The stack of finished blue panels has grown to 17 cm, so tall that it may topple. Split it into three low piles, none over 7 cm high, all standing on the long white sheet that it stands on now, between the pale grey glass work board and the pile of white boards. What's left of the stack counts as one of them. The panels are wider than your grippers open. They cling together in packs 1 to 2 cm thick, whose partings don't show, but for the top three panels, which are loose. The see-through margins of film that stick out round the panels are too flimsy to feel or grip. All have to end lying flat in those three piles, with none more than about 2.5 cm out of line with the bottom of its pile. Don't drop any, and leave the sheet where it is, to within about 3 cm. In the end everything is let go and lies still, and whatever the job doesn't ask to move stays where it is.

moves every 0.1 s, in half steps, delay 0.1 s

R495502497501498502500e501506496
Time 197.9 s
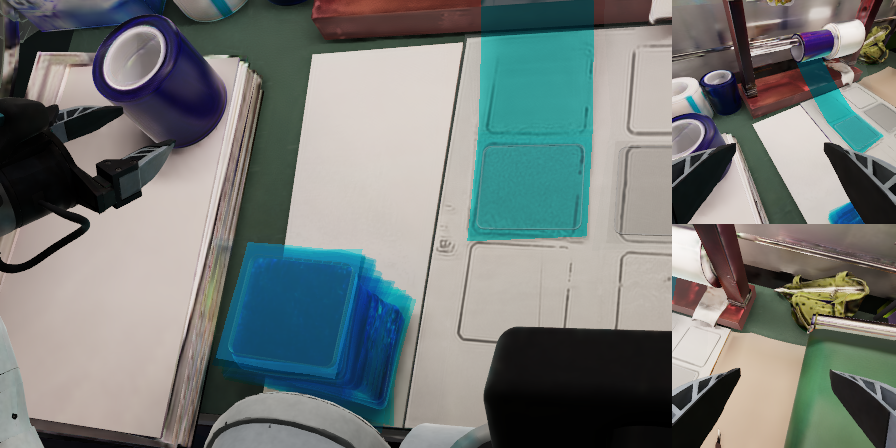C560 R590662356496581559599496512080e616607244 L390667359553559561577496437080e387656253

R480506489505492505500e506526482
R457510478509482510500e508554467
R425508474514474515500e508580461
R393502472520466520500e505598466
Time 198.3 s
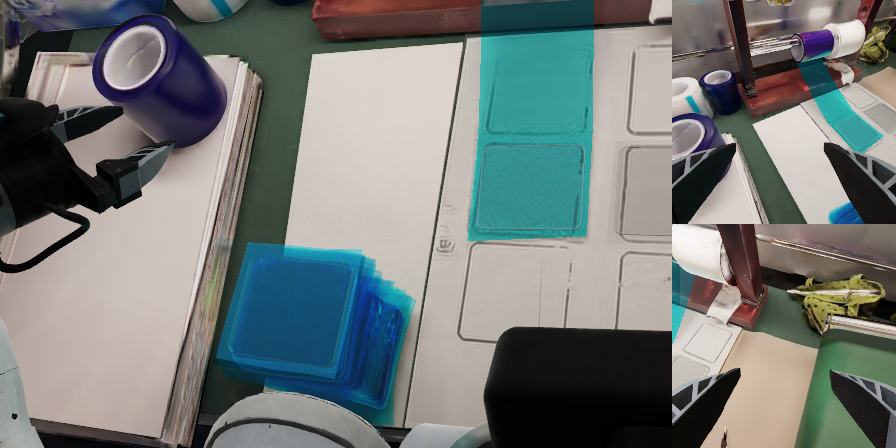C560 R584664353488578561598499521080e617613241 L390667359553559561577496437080e387656253

R364498469520460522500e498610476
R353494466520458522500e492614492
R335452479530452519500e487610512
R362438484531462515500e485586521
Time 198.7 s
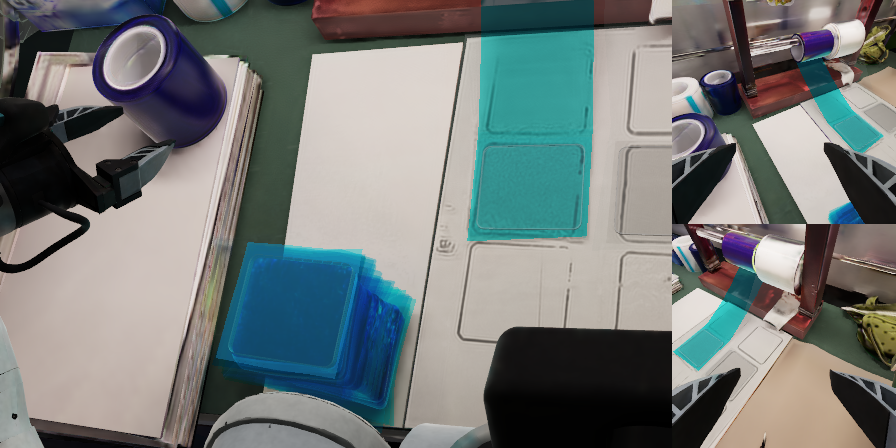C560 R554664345457566562586507551080e617633237 L390667359553559561577496437080e387656253

R419458490519478510500e489552515
R463482493508490506500e494522508
R492494500
hold
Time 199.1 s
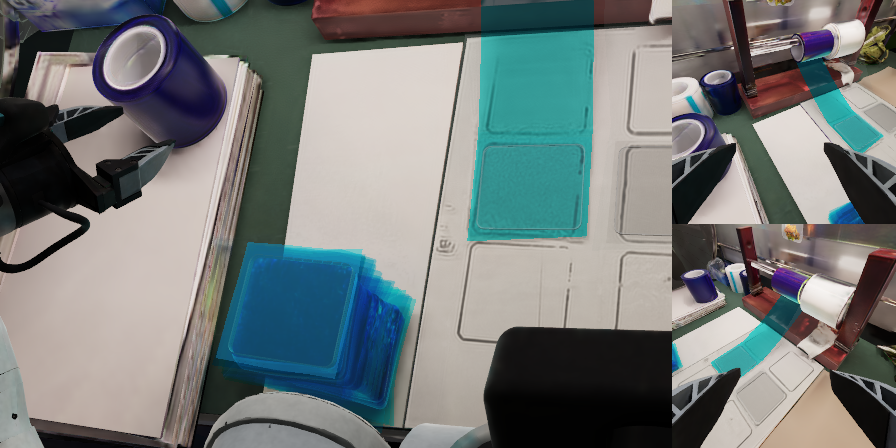C560 R544658344449558563580505560080e615641239 L390667359553559561577496437080e387656253

hold
hold
R496502499e501500502
R488500501501498502500e500504506
R478498502501496504500e497510513
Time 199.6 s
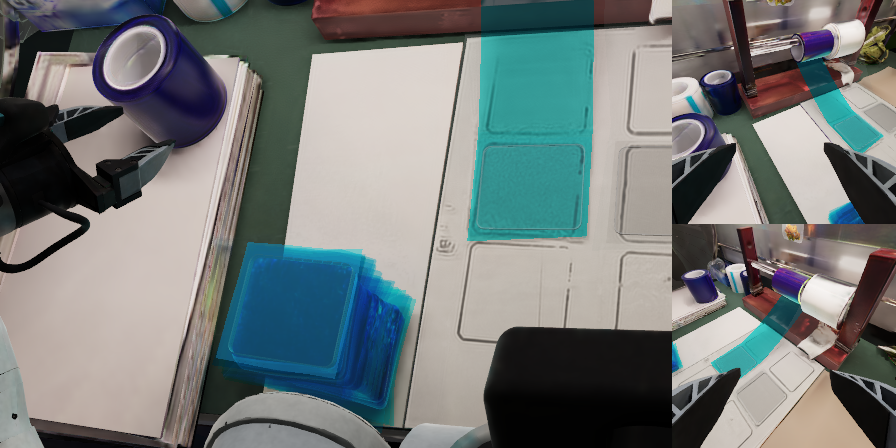C560 R543659344448558563580506560080e615642240 L390667359553559561577496437080e387656253

R468494504502496506500e496514518
R458492505503494510500e496518524
R445486504505492511500e494520531
R435488503504490509500e491520537
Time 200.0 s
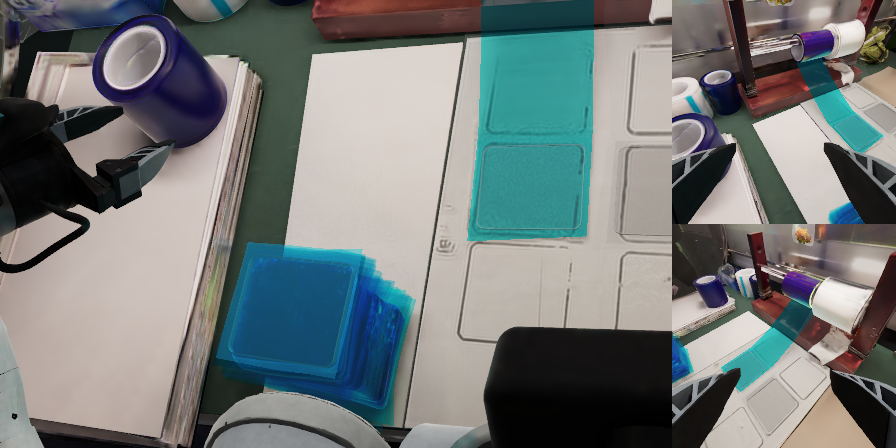C560 R535659344442555561577511563080e614645244 L390667359553559561577496437080e387656253

R424484501504486509500e492520548
R417478497506484509500e489516554
R410478495506482509500e488512559
R403480486506480507500e486506566
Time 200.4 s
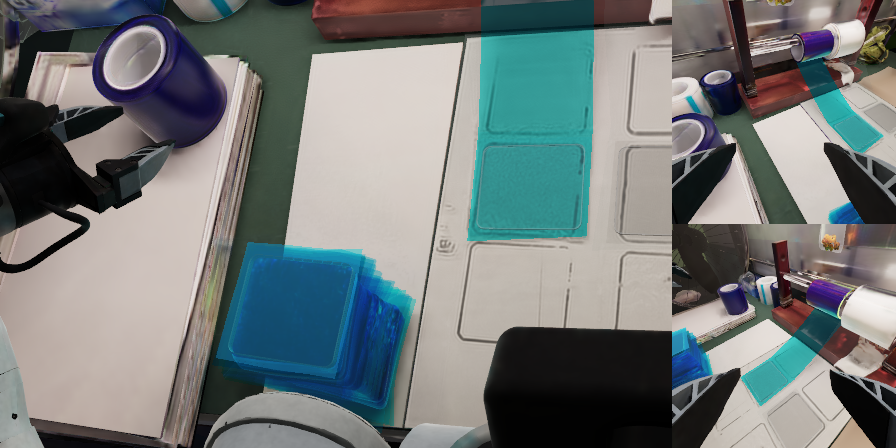C560 R521659343434551556570514570080e612648252 L390667359553559561577496437080e387656253

R402482482505478503500e485498570
R403484476506478498500e484490572
R408488472507478496500e484482572
R412494465507476494500e483476569
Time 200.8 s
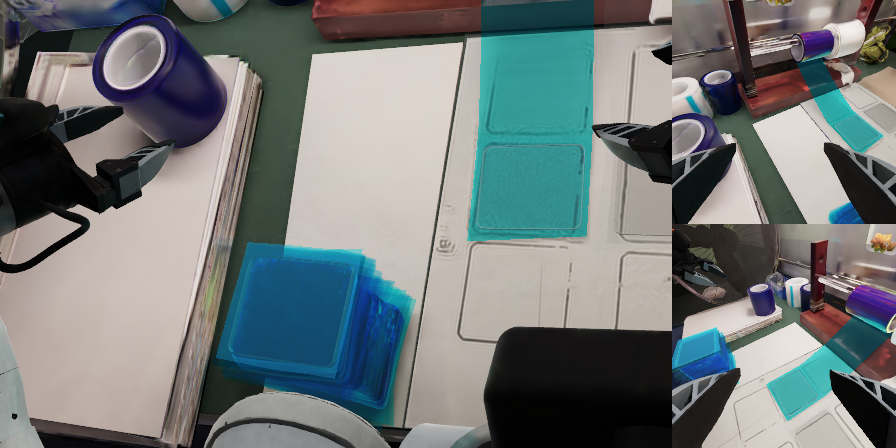C560 R502659339426550546559514580080e609647265 L390667359553559561577496437080e387656253

R422502462506478490500e482470567
R434508461507480488500e483464562
R445514463507480486500e484460556
R457518468507484486500e484458550
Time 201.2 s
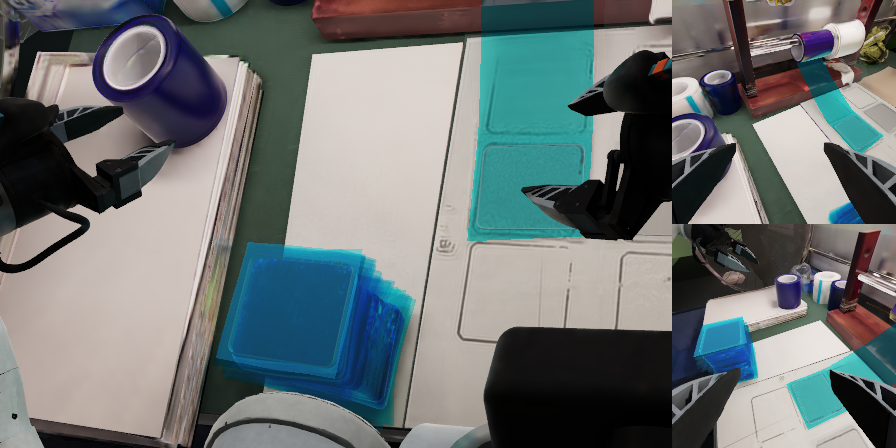C560 R486663329424556534546508589080e606641278 L390667359553559561577496437080e387656253

R468520473507486486500e484458541
R479520476505488486500e486462535
R486516485505492488500e489468528
R491512490504494491500e491476521
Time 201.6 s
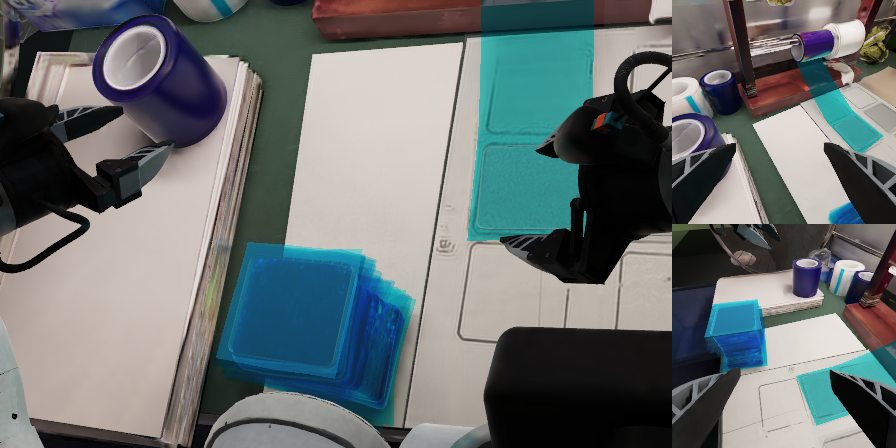C560 R481668324427562530539502592080e603634285 L390667359553559561577496437080e387656253

R494506493502496493500e493484512
Re497492505
hold
hold
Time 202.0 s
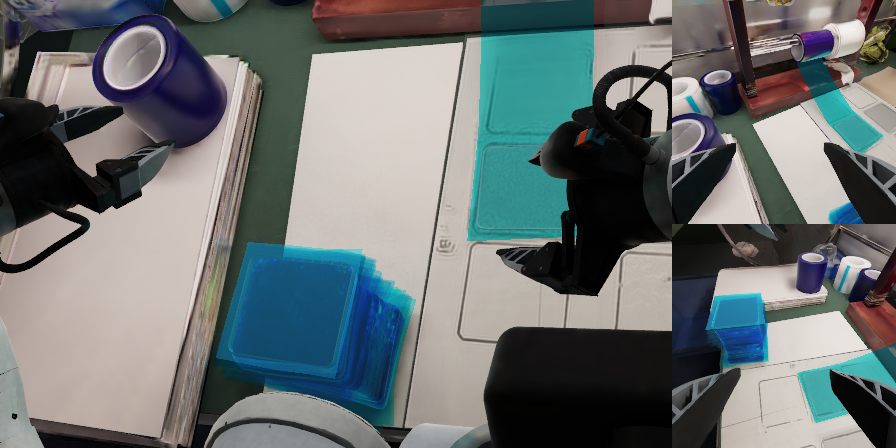C560 R480669323428563529538500593080e602632287 L390667359553559561577496437080e387656253

hold
hold
R482514494501498502490 L500516484498500499460
R462528487501496502490 L498532469495498495460
R447538479499494502494 L497544457494498493460
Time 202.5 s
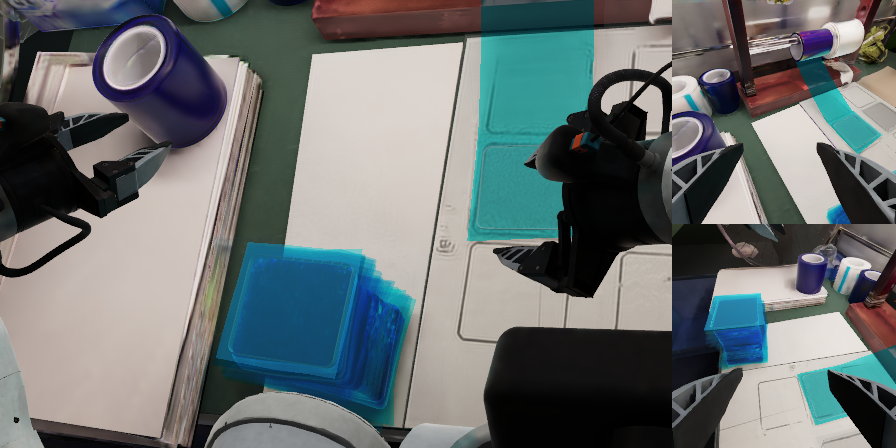C560 R477671323428563529537499593071e599634290 L390670356554559561578494437048e387657250

R438540477499494502500 L498548453494498493460e505490449
R444538477499494502500e458518536 L497544457494498493465e499480449
R442536476499492504500e457518532 L494550454490498494482
R442536482501492502500 L496550453492498494500
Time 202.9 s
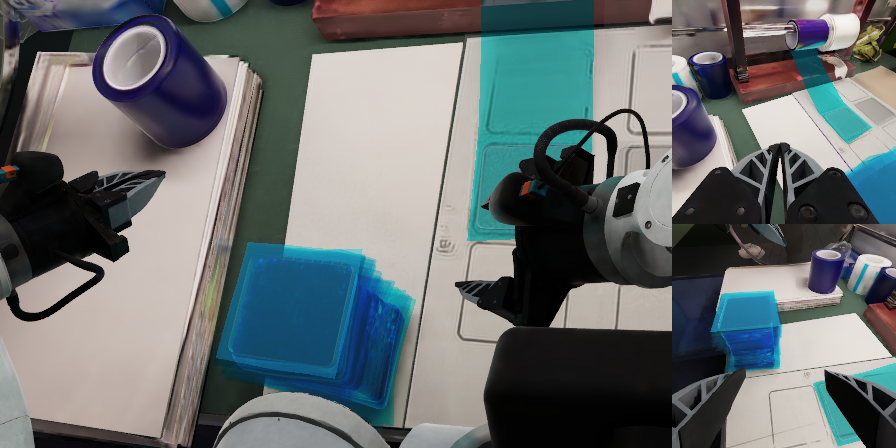C560 R466679319426561527534500594070e591639296 L389679348556558559578488438000e389656242

R445536479501494502500 L497544457492498494500
R444536477501494504500 L497544455492498494500e502480460
R440540476499494504500 L496546453494498493500e499472457
R445538479499494502500 L494550452490498494500
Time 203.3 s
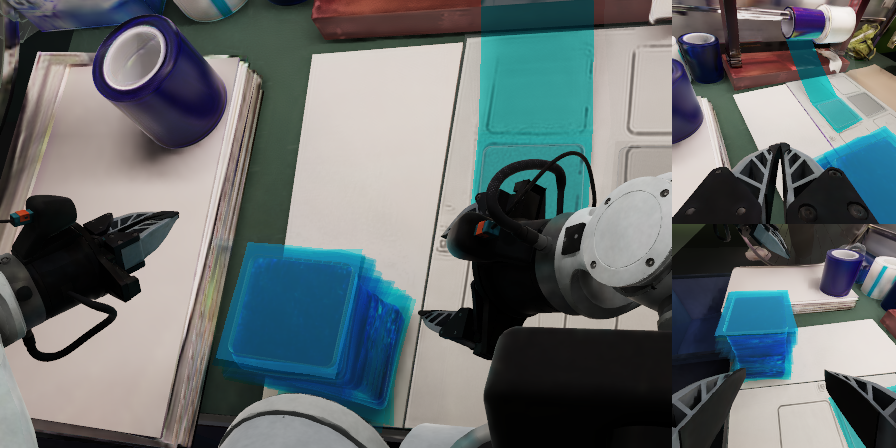C560 R457686317424560525531499595070e584643300 L389686341558557558578482439000e391656236

R445538479499494502500 L497548455490498494500
R444542482501494502500 L501548454492498494500
R448540483501494502500 L501546456494498493500e505482472
R451542486499494502500 L504546460492498494500e501476473
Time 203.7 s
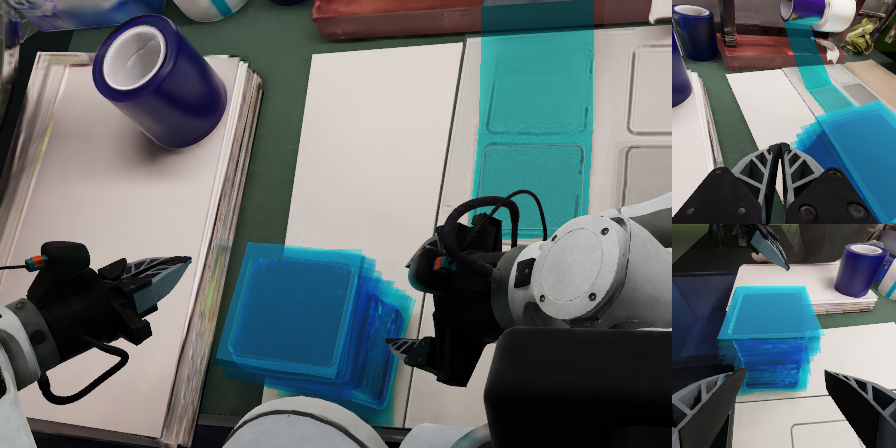C560 R447694314423559522527499596070e574649304 L389695332560558556577476441000e392654230

R454542491499494502500 L506548459490498494500
R461540492 L508540467494498493500
R469530492499496502500 L507532473495498495500
R478526493 L510524481e497480488
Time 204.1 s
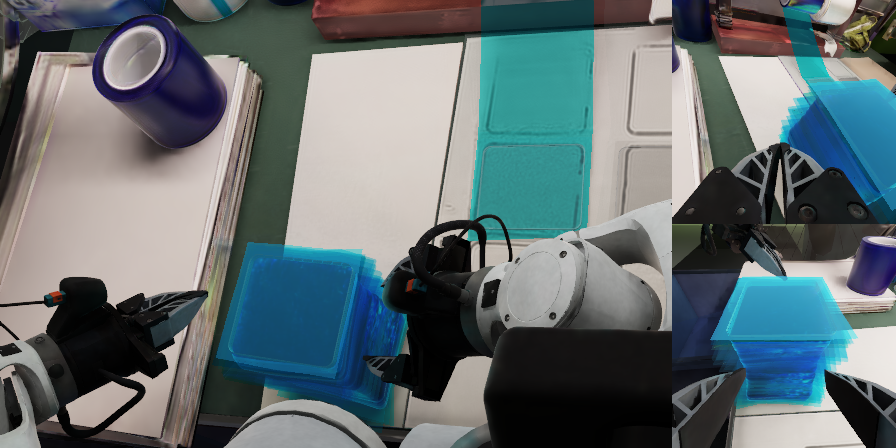C560 R439702313421558520524500597070e567652305 L390703326561558554577471443000e393652226

R484522500501496502500 L511520487497500497500e493476489
R487518499 L513520486
R489516499 L510516491
R491512498 L506512492498500499500
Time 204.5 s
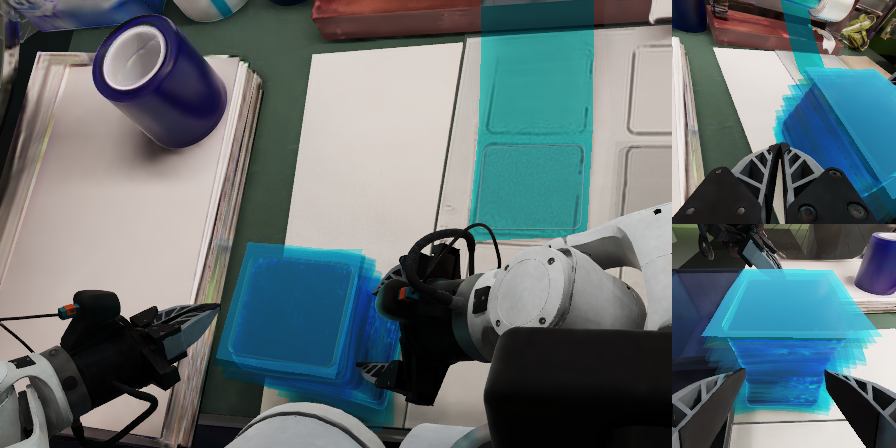C560 R436706313420558518522500597070e564654305 L392707323562557553577469444000e393650224

R491510498 L507510494
R492510500 L507510494e495484497
R493510498 L506510492498498499500e495482495
R493510498 L506510492
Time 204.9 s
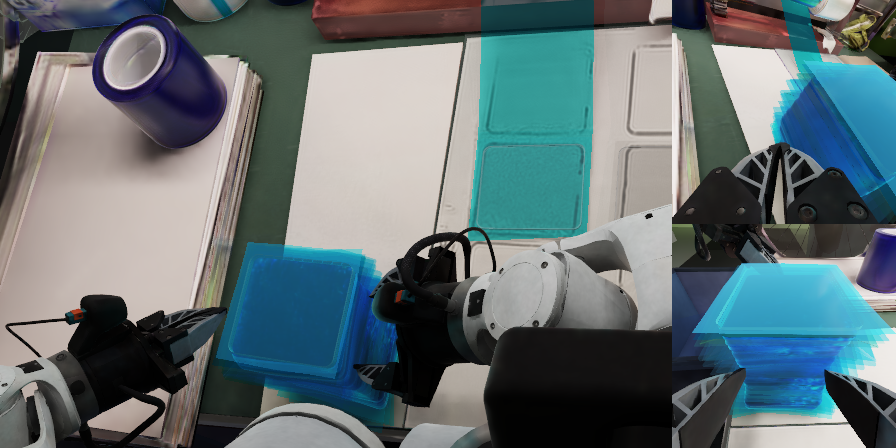C560 R434708313420558518522500597070e562655305 L393708322562557553577468445000e393649224

R495506497501498502500 L505506495
R498504499 L503502497
R499502498
hold
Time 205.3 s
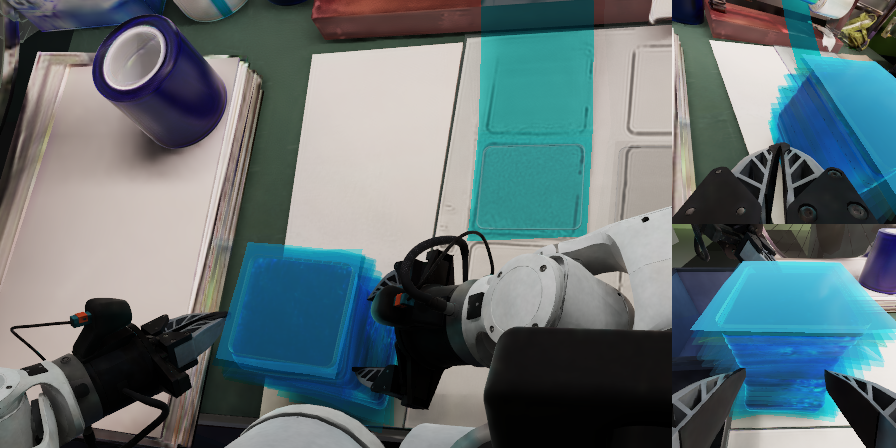C560 R434709313420557518522500598070e562655305 L394709322563557553577467445000e393648223

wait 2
R498500501 L504502499
R497500503498498499500 L508502498
R493502504 L514504496
R490498509 L517504495
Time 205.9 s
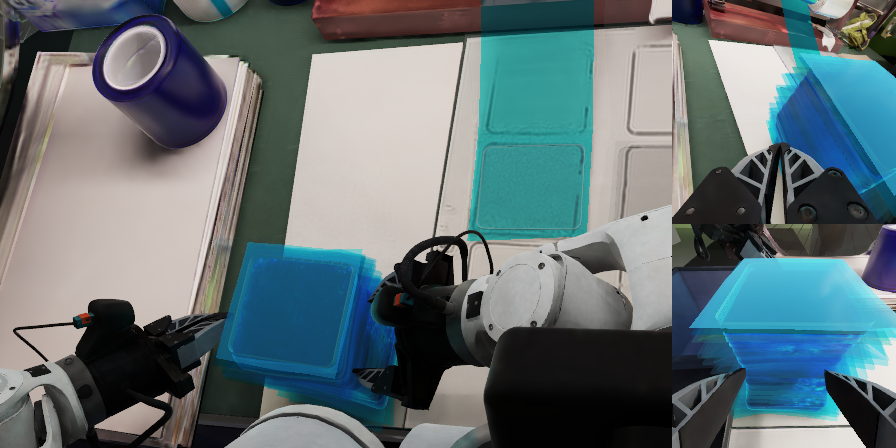C560 R433709313420558517521501598070e561655305 L395709321563557553577467445000e393648223

R487498505 L519502495
R486496504 L521502494
R488496501500498500500 L521500494
R488496501 L521500494
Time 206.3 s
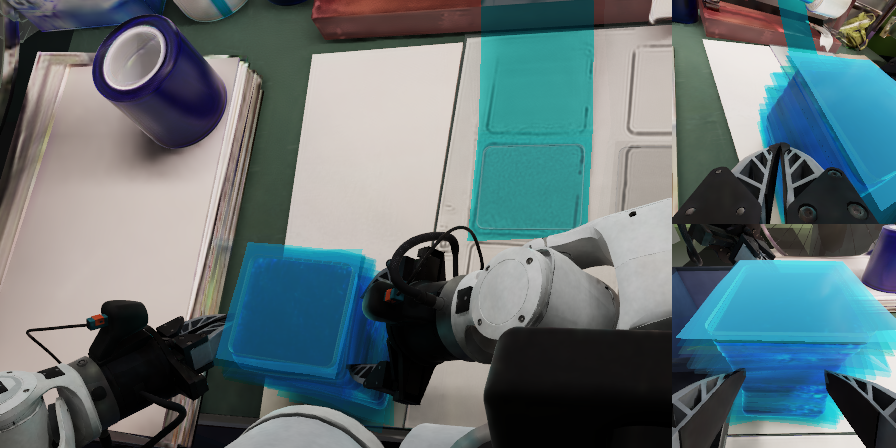C560 R431709314420558516520501598070e559655305 L399710321563557553577467445000e395648221

R488492503 L519500495
R486488504501498502500 L525498493
R485486504501496502500 L523496494
R485482504 L523494494
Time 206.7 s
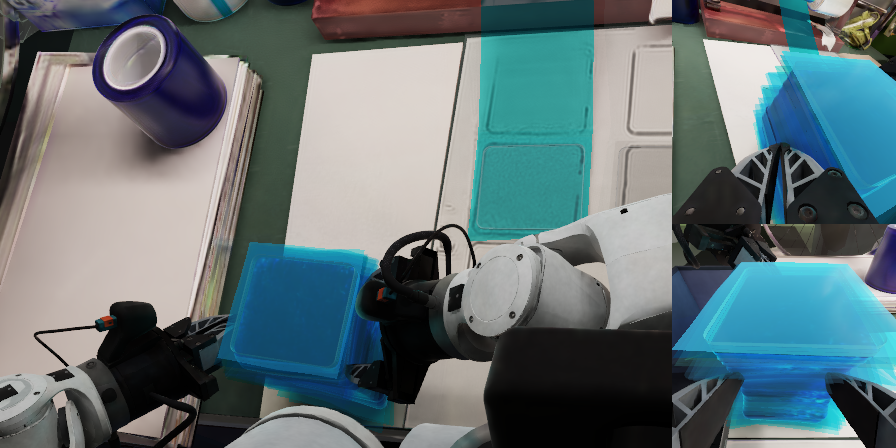C560 R430709314420558515519501598070e558655306 L400710321560558554579468447000e396648219

R488480503 L525494493498504494500
R490478501 L525494493498506494500
R488474501 L525490493498506494500
R486470502 L525484493500506494500
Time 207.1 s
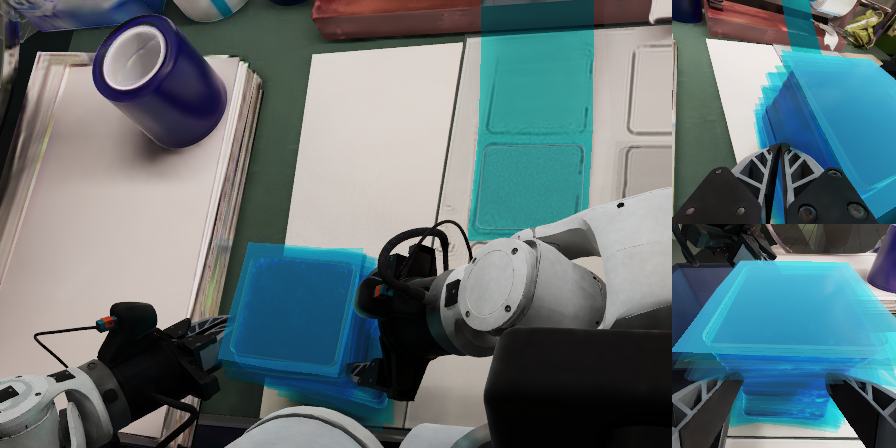C560 R430709314421560514518501598070e558654306 L400709320559559555579469448000e397648218

R485464504502498506500 L526478495500506494500
R483460505503498505500 L526476497500506494500
R483464505504500507500 L526480497500506494500
R480470503502500508500 L528486495500506494500
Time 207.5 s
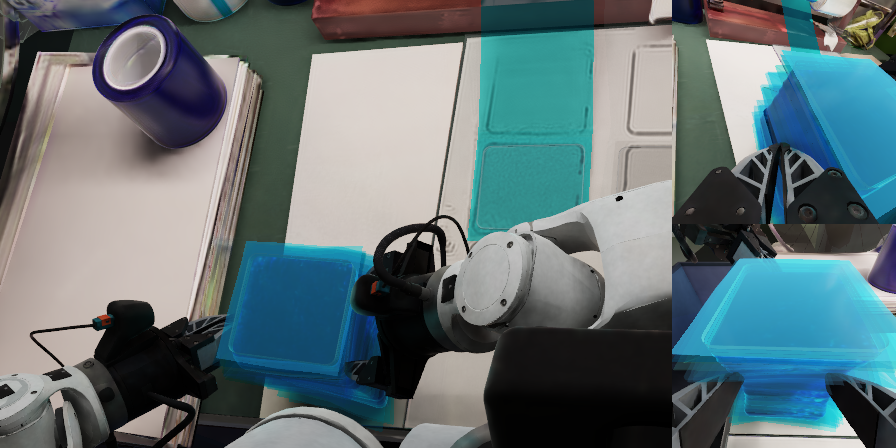C560 R431708314422561514518501598070e558653307 L400708320559560555580469448000e397648217

R480472503502500508500 L528490497500508494500
R480472503502500508500 L528490497502508493500
R481472505502500508500 L528490497502508493500
R480472503502500508500 L528492497500508492500
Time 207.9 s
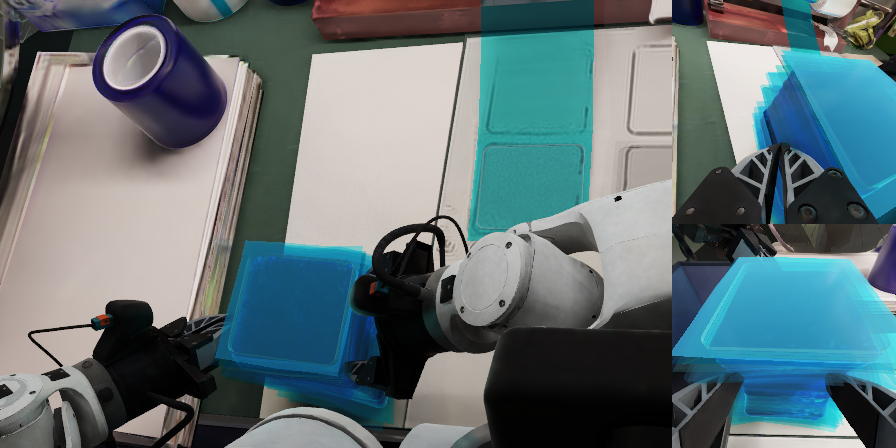C560 R430708314422561514518501598070e557653307 L400707320559560555580469448000e397647217

R480472503503500510500 L528492497500508492500
R480470503503500510500 L530492496500506492500
R480472503503500510500 L530492496500506494500
R480472503502500508500 L530490496500508494500
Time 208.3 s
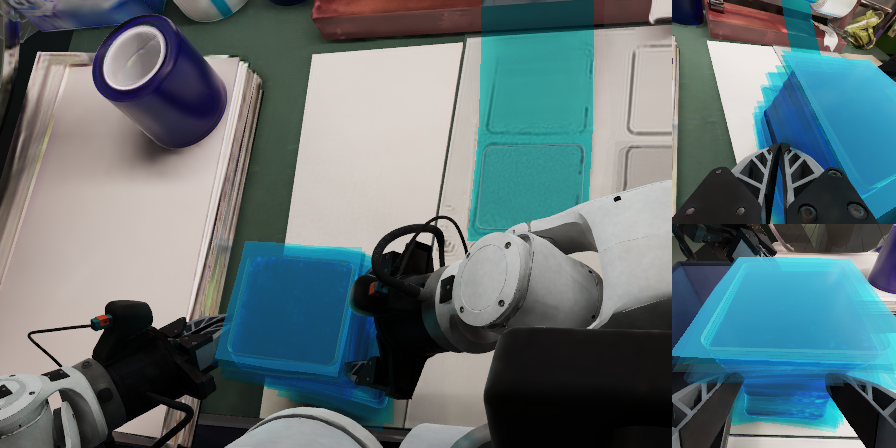C560 R430708314422561514517501598070e557653307 L400707320558560555580469449000e397647217

R482470503502500508500 L530490496500508492500
R482470503502500508500 L530490496500508492500
R485466512503500510500 L533486506500508492500
R487462522503500510500 L535482514500508492500
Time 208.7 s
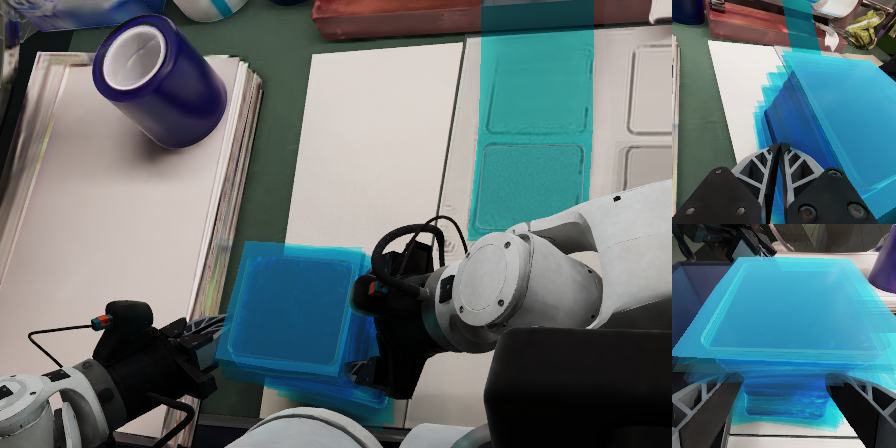C560 R430708314422561513517501598070e557653307 L400707320558560555580469449000e397648217

R492456539503502510500 L540478533502510493500
R493454551502502508500 L543476545502510493500
R498458563504502507500 L548480558502512493500
R500462570504502507500 L554484564502512493500
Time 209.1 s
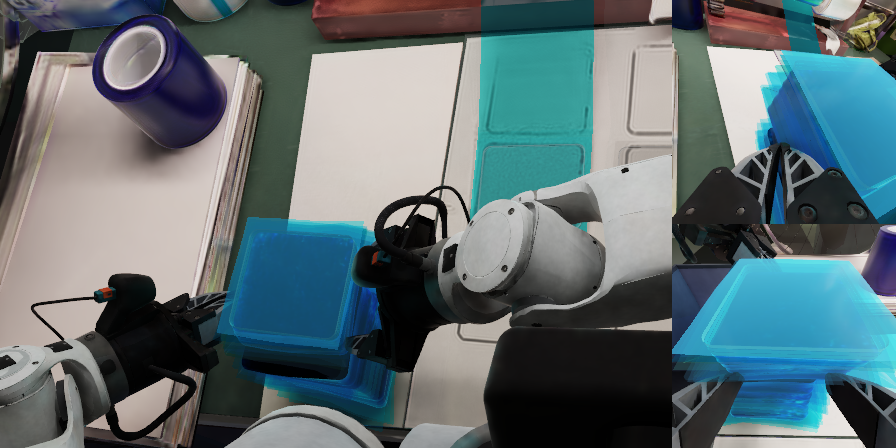C560 R432705321422561514518501598070e559650308 L402705327559560554580469448000e394649222

R494464549503502510500 L546486542502510491500
R492464548503502510500 L546486542502510491500
R497468559503500510500 L549492553500510492500
R492466548504500509500 L546488542500512494500
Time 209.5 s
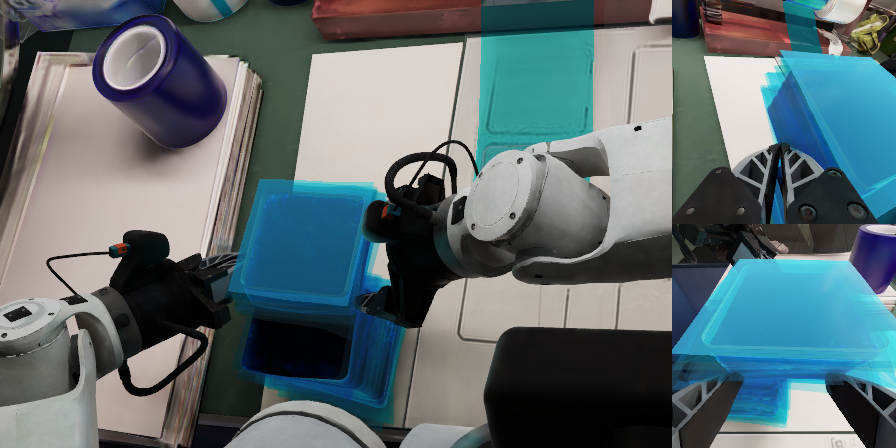C560 R435705331422561514519502598070e560647309 L405705338559560553579469447000e390650230

R492468548504502509500 L546490540500512494500
R494470557504502509500 L549496553500512492500
R489468544504500509500 L543492538500510492500
R487472537503500510500 L541498531500510492500
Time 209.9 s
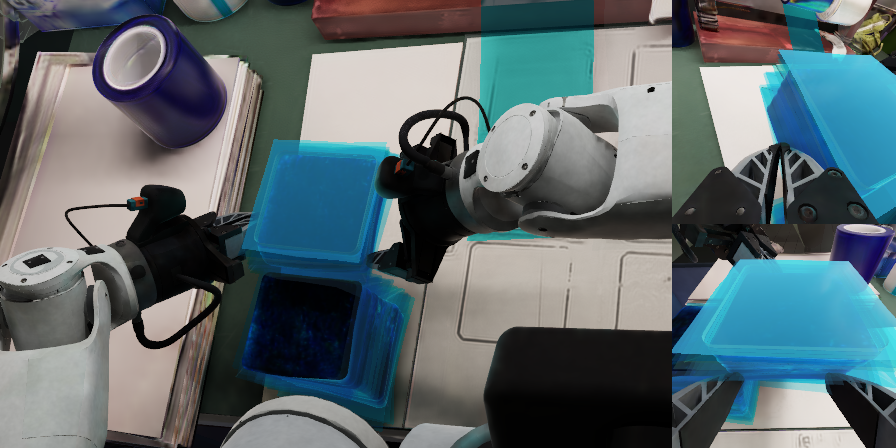C560 R438705341423561516521501598070e561645309 L408706348560560552578470444000e387651240

R488480540503500510500 L542506535500510492500
R487486545504500509500 L544508540500512494500
R486490541504500507500 L542512535500510494500
R484492535504500507500 L541512529500510494500e500512541
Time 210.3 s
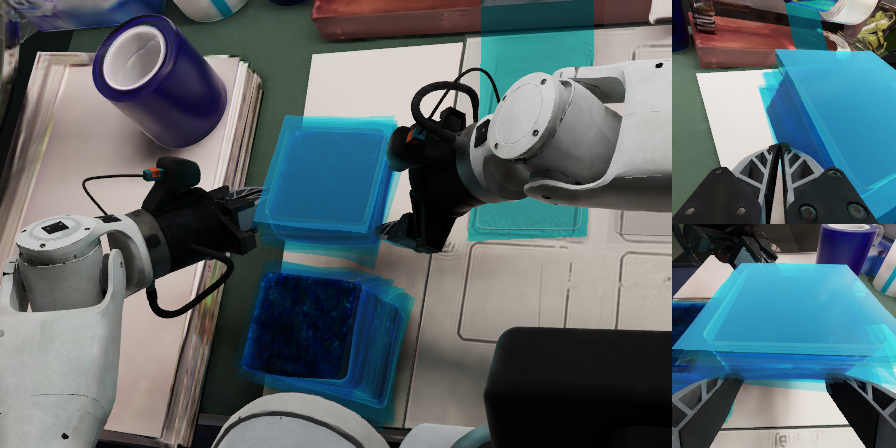C560 R441708350423561517522501598070e559645310 L411709358561561551576471443000e385652250

R483492531504498509500 L540512525500510494500
R482492527503498510500 L539512523500512494500
R482494525502500508500 L539514523498512494500
R480492526504500507500 L539512521498510494500
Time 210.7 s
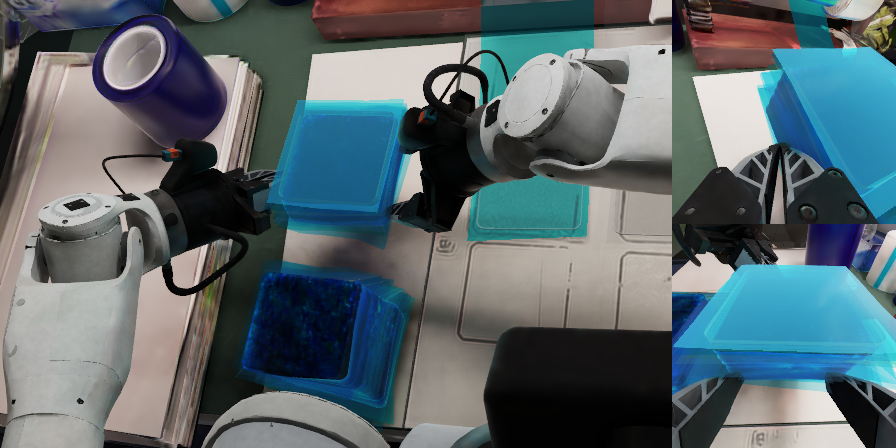C560 R443712357423561518523501597070e557646310 L413714364562561549575471441000e385654257

R479492524504498507500 L539510521500510494500
R479492524503498510500 L539512521500510494500
R479492524503498510500 L539512521500510492500
R479494522502500508500 L539510521500510492500
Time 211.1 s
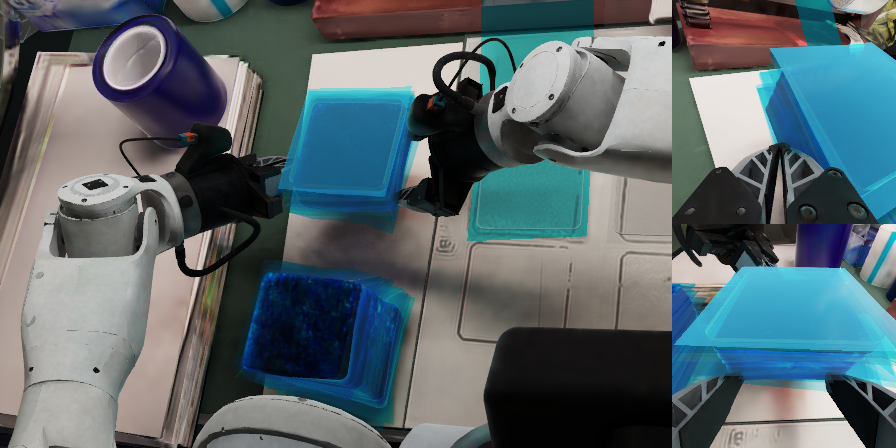C560 R444715362422560518523501597070e554647310 L414718370562562548575472440000e386655264

R479496522502500508500 L540512520500510494500
R479496524502498508500 L541512522500512494500
R480498526502498508500 L543514524498512492500
R478498526504500507500 L542514526500510492500
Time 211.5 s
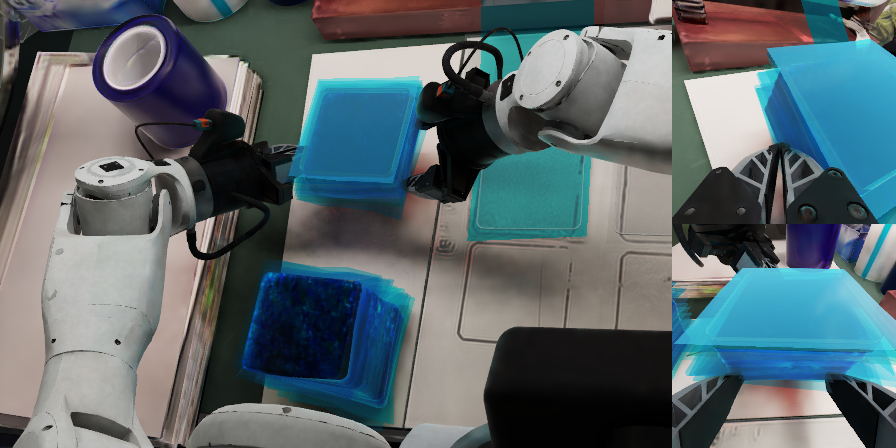C560 R445719367422560518524501597070e550648310 L415722375563563546573473438000e389658271

R478500526504500507500 L544514526500510492500
R476502521502498508500 L545518521500510492500
R474502519502498508500 L544516519500510494500
R471494508502498508500 L539508508500510492500
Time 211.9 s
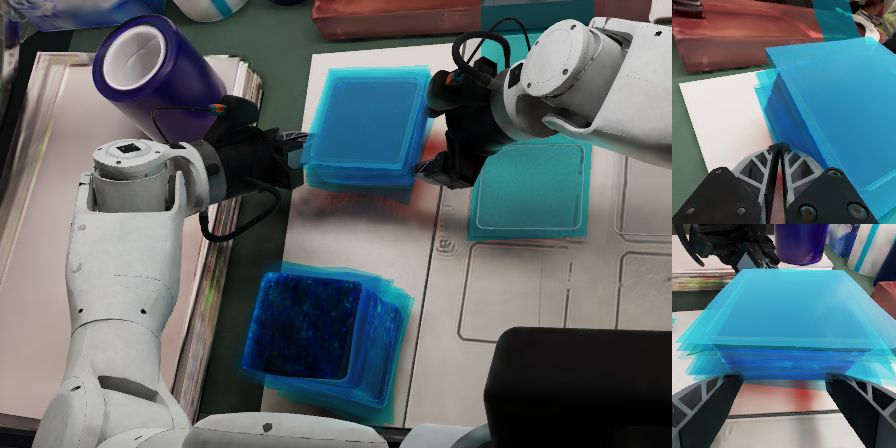C560 R447724373422560519524500597070e545650309 L417727381563563545573474436000e393661279

R468492504502498508500 L538506504500510492500
R469494502502498508500 L540510502500510492500
R471496501502498506500 L542510502498510492500
R468488498502498508500 L541502498498508492500
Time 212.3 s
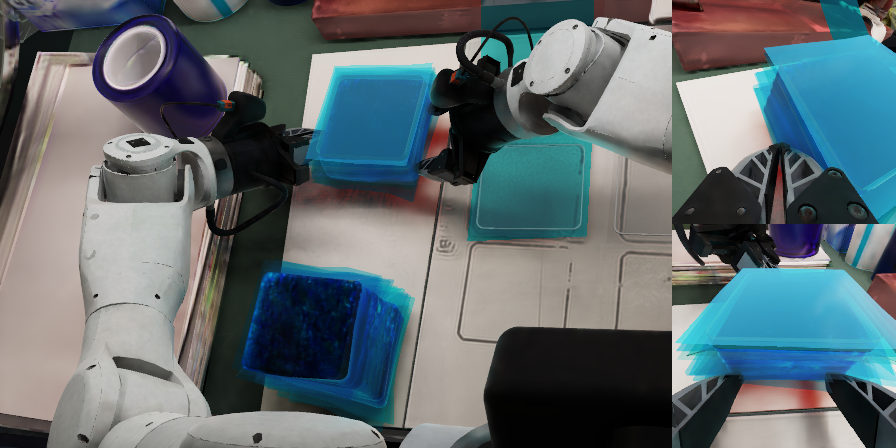C560 R447728375423560520525500597070e540652308 L417730384563564544572474435000e396663283

R468486498502498508500 L541500498500508492500
R468486496502498508500 L540504496499508490500
R468486496502498508500 L540506494499510490500
R467486494502496508500 L538504494500510492500
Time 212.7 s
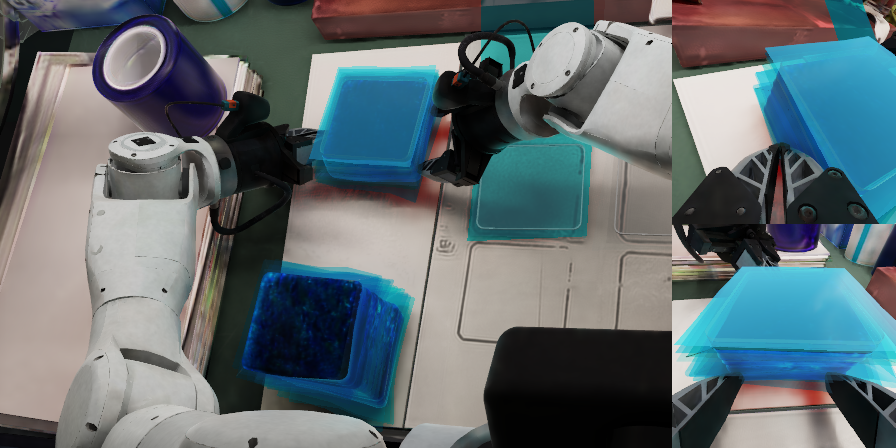C560 R447730376423561520525500597070e537653307 L417732385563564544571474435000e397663285

R467486494502496508500 L538504494500508492500
R465488493502498508500 L539506492500508492500
R465484493502498508500 L539502492498508492500
R467480494502498508500 L540498494498508492500
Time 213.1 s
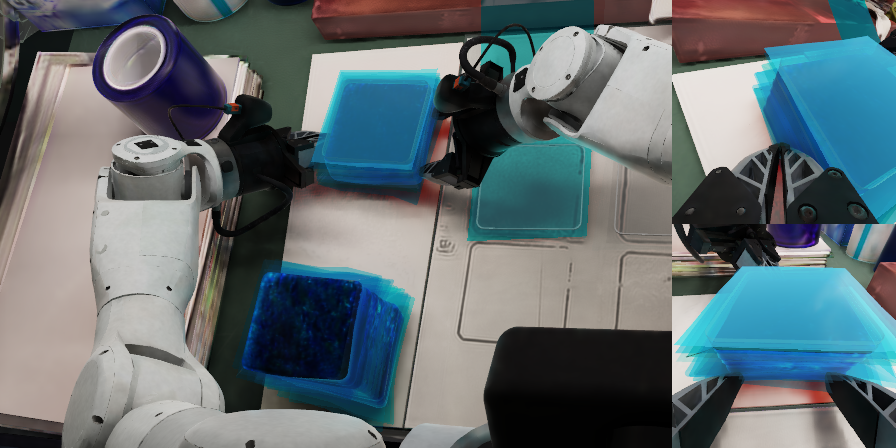C560 R447732376423561520525501597070e535654306 L417734384563564544571474435000e398664286

R467476494502498508500 L540496494500508492500
R467476494502496508500 L540496494500508492500
R467476494502496508500 L540496494500508492500
R465476493503498510500 L537496492500508492500
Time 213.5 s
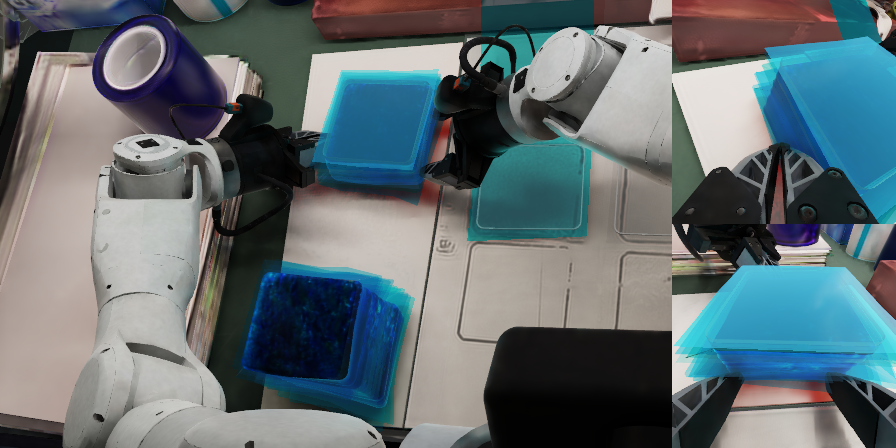C560 R447732376423561519525500597070e534654306 L417734385563564544571475435000e398664286

R465476493503498510500 L537496492500508492500
R467474492502498508500 L539494492499508490500
R467474494502496508500 L540494494499508490500
R467474494502496508500 L540494494499508490500
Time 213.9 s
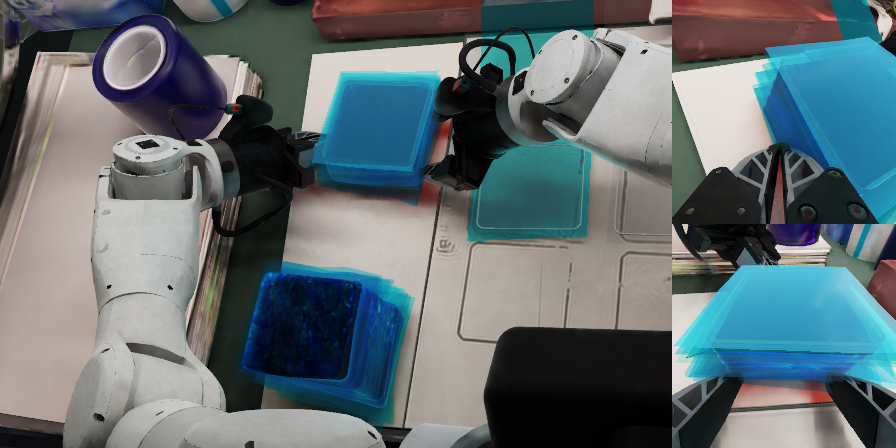C560 R447733376423561520525500597070e534655306 L417734385563564544571475435000e398664286

R468474496503498510500 L540494494500508492500
R467474494503498510500 L540494494500508492500
R467474494502498508500 L540494494500508492500
R467474494502496508500 L539494492500508492500
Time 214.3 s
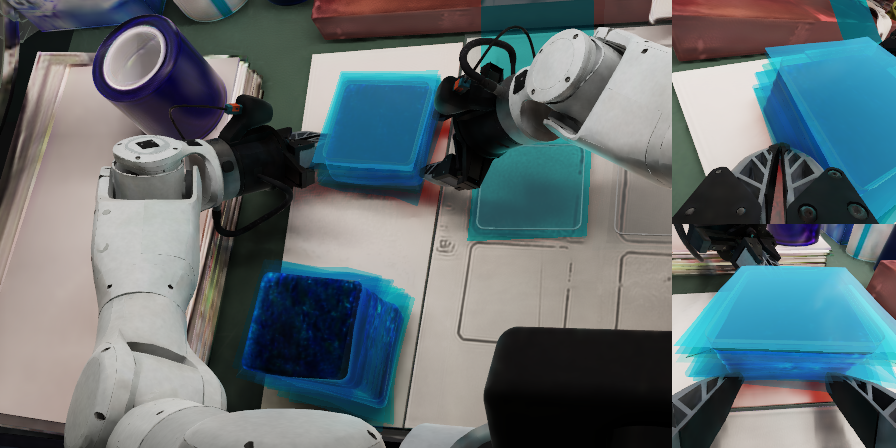C560 R447733376423561520525500597070e534655306 L417734385563564544571474435000e398664286

R467474494502496508500 L539494492500508492500
R466474495503498510500 L538494494500508492500
R466472495503498510500 L538492494500508492500
R466476495503498510500 L538496494500508492500
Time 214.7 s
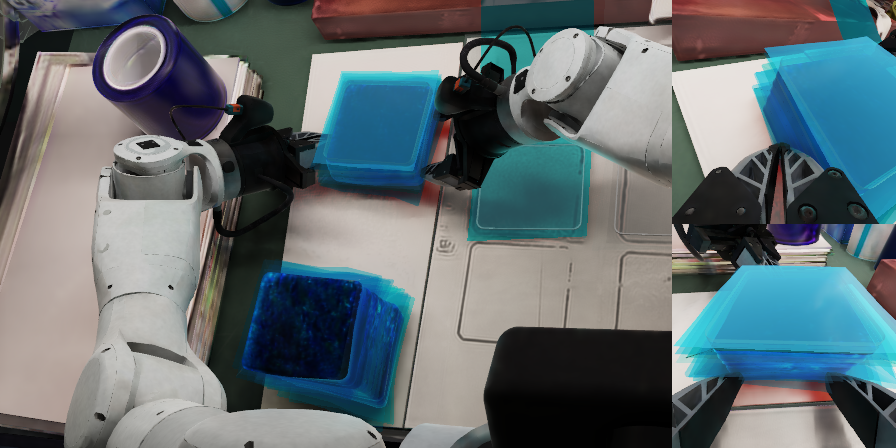C560 R447733376423561520525500597070e534655306 L417734385563564544571474435000e398664286

R467482494502498508500 L538500494500508492500
R467482494502496508500 L537500492500508492500
R467482492502496508500 L539500492498508492500
R465482493502498508500 L539500492498508492500
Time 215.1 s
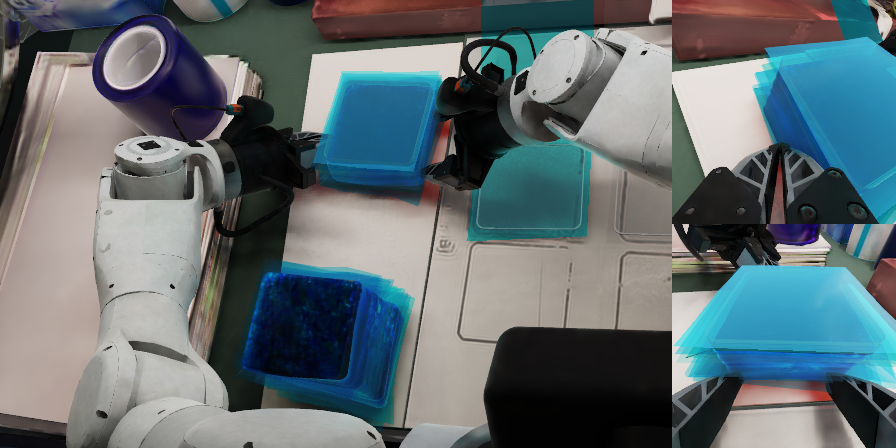C560 R447733376423561520525500597070e533655305 L417735385563564544571475434000e398664286

R465482493502498508500 L539502492500508492500
R500500500500500500500 L500500500500500500500
R500500500
R498498501 L502500499
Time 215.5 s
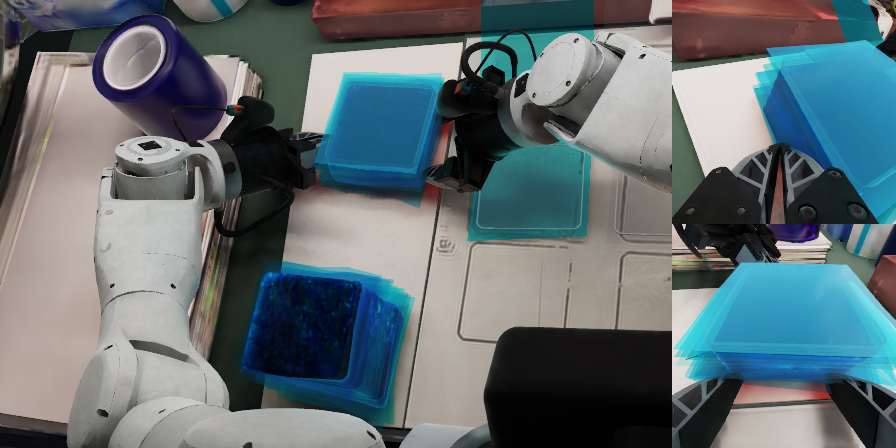C560 R447734376423561520525500597070e532655305 L417735385563564544571475434000e399664287

R496496501
R505492497 L491492498
R516486492 L482484494
R530478474 L465474478501498498500
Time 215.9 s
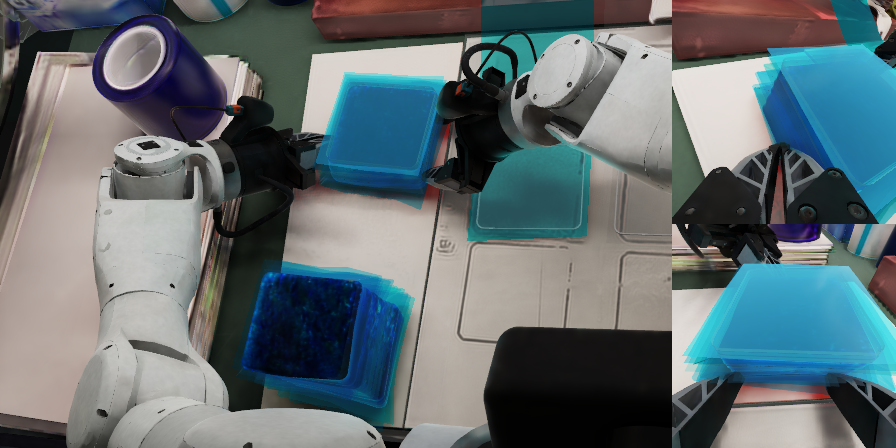C560 R447734375423561520525500597070e536655306 L417735384563564543571474434000e398664286

R542474464 L456468464
R528474449 L457476445
R510478444 L467478436498498501500
R492478438501500504500 L471484435
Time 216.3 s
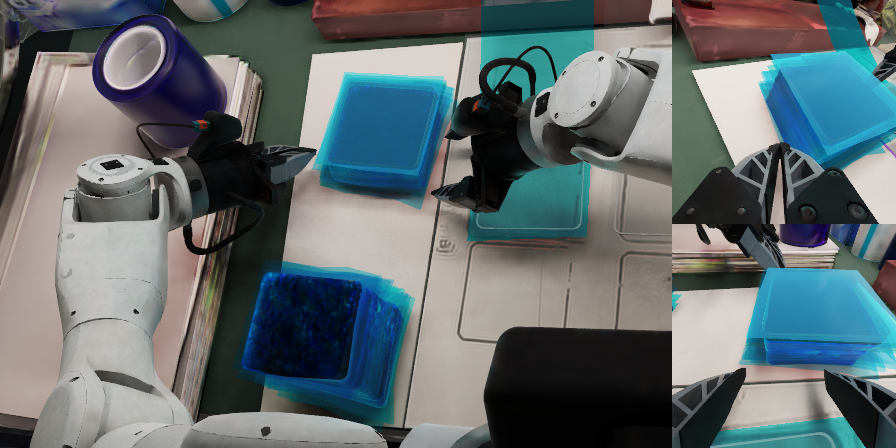C560 R452730366423561520525500597070e553653308 L410729377564562545571474435000e392660278

R490480437 L472486433498498499500
R489482435 L470484433
R487482433 L471486435
R487484433 L473488435498498501500
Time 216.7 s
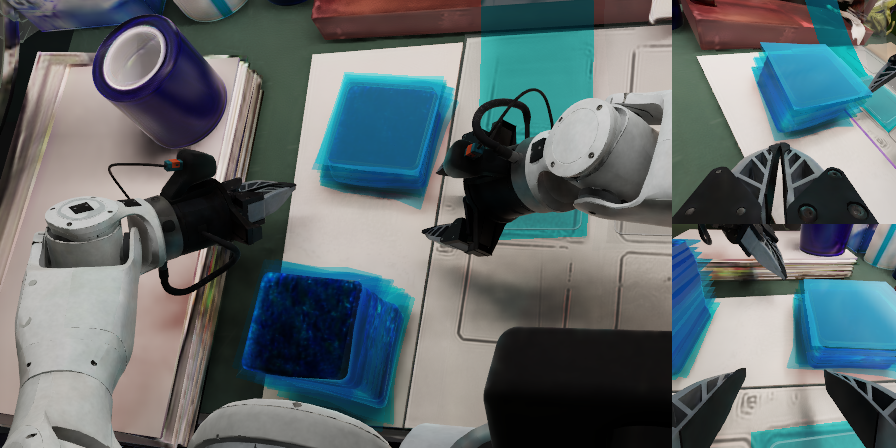C560 R449726353422560521525499597070e561652306 L405725364564562546572472436000e386654265

R486484431 L476490430
R486486431499500502500 L476492432
R484488432 L478492431498498499500e501490440
R482492430 L481494428e506498434
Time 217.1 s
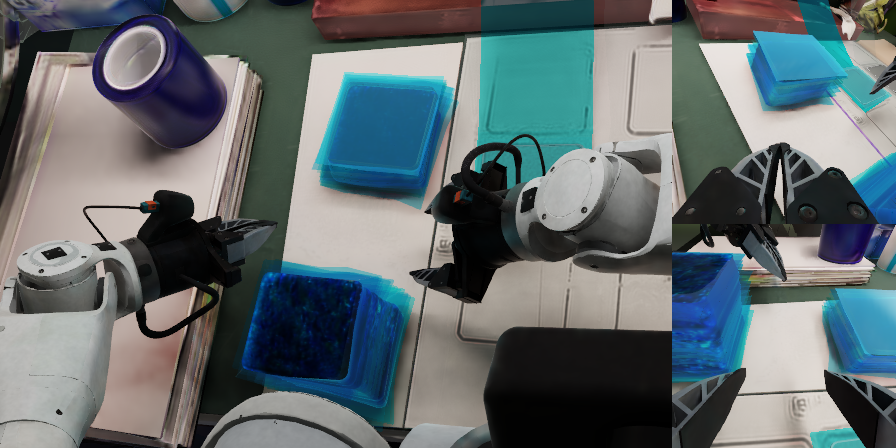C560 R446723340422559521525499597070e565653305 L400723351564562546572472437000e383649254

R480492431 L482498430
R478494431499500502500 L483496434500498500500
R478496438 L486498438
R479498442 L487500443499498498500
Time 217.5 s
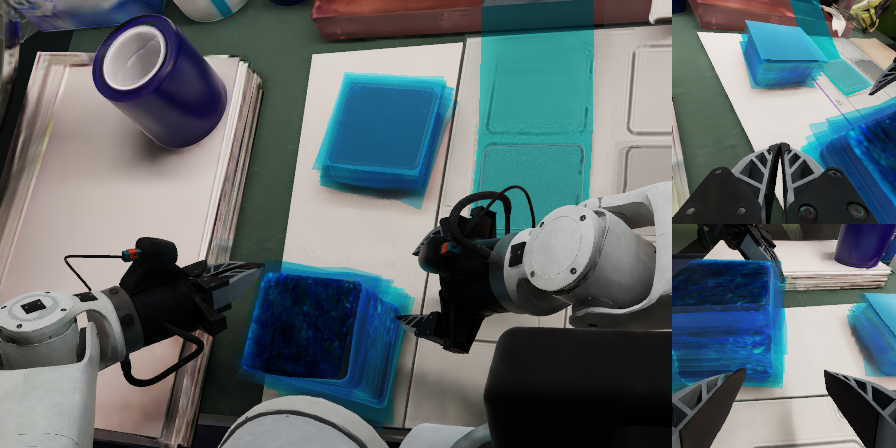C560 R442721327422558521526500597070e565656303 L397722338564561547573470438000e384648243

R482496453 L491498457
R484496461 L491500465
R486496471 L493498473500498500500
R487498474 L494500477
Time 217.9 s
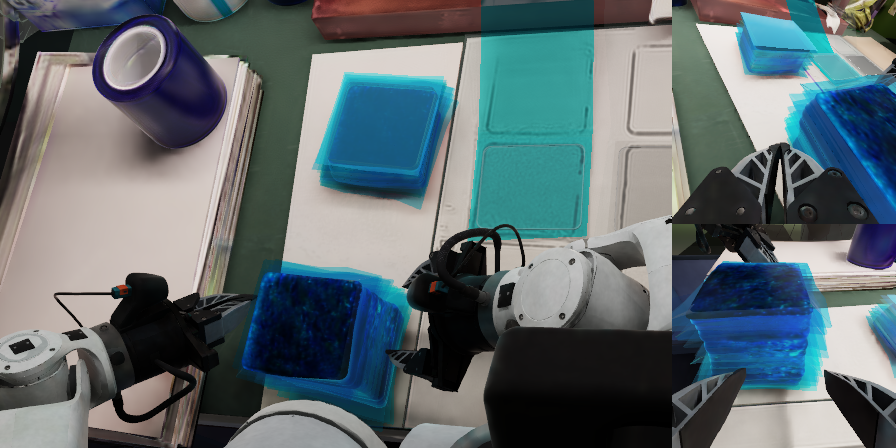C560 R439721318421558521526500597070e564659302 L395722329564560548574470440000e386647236

R491498480 L495500483
R494498483 L496498486
R494498485501498502500 L497498488
R495500487 L497500488
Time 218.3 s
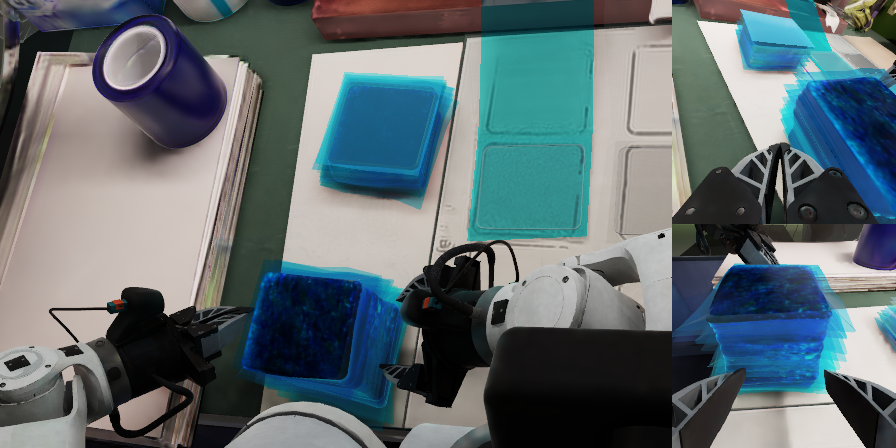C560 R437721315421558521526500597070e563660302 L395722326564560548574469440000e387647233

R495500487 L497500488
R493498487 L497498488
R495498489 L497498490
R497498495 L499500496
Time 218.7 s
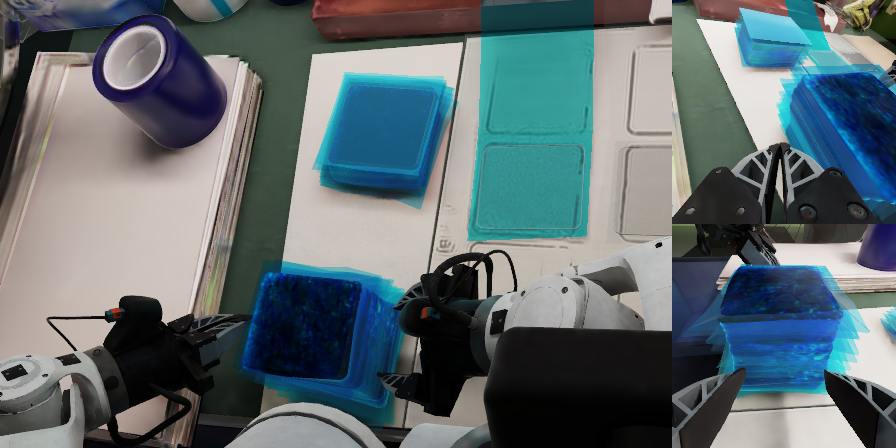C560 R437721313421558521525500597070e562660301 L394722324564560548574469440000e387646232

hold
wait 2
R498500499 L501498498498500499500
R494500500 L507496496
R488500501 L515496496
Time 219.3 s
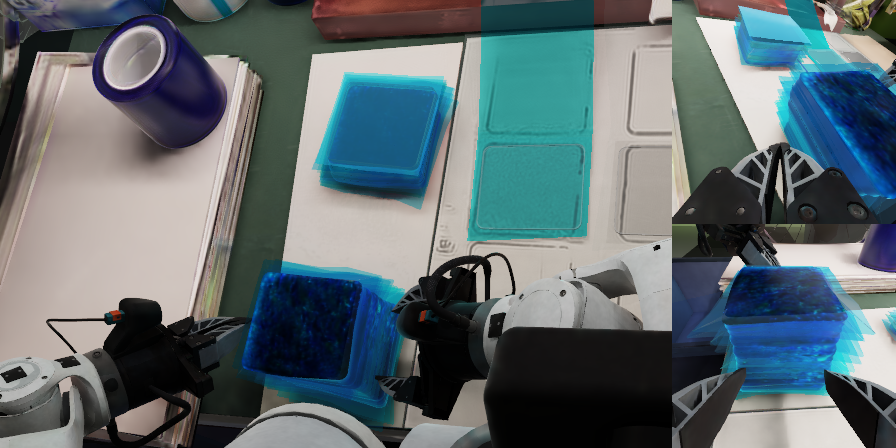C560 R436721313421558520525500597070e562661301 L395722323564561547574469440000e388646231

R486500502 L517496495
R484498502 L519498493
R483500505 L521500493
R483498506 L523500492
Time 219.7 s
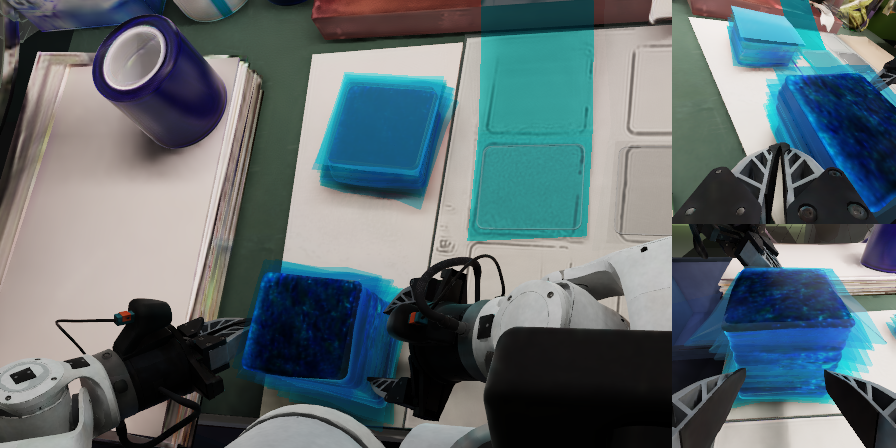C560 R434721313421558520525500597070e560661302 L398721322564560547574468440000e388646229

R483496505 L521498494
R484492502 L519498495
R484488502501498502500 L521496494
R486488502 L519496493
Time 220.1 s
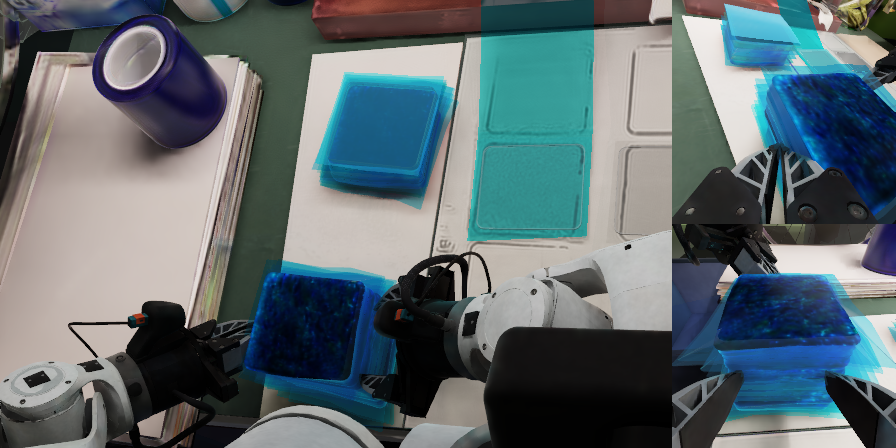C560 R431720314421558520525500597070e557661302 L402721322563561548575469441000e390646227

R485484506501496502500 L521494493
R485482506 L523494492
R486482504 L525494493498504494500
R488476503 L527488493500506494500
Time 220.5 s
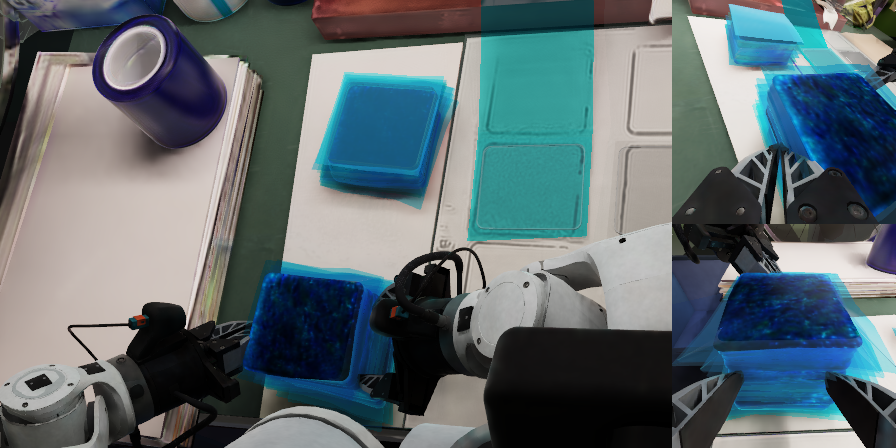C560 R430720314421559518523500597070e556660303 L401721322561562549576470442000e390645225

R486472504 L527484493500506494500
R485466504 L527480493500506494500
R483462505502500506500 L528478495498506494500
R483466505502500508500 L528482495498506494500
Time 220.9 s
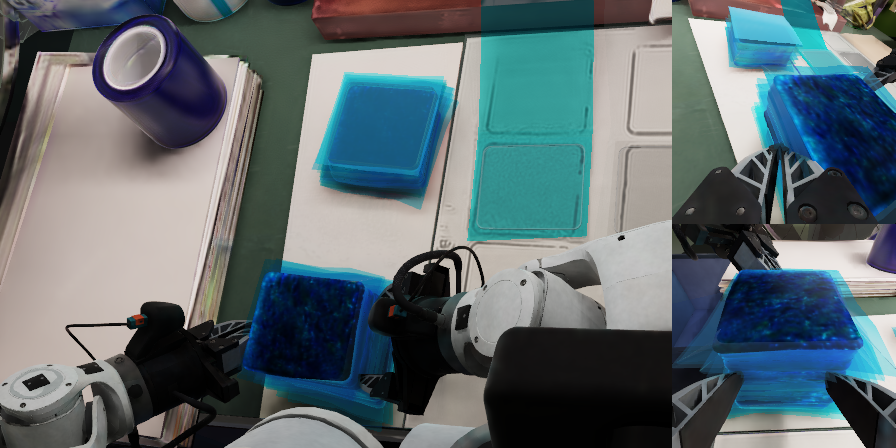C560 R431720314422560518523500597070e556660303 L401720321561562549576471442000e391645224

R481470505502500508500 L528488495500506494500
R481472505502500508500 L527492493500506492500
R481472505502500508500 L527492493500506492500
R481472505502500508500 L528492495500506492500
R481472505502500508500 L527492493500506492500
R481472505502500508500 L527492493500506494500
R481472505502500508500 L527492493500506494500
R481472505502500508500 L528492495500506492500
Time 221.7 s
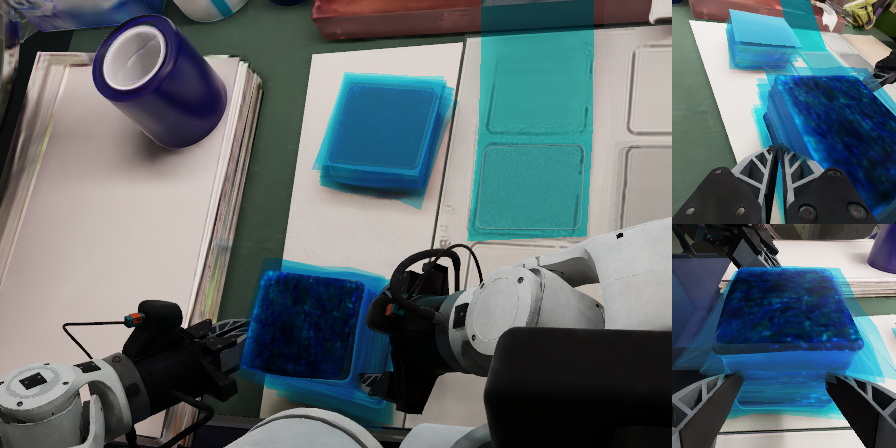C560 R431719314423561518523500597070e556660303 L401718321561562549577471443000e391645224

R481472505502500508500 L528492495500506492500
R481472505503500510500 L528494495500506492500
R483472505503500510500 L528494495500506494500
R485466512502500508500 L530488503498506494500
R489462520502500508500 L534484510498508492500
R493456537504500507500 L538480525500508494500
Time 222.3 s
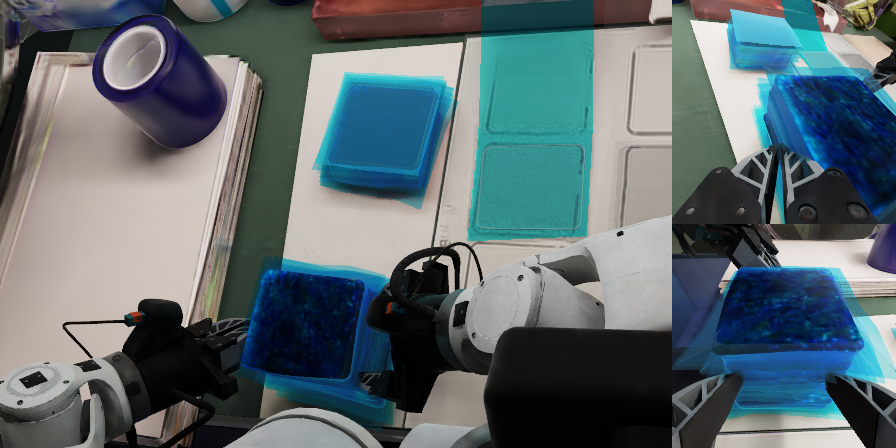C560 R431719314423561518523500597070e556659304 L402718322560563549577471443000e391645224

R496454549503500510500 L541478537500508494500
R500460562502500508500 L549482551498510494500
R504466571502500508500 L553486561498510494500
R505468573504498507500 L555488562499512496500
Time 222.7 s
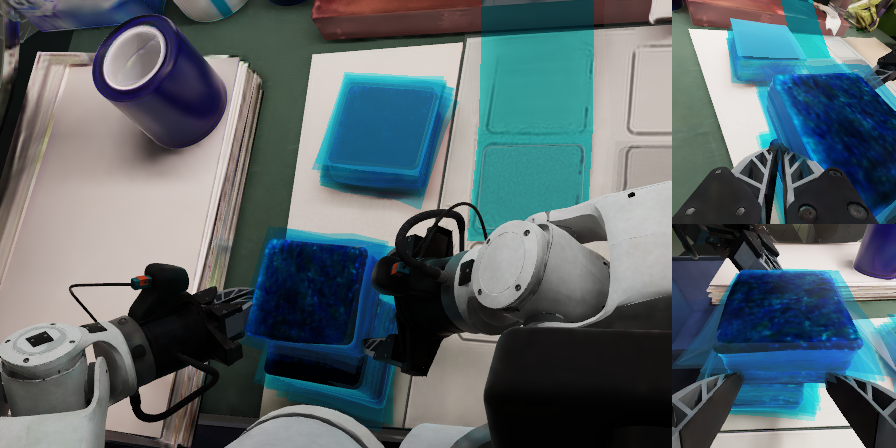C560 R434716325423561517522501597070e559655306 L405716333560564548576471442000e387645232

R502468572504498509500 L555490560499512496500
R502470570504498509500 L552490559498512494500
R500472564503498510500 L551494555497514495500
R495478551502498508500 L546502542497514495500
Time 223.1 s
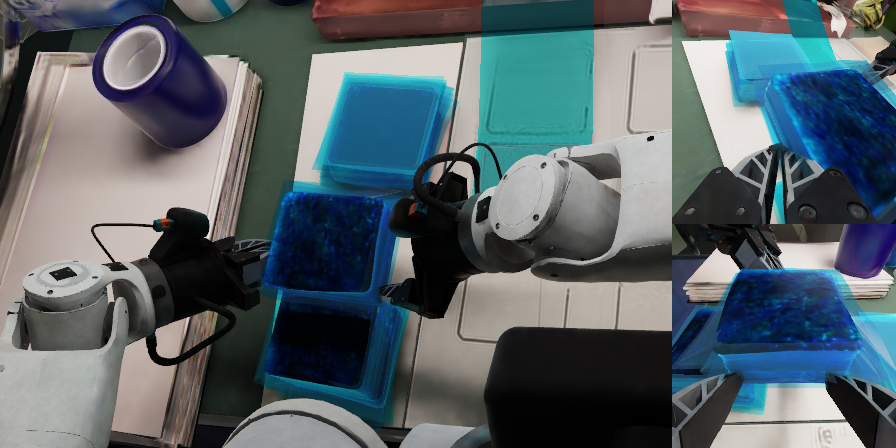C560 R439716338422561517522501598070e560652307 L409716346561566544574472439000e383646243

R489484538504498509500 L541508529498512494500
R481494523504498509500 L535518514498510494500e498508533
R479502514502498508500 L533522506497510497500
R477506506502498508500 L531528498497512497500
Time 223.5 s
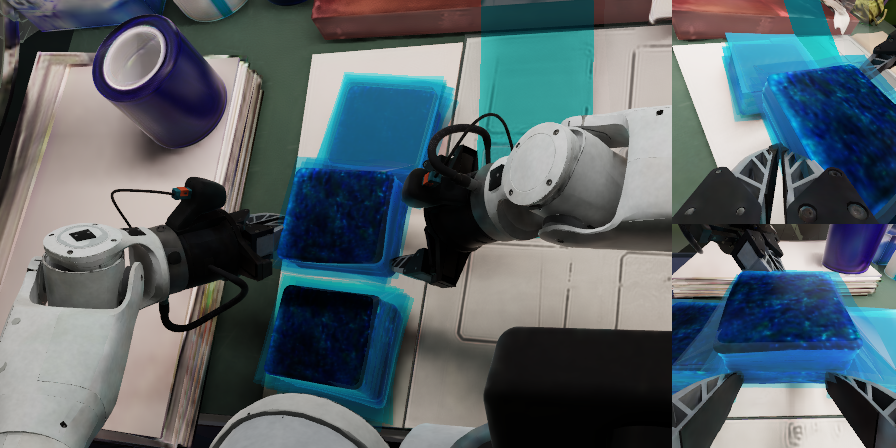C560 R441719344422561517521500598070e559651307 L411720351561567542573473437000e382646252

R476508502502498508500 L530528494497512495500
R474508496502498508500 L528530489495512495500
R474504496503498510500 L528526489497512495500
R472498497503498510500 L530518488497510495500
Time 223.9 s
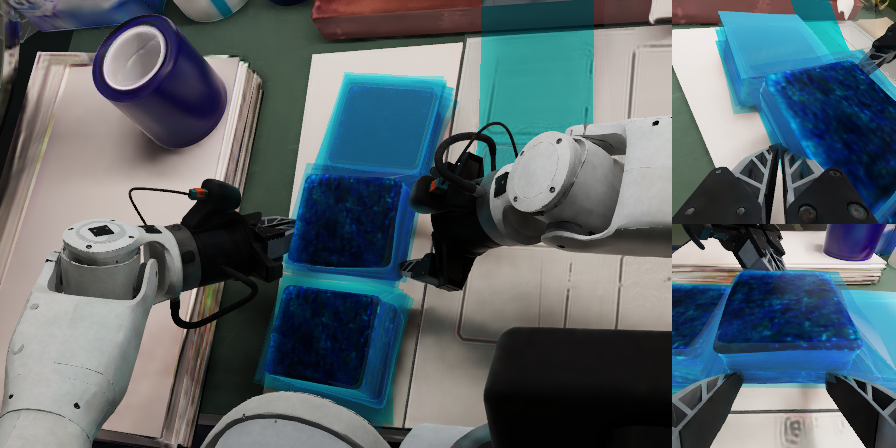C560 R441726345422561517521500598070e557654307 L411727352561569539571474435000e382647257

R472494497502498508500 L530514488497510495500
R472490497502498508500 L530510488497510495500
R472486497503498510500 L530508488496508493500
R472484497503498510500 L530506488498508492500
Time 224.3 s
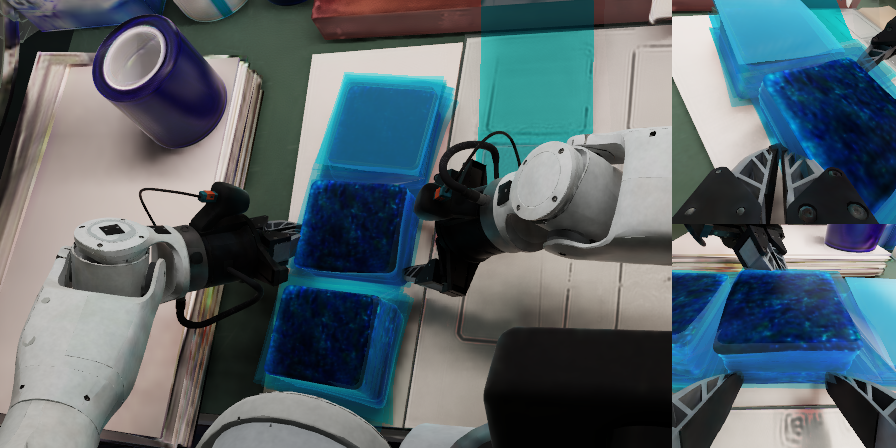C560 R441730345423561517522500598070e555655306 L411731352561571537570474433000e382649259

R472480497502498508500 L530504488498508492500
R472480497500498508500 L530504488498508492500
R472482497501498510500 L530504488498508492500
R472482497503498510500 L531504486498508492500
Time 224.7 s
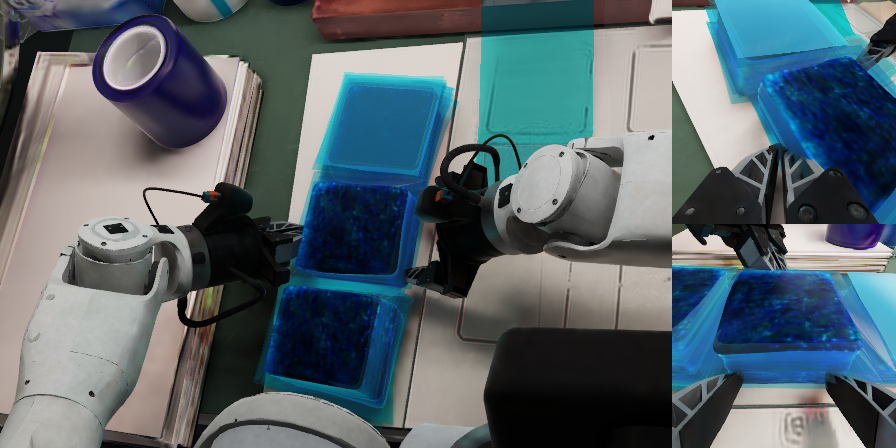C560 R441732345422561517522500598070e554656306 L411733353561571535569475432000e383649260

R472478497502498508500 L531502486497506490500
R472474497502498508500 L532498488497506490500
R472474497502498508500 L532496488497506490500
R472472497503498510500 L532496488497506490500
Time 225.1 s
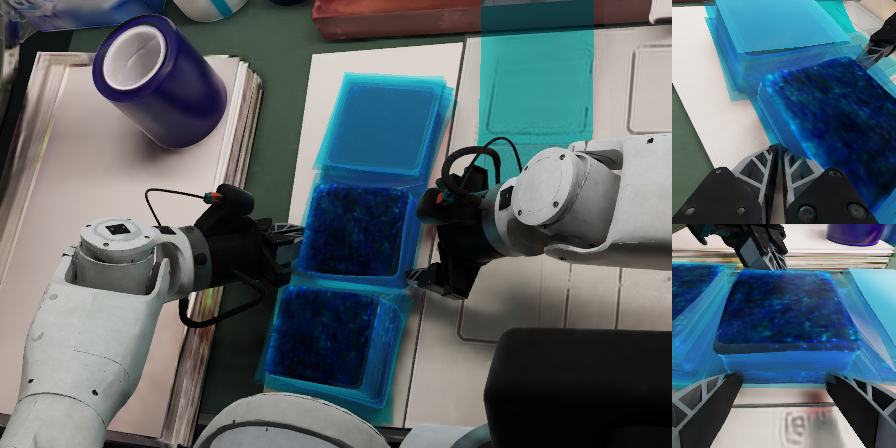C560 R440733345422561517522500598070e554657305 L411733352561571535569475432000e383650261

R472472497503498510500 L531496486497506490500
R474472496502498508500 L531496486497506490500
R474472496502498508500 L531496486497506490500
R474472496502498508500 L532496488498506492500
R474472496503498510500 L532494488498506492500
R474472496503498510500 L532494488498506492500
R472472497503498510500 L532494488498506492500
R473470499502498508500 L532494488498506492500
R473470499502498508500 L532494489500506492500
R473474499503498510500 L532498489499506490500
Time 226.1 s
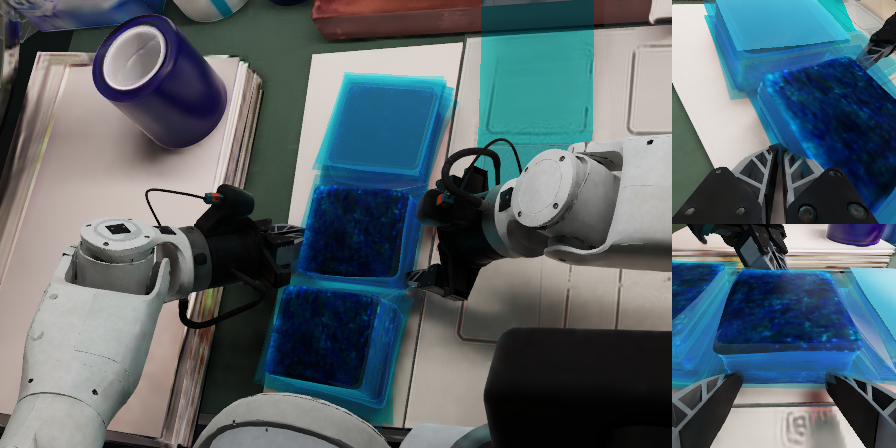C560 R440733345423561517522500598070e554657305 L411733352561571535569474432000e383650261

R473480499503498510500 L532502488499506490500
R472478497503498510500 L531502486497506490500
R472478495502498508500 L531500486498506492500
R472476497502498508500 L532500488498506492500
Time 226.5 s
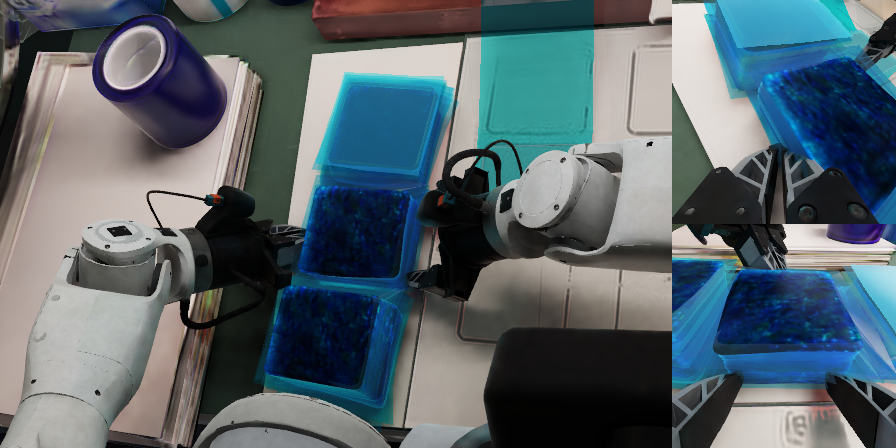C560 R440734345422561517522500598070e553657305 L411734352561571535569475432000e383651261

R472478497502498508500 L532502488498506492500
R475478498503498510500 L532502488497504490500
R474480496503498510500 L532504488497504490500
R500500500500500500500 L500500500500500500500
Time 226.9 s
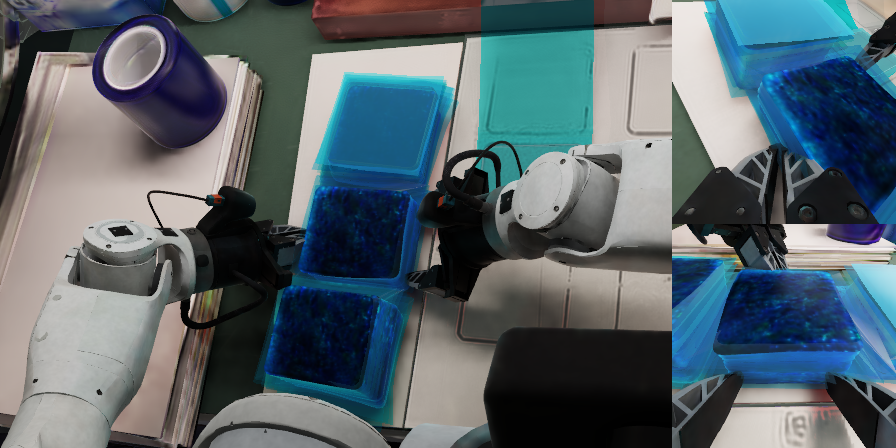C560 R440735345422560518522499598070e553658305 L411735353561571535569475432000e384651261

L500500500
L502500499
hold
R510492497 L492490500
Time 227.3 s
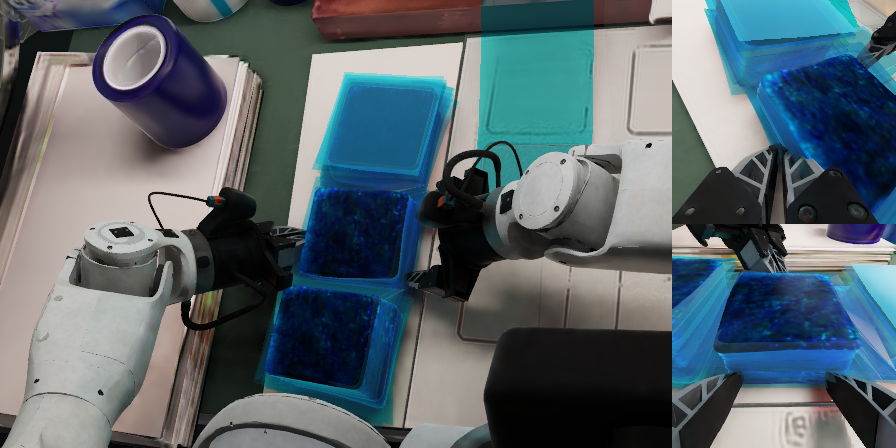C560 R440735345422560518522499598070e554657305 L411736352561572535569475432000e383651261

R521486494 L482484501
R542470495 L470462497
R553456497 L467448492
R562432498501502502510 L467428484500500500540
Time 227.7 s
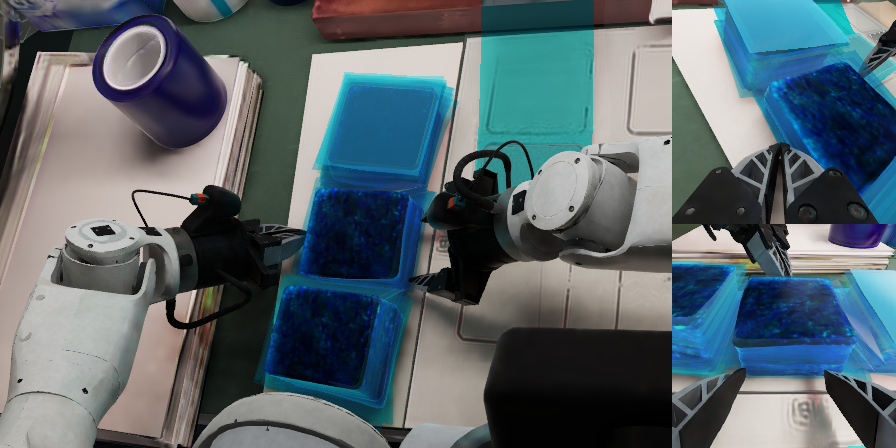C560 R444730342422560517521500598070e559655305 L407730352561571535568474432000e382648260

R565418497502502501510 L469416477498500501540
R562420500502502499506 L472422478499500502540
R554430502 L477432481501500502540
R533460506 L487464489500498500536
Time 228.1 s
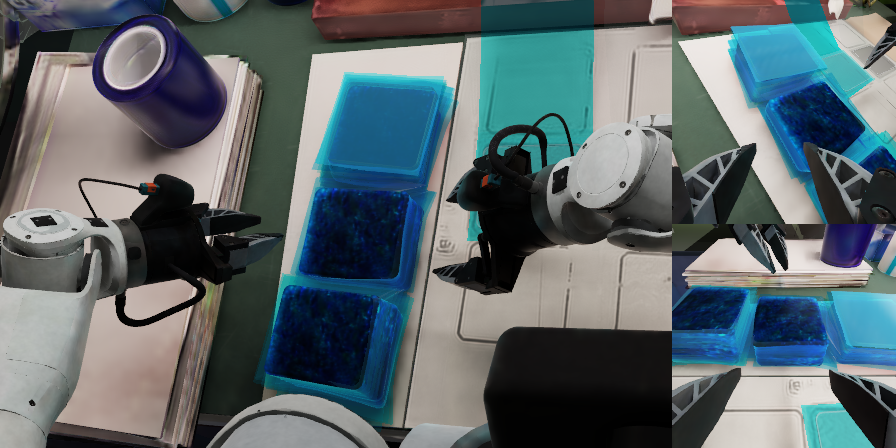C560 R455716340422560517521500598079e573648305 L402715348561571535568474432051e380640255

R514486507 L495486497500500500521
R505498503 L499500498500500500506
hold
hold
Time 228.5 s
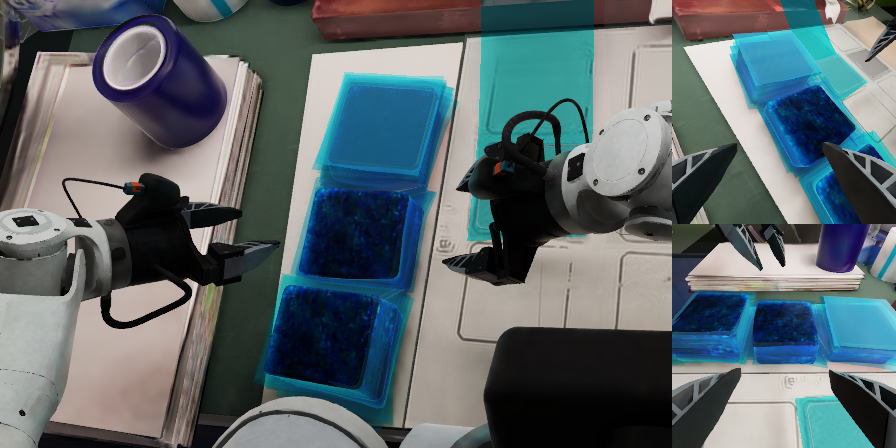C560 R458713341422560517521499598079e576645304 L401712347561571535569474432078e380640253

hold
hold
hold
hold
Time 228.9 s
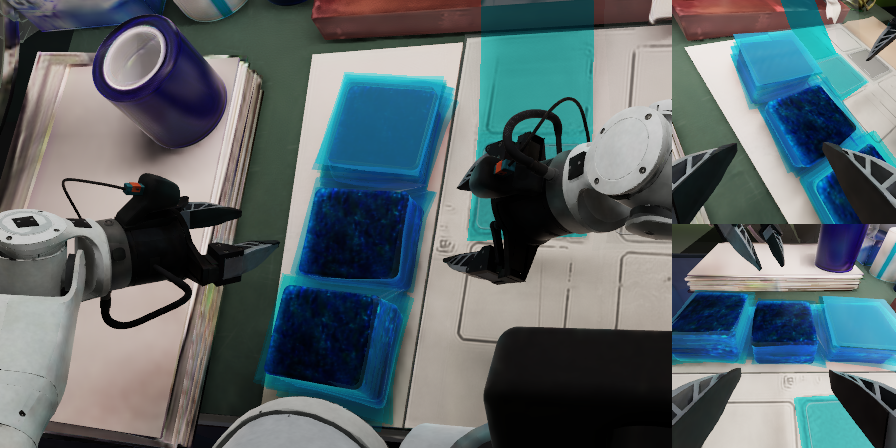C560 R458712341422560518521499598079e577645304 L400712347561571535569474432078e380640252

hold
hold
hold
hold
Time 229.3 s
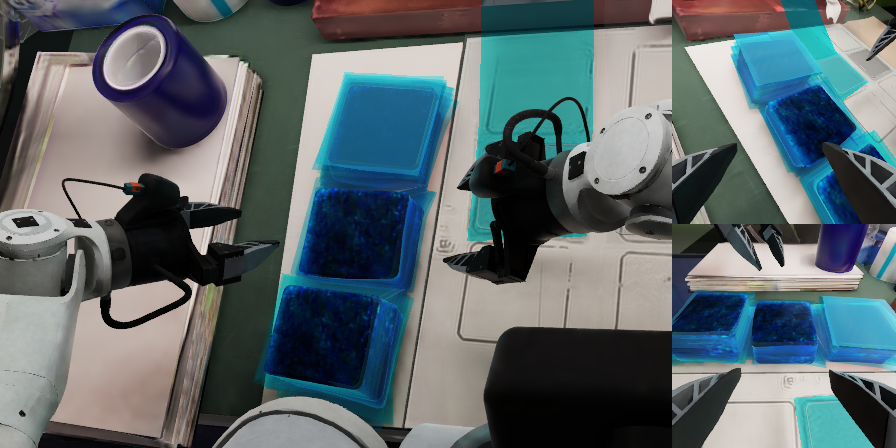C560 R458712341422560517521499598079e577645304 L400712347561571535569474432078e380640252

hold
hold
hold
hold
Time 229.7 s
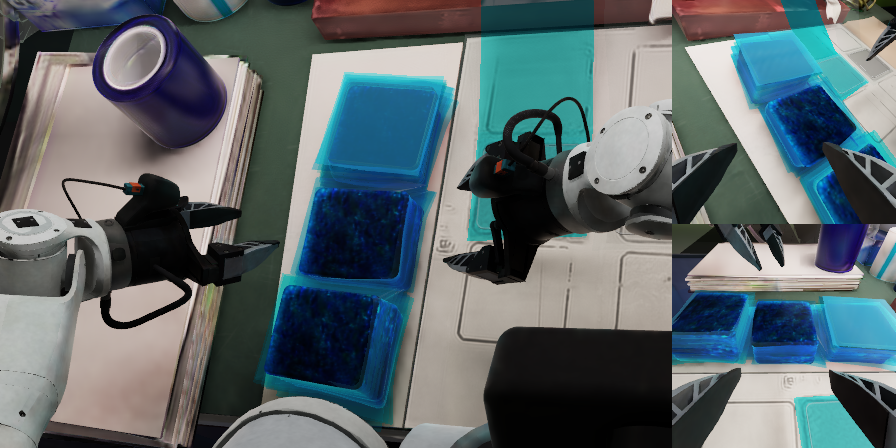C560 R458712341422560517521499598079e577645304 L400712347561571535569475432078e380640252

done
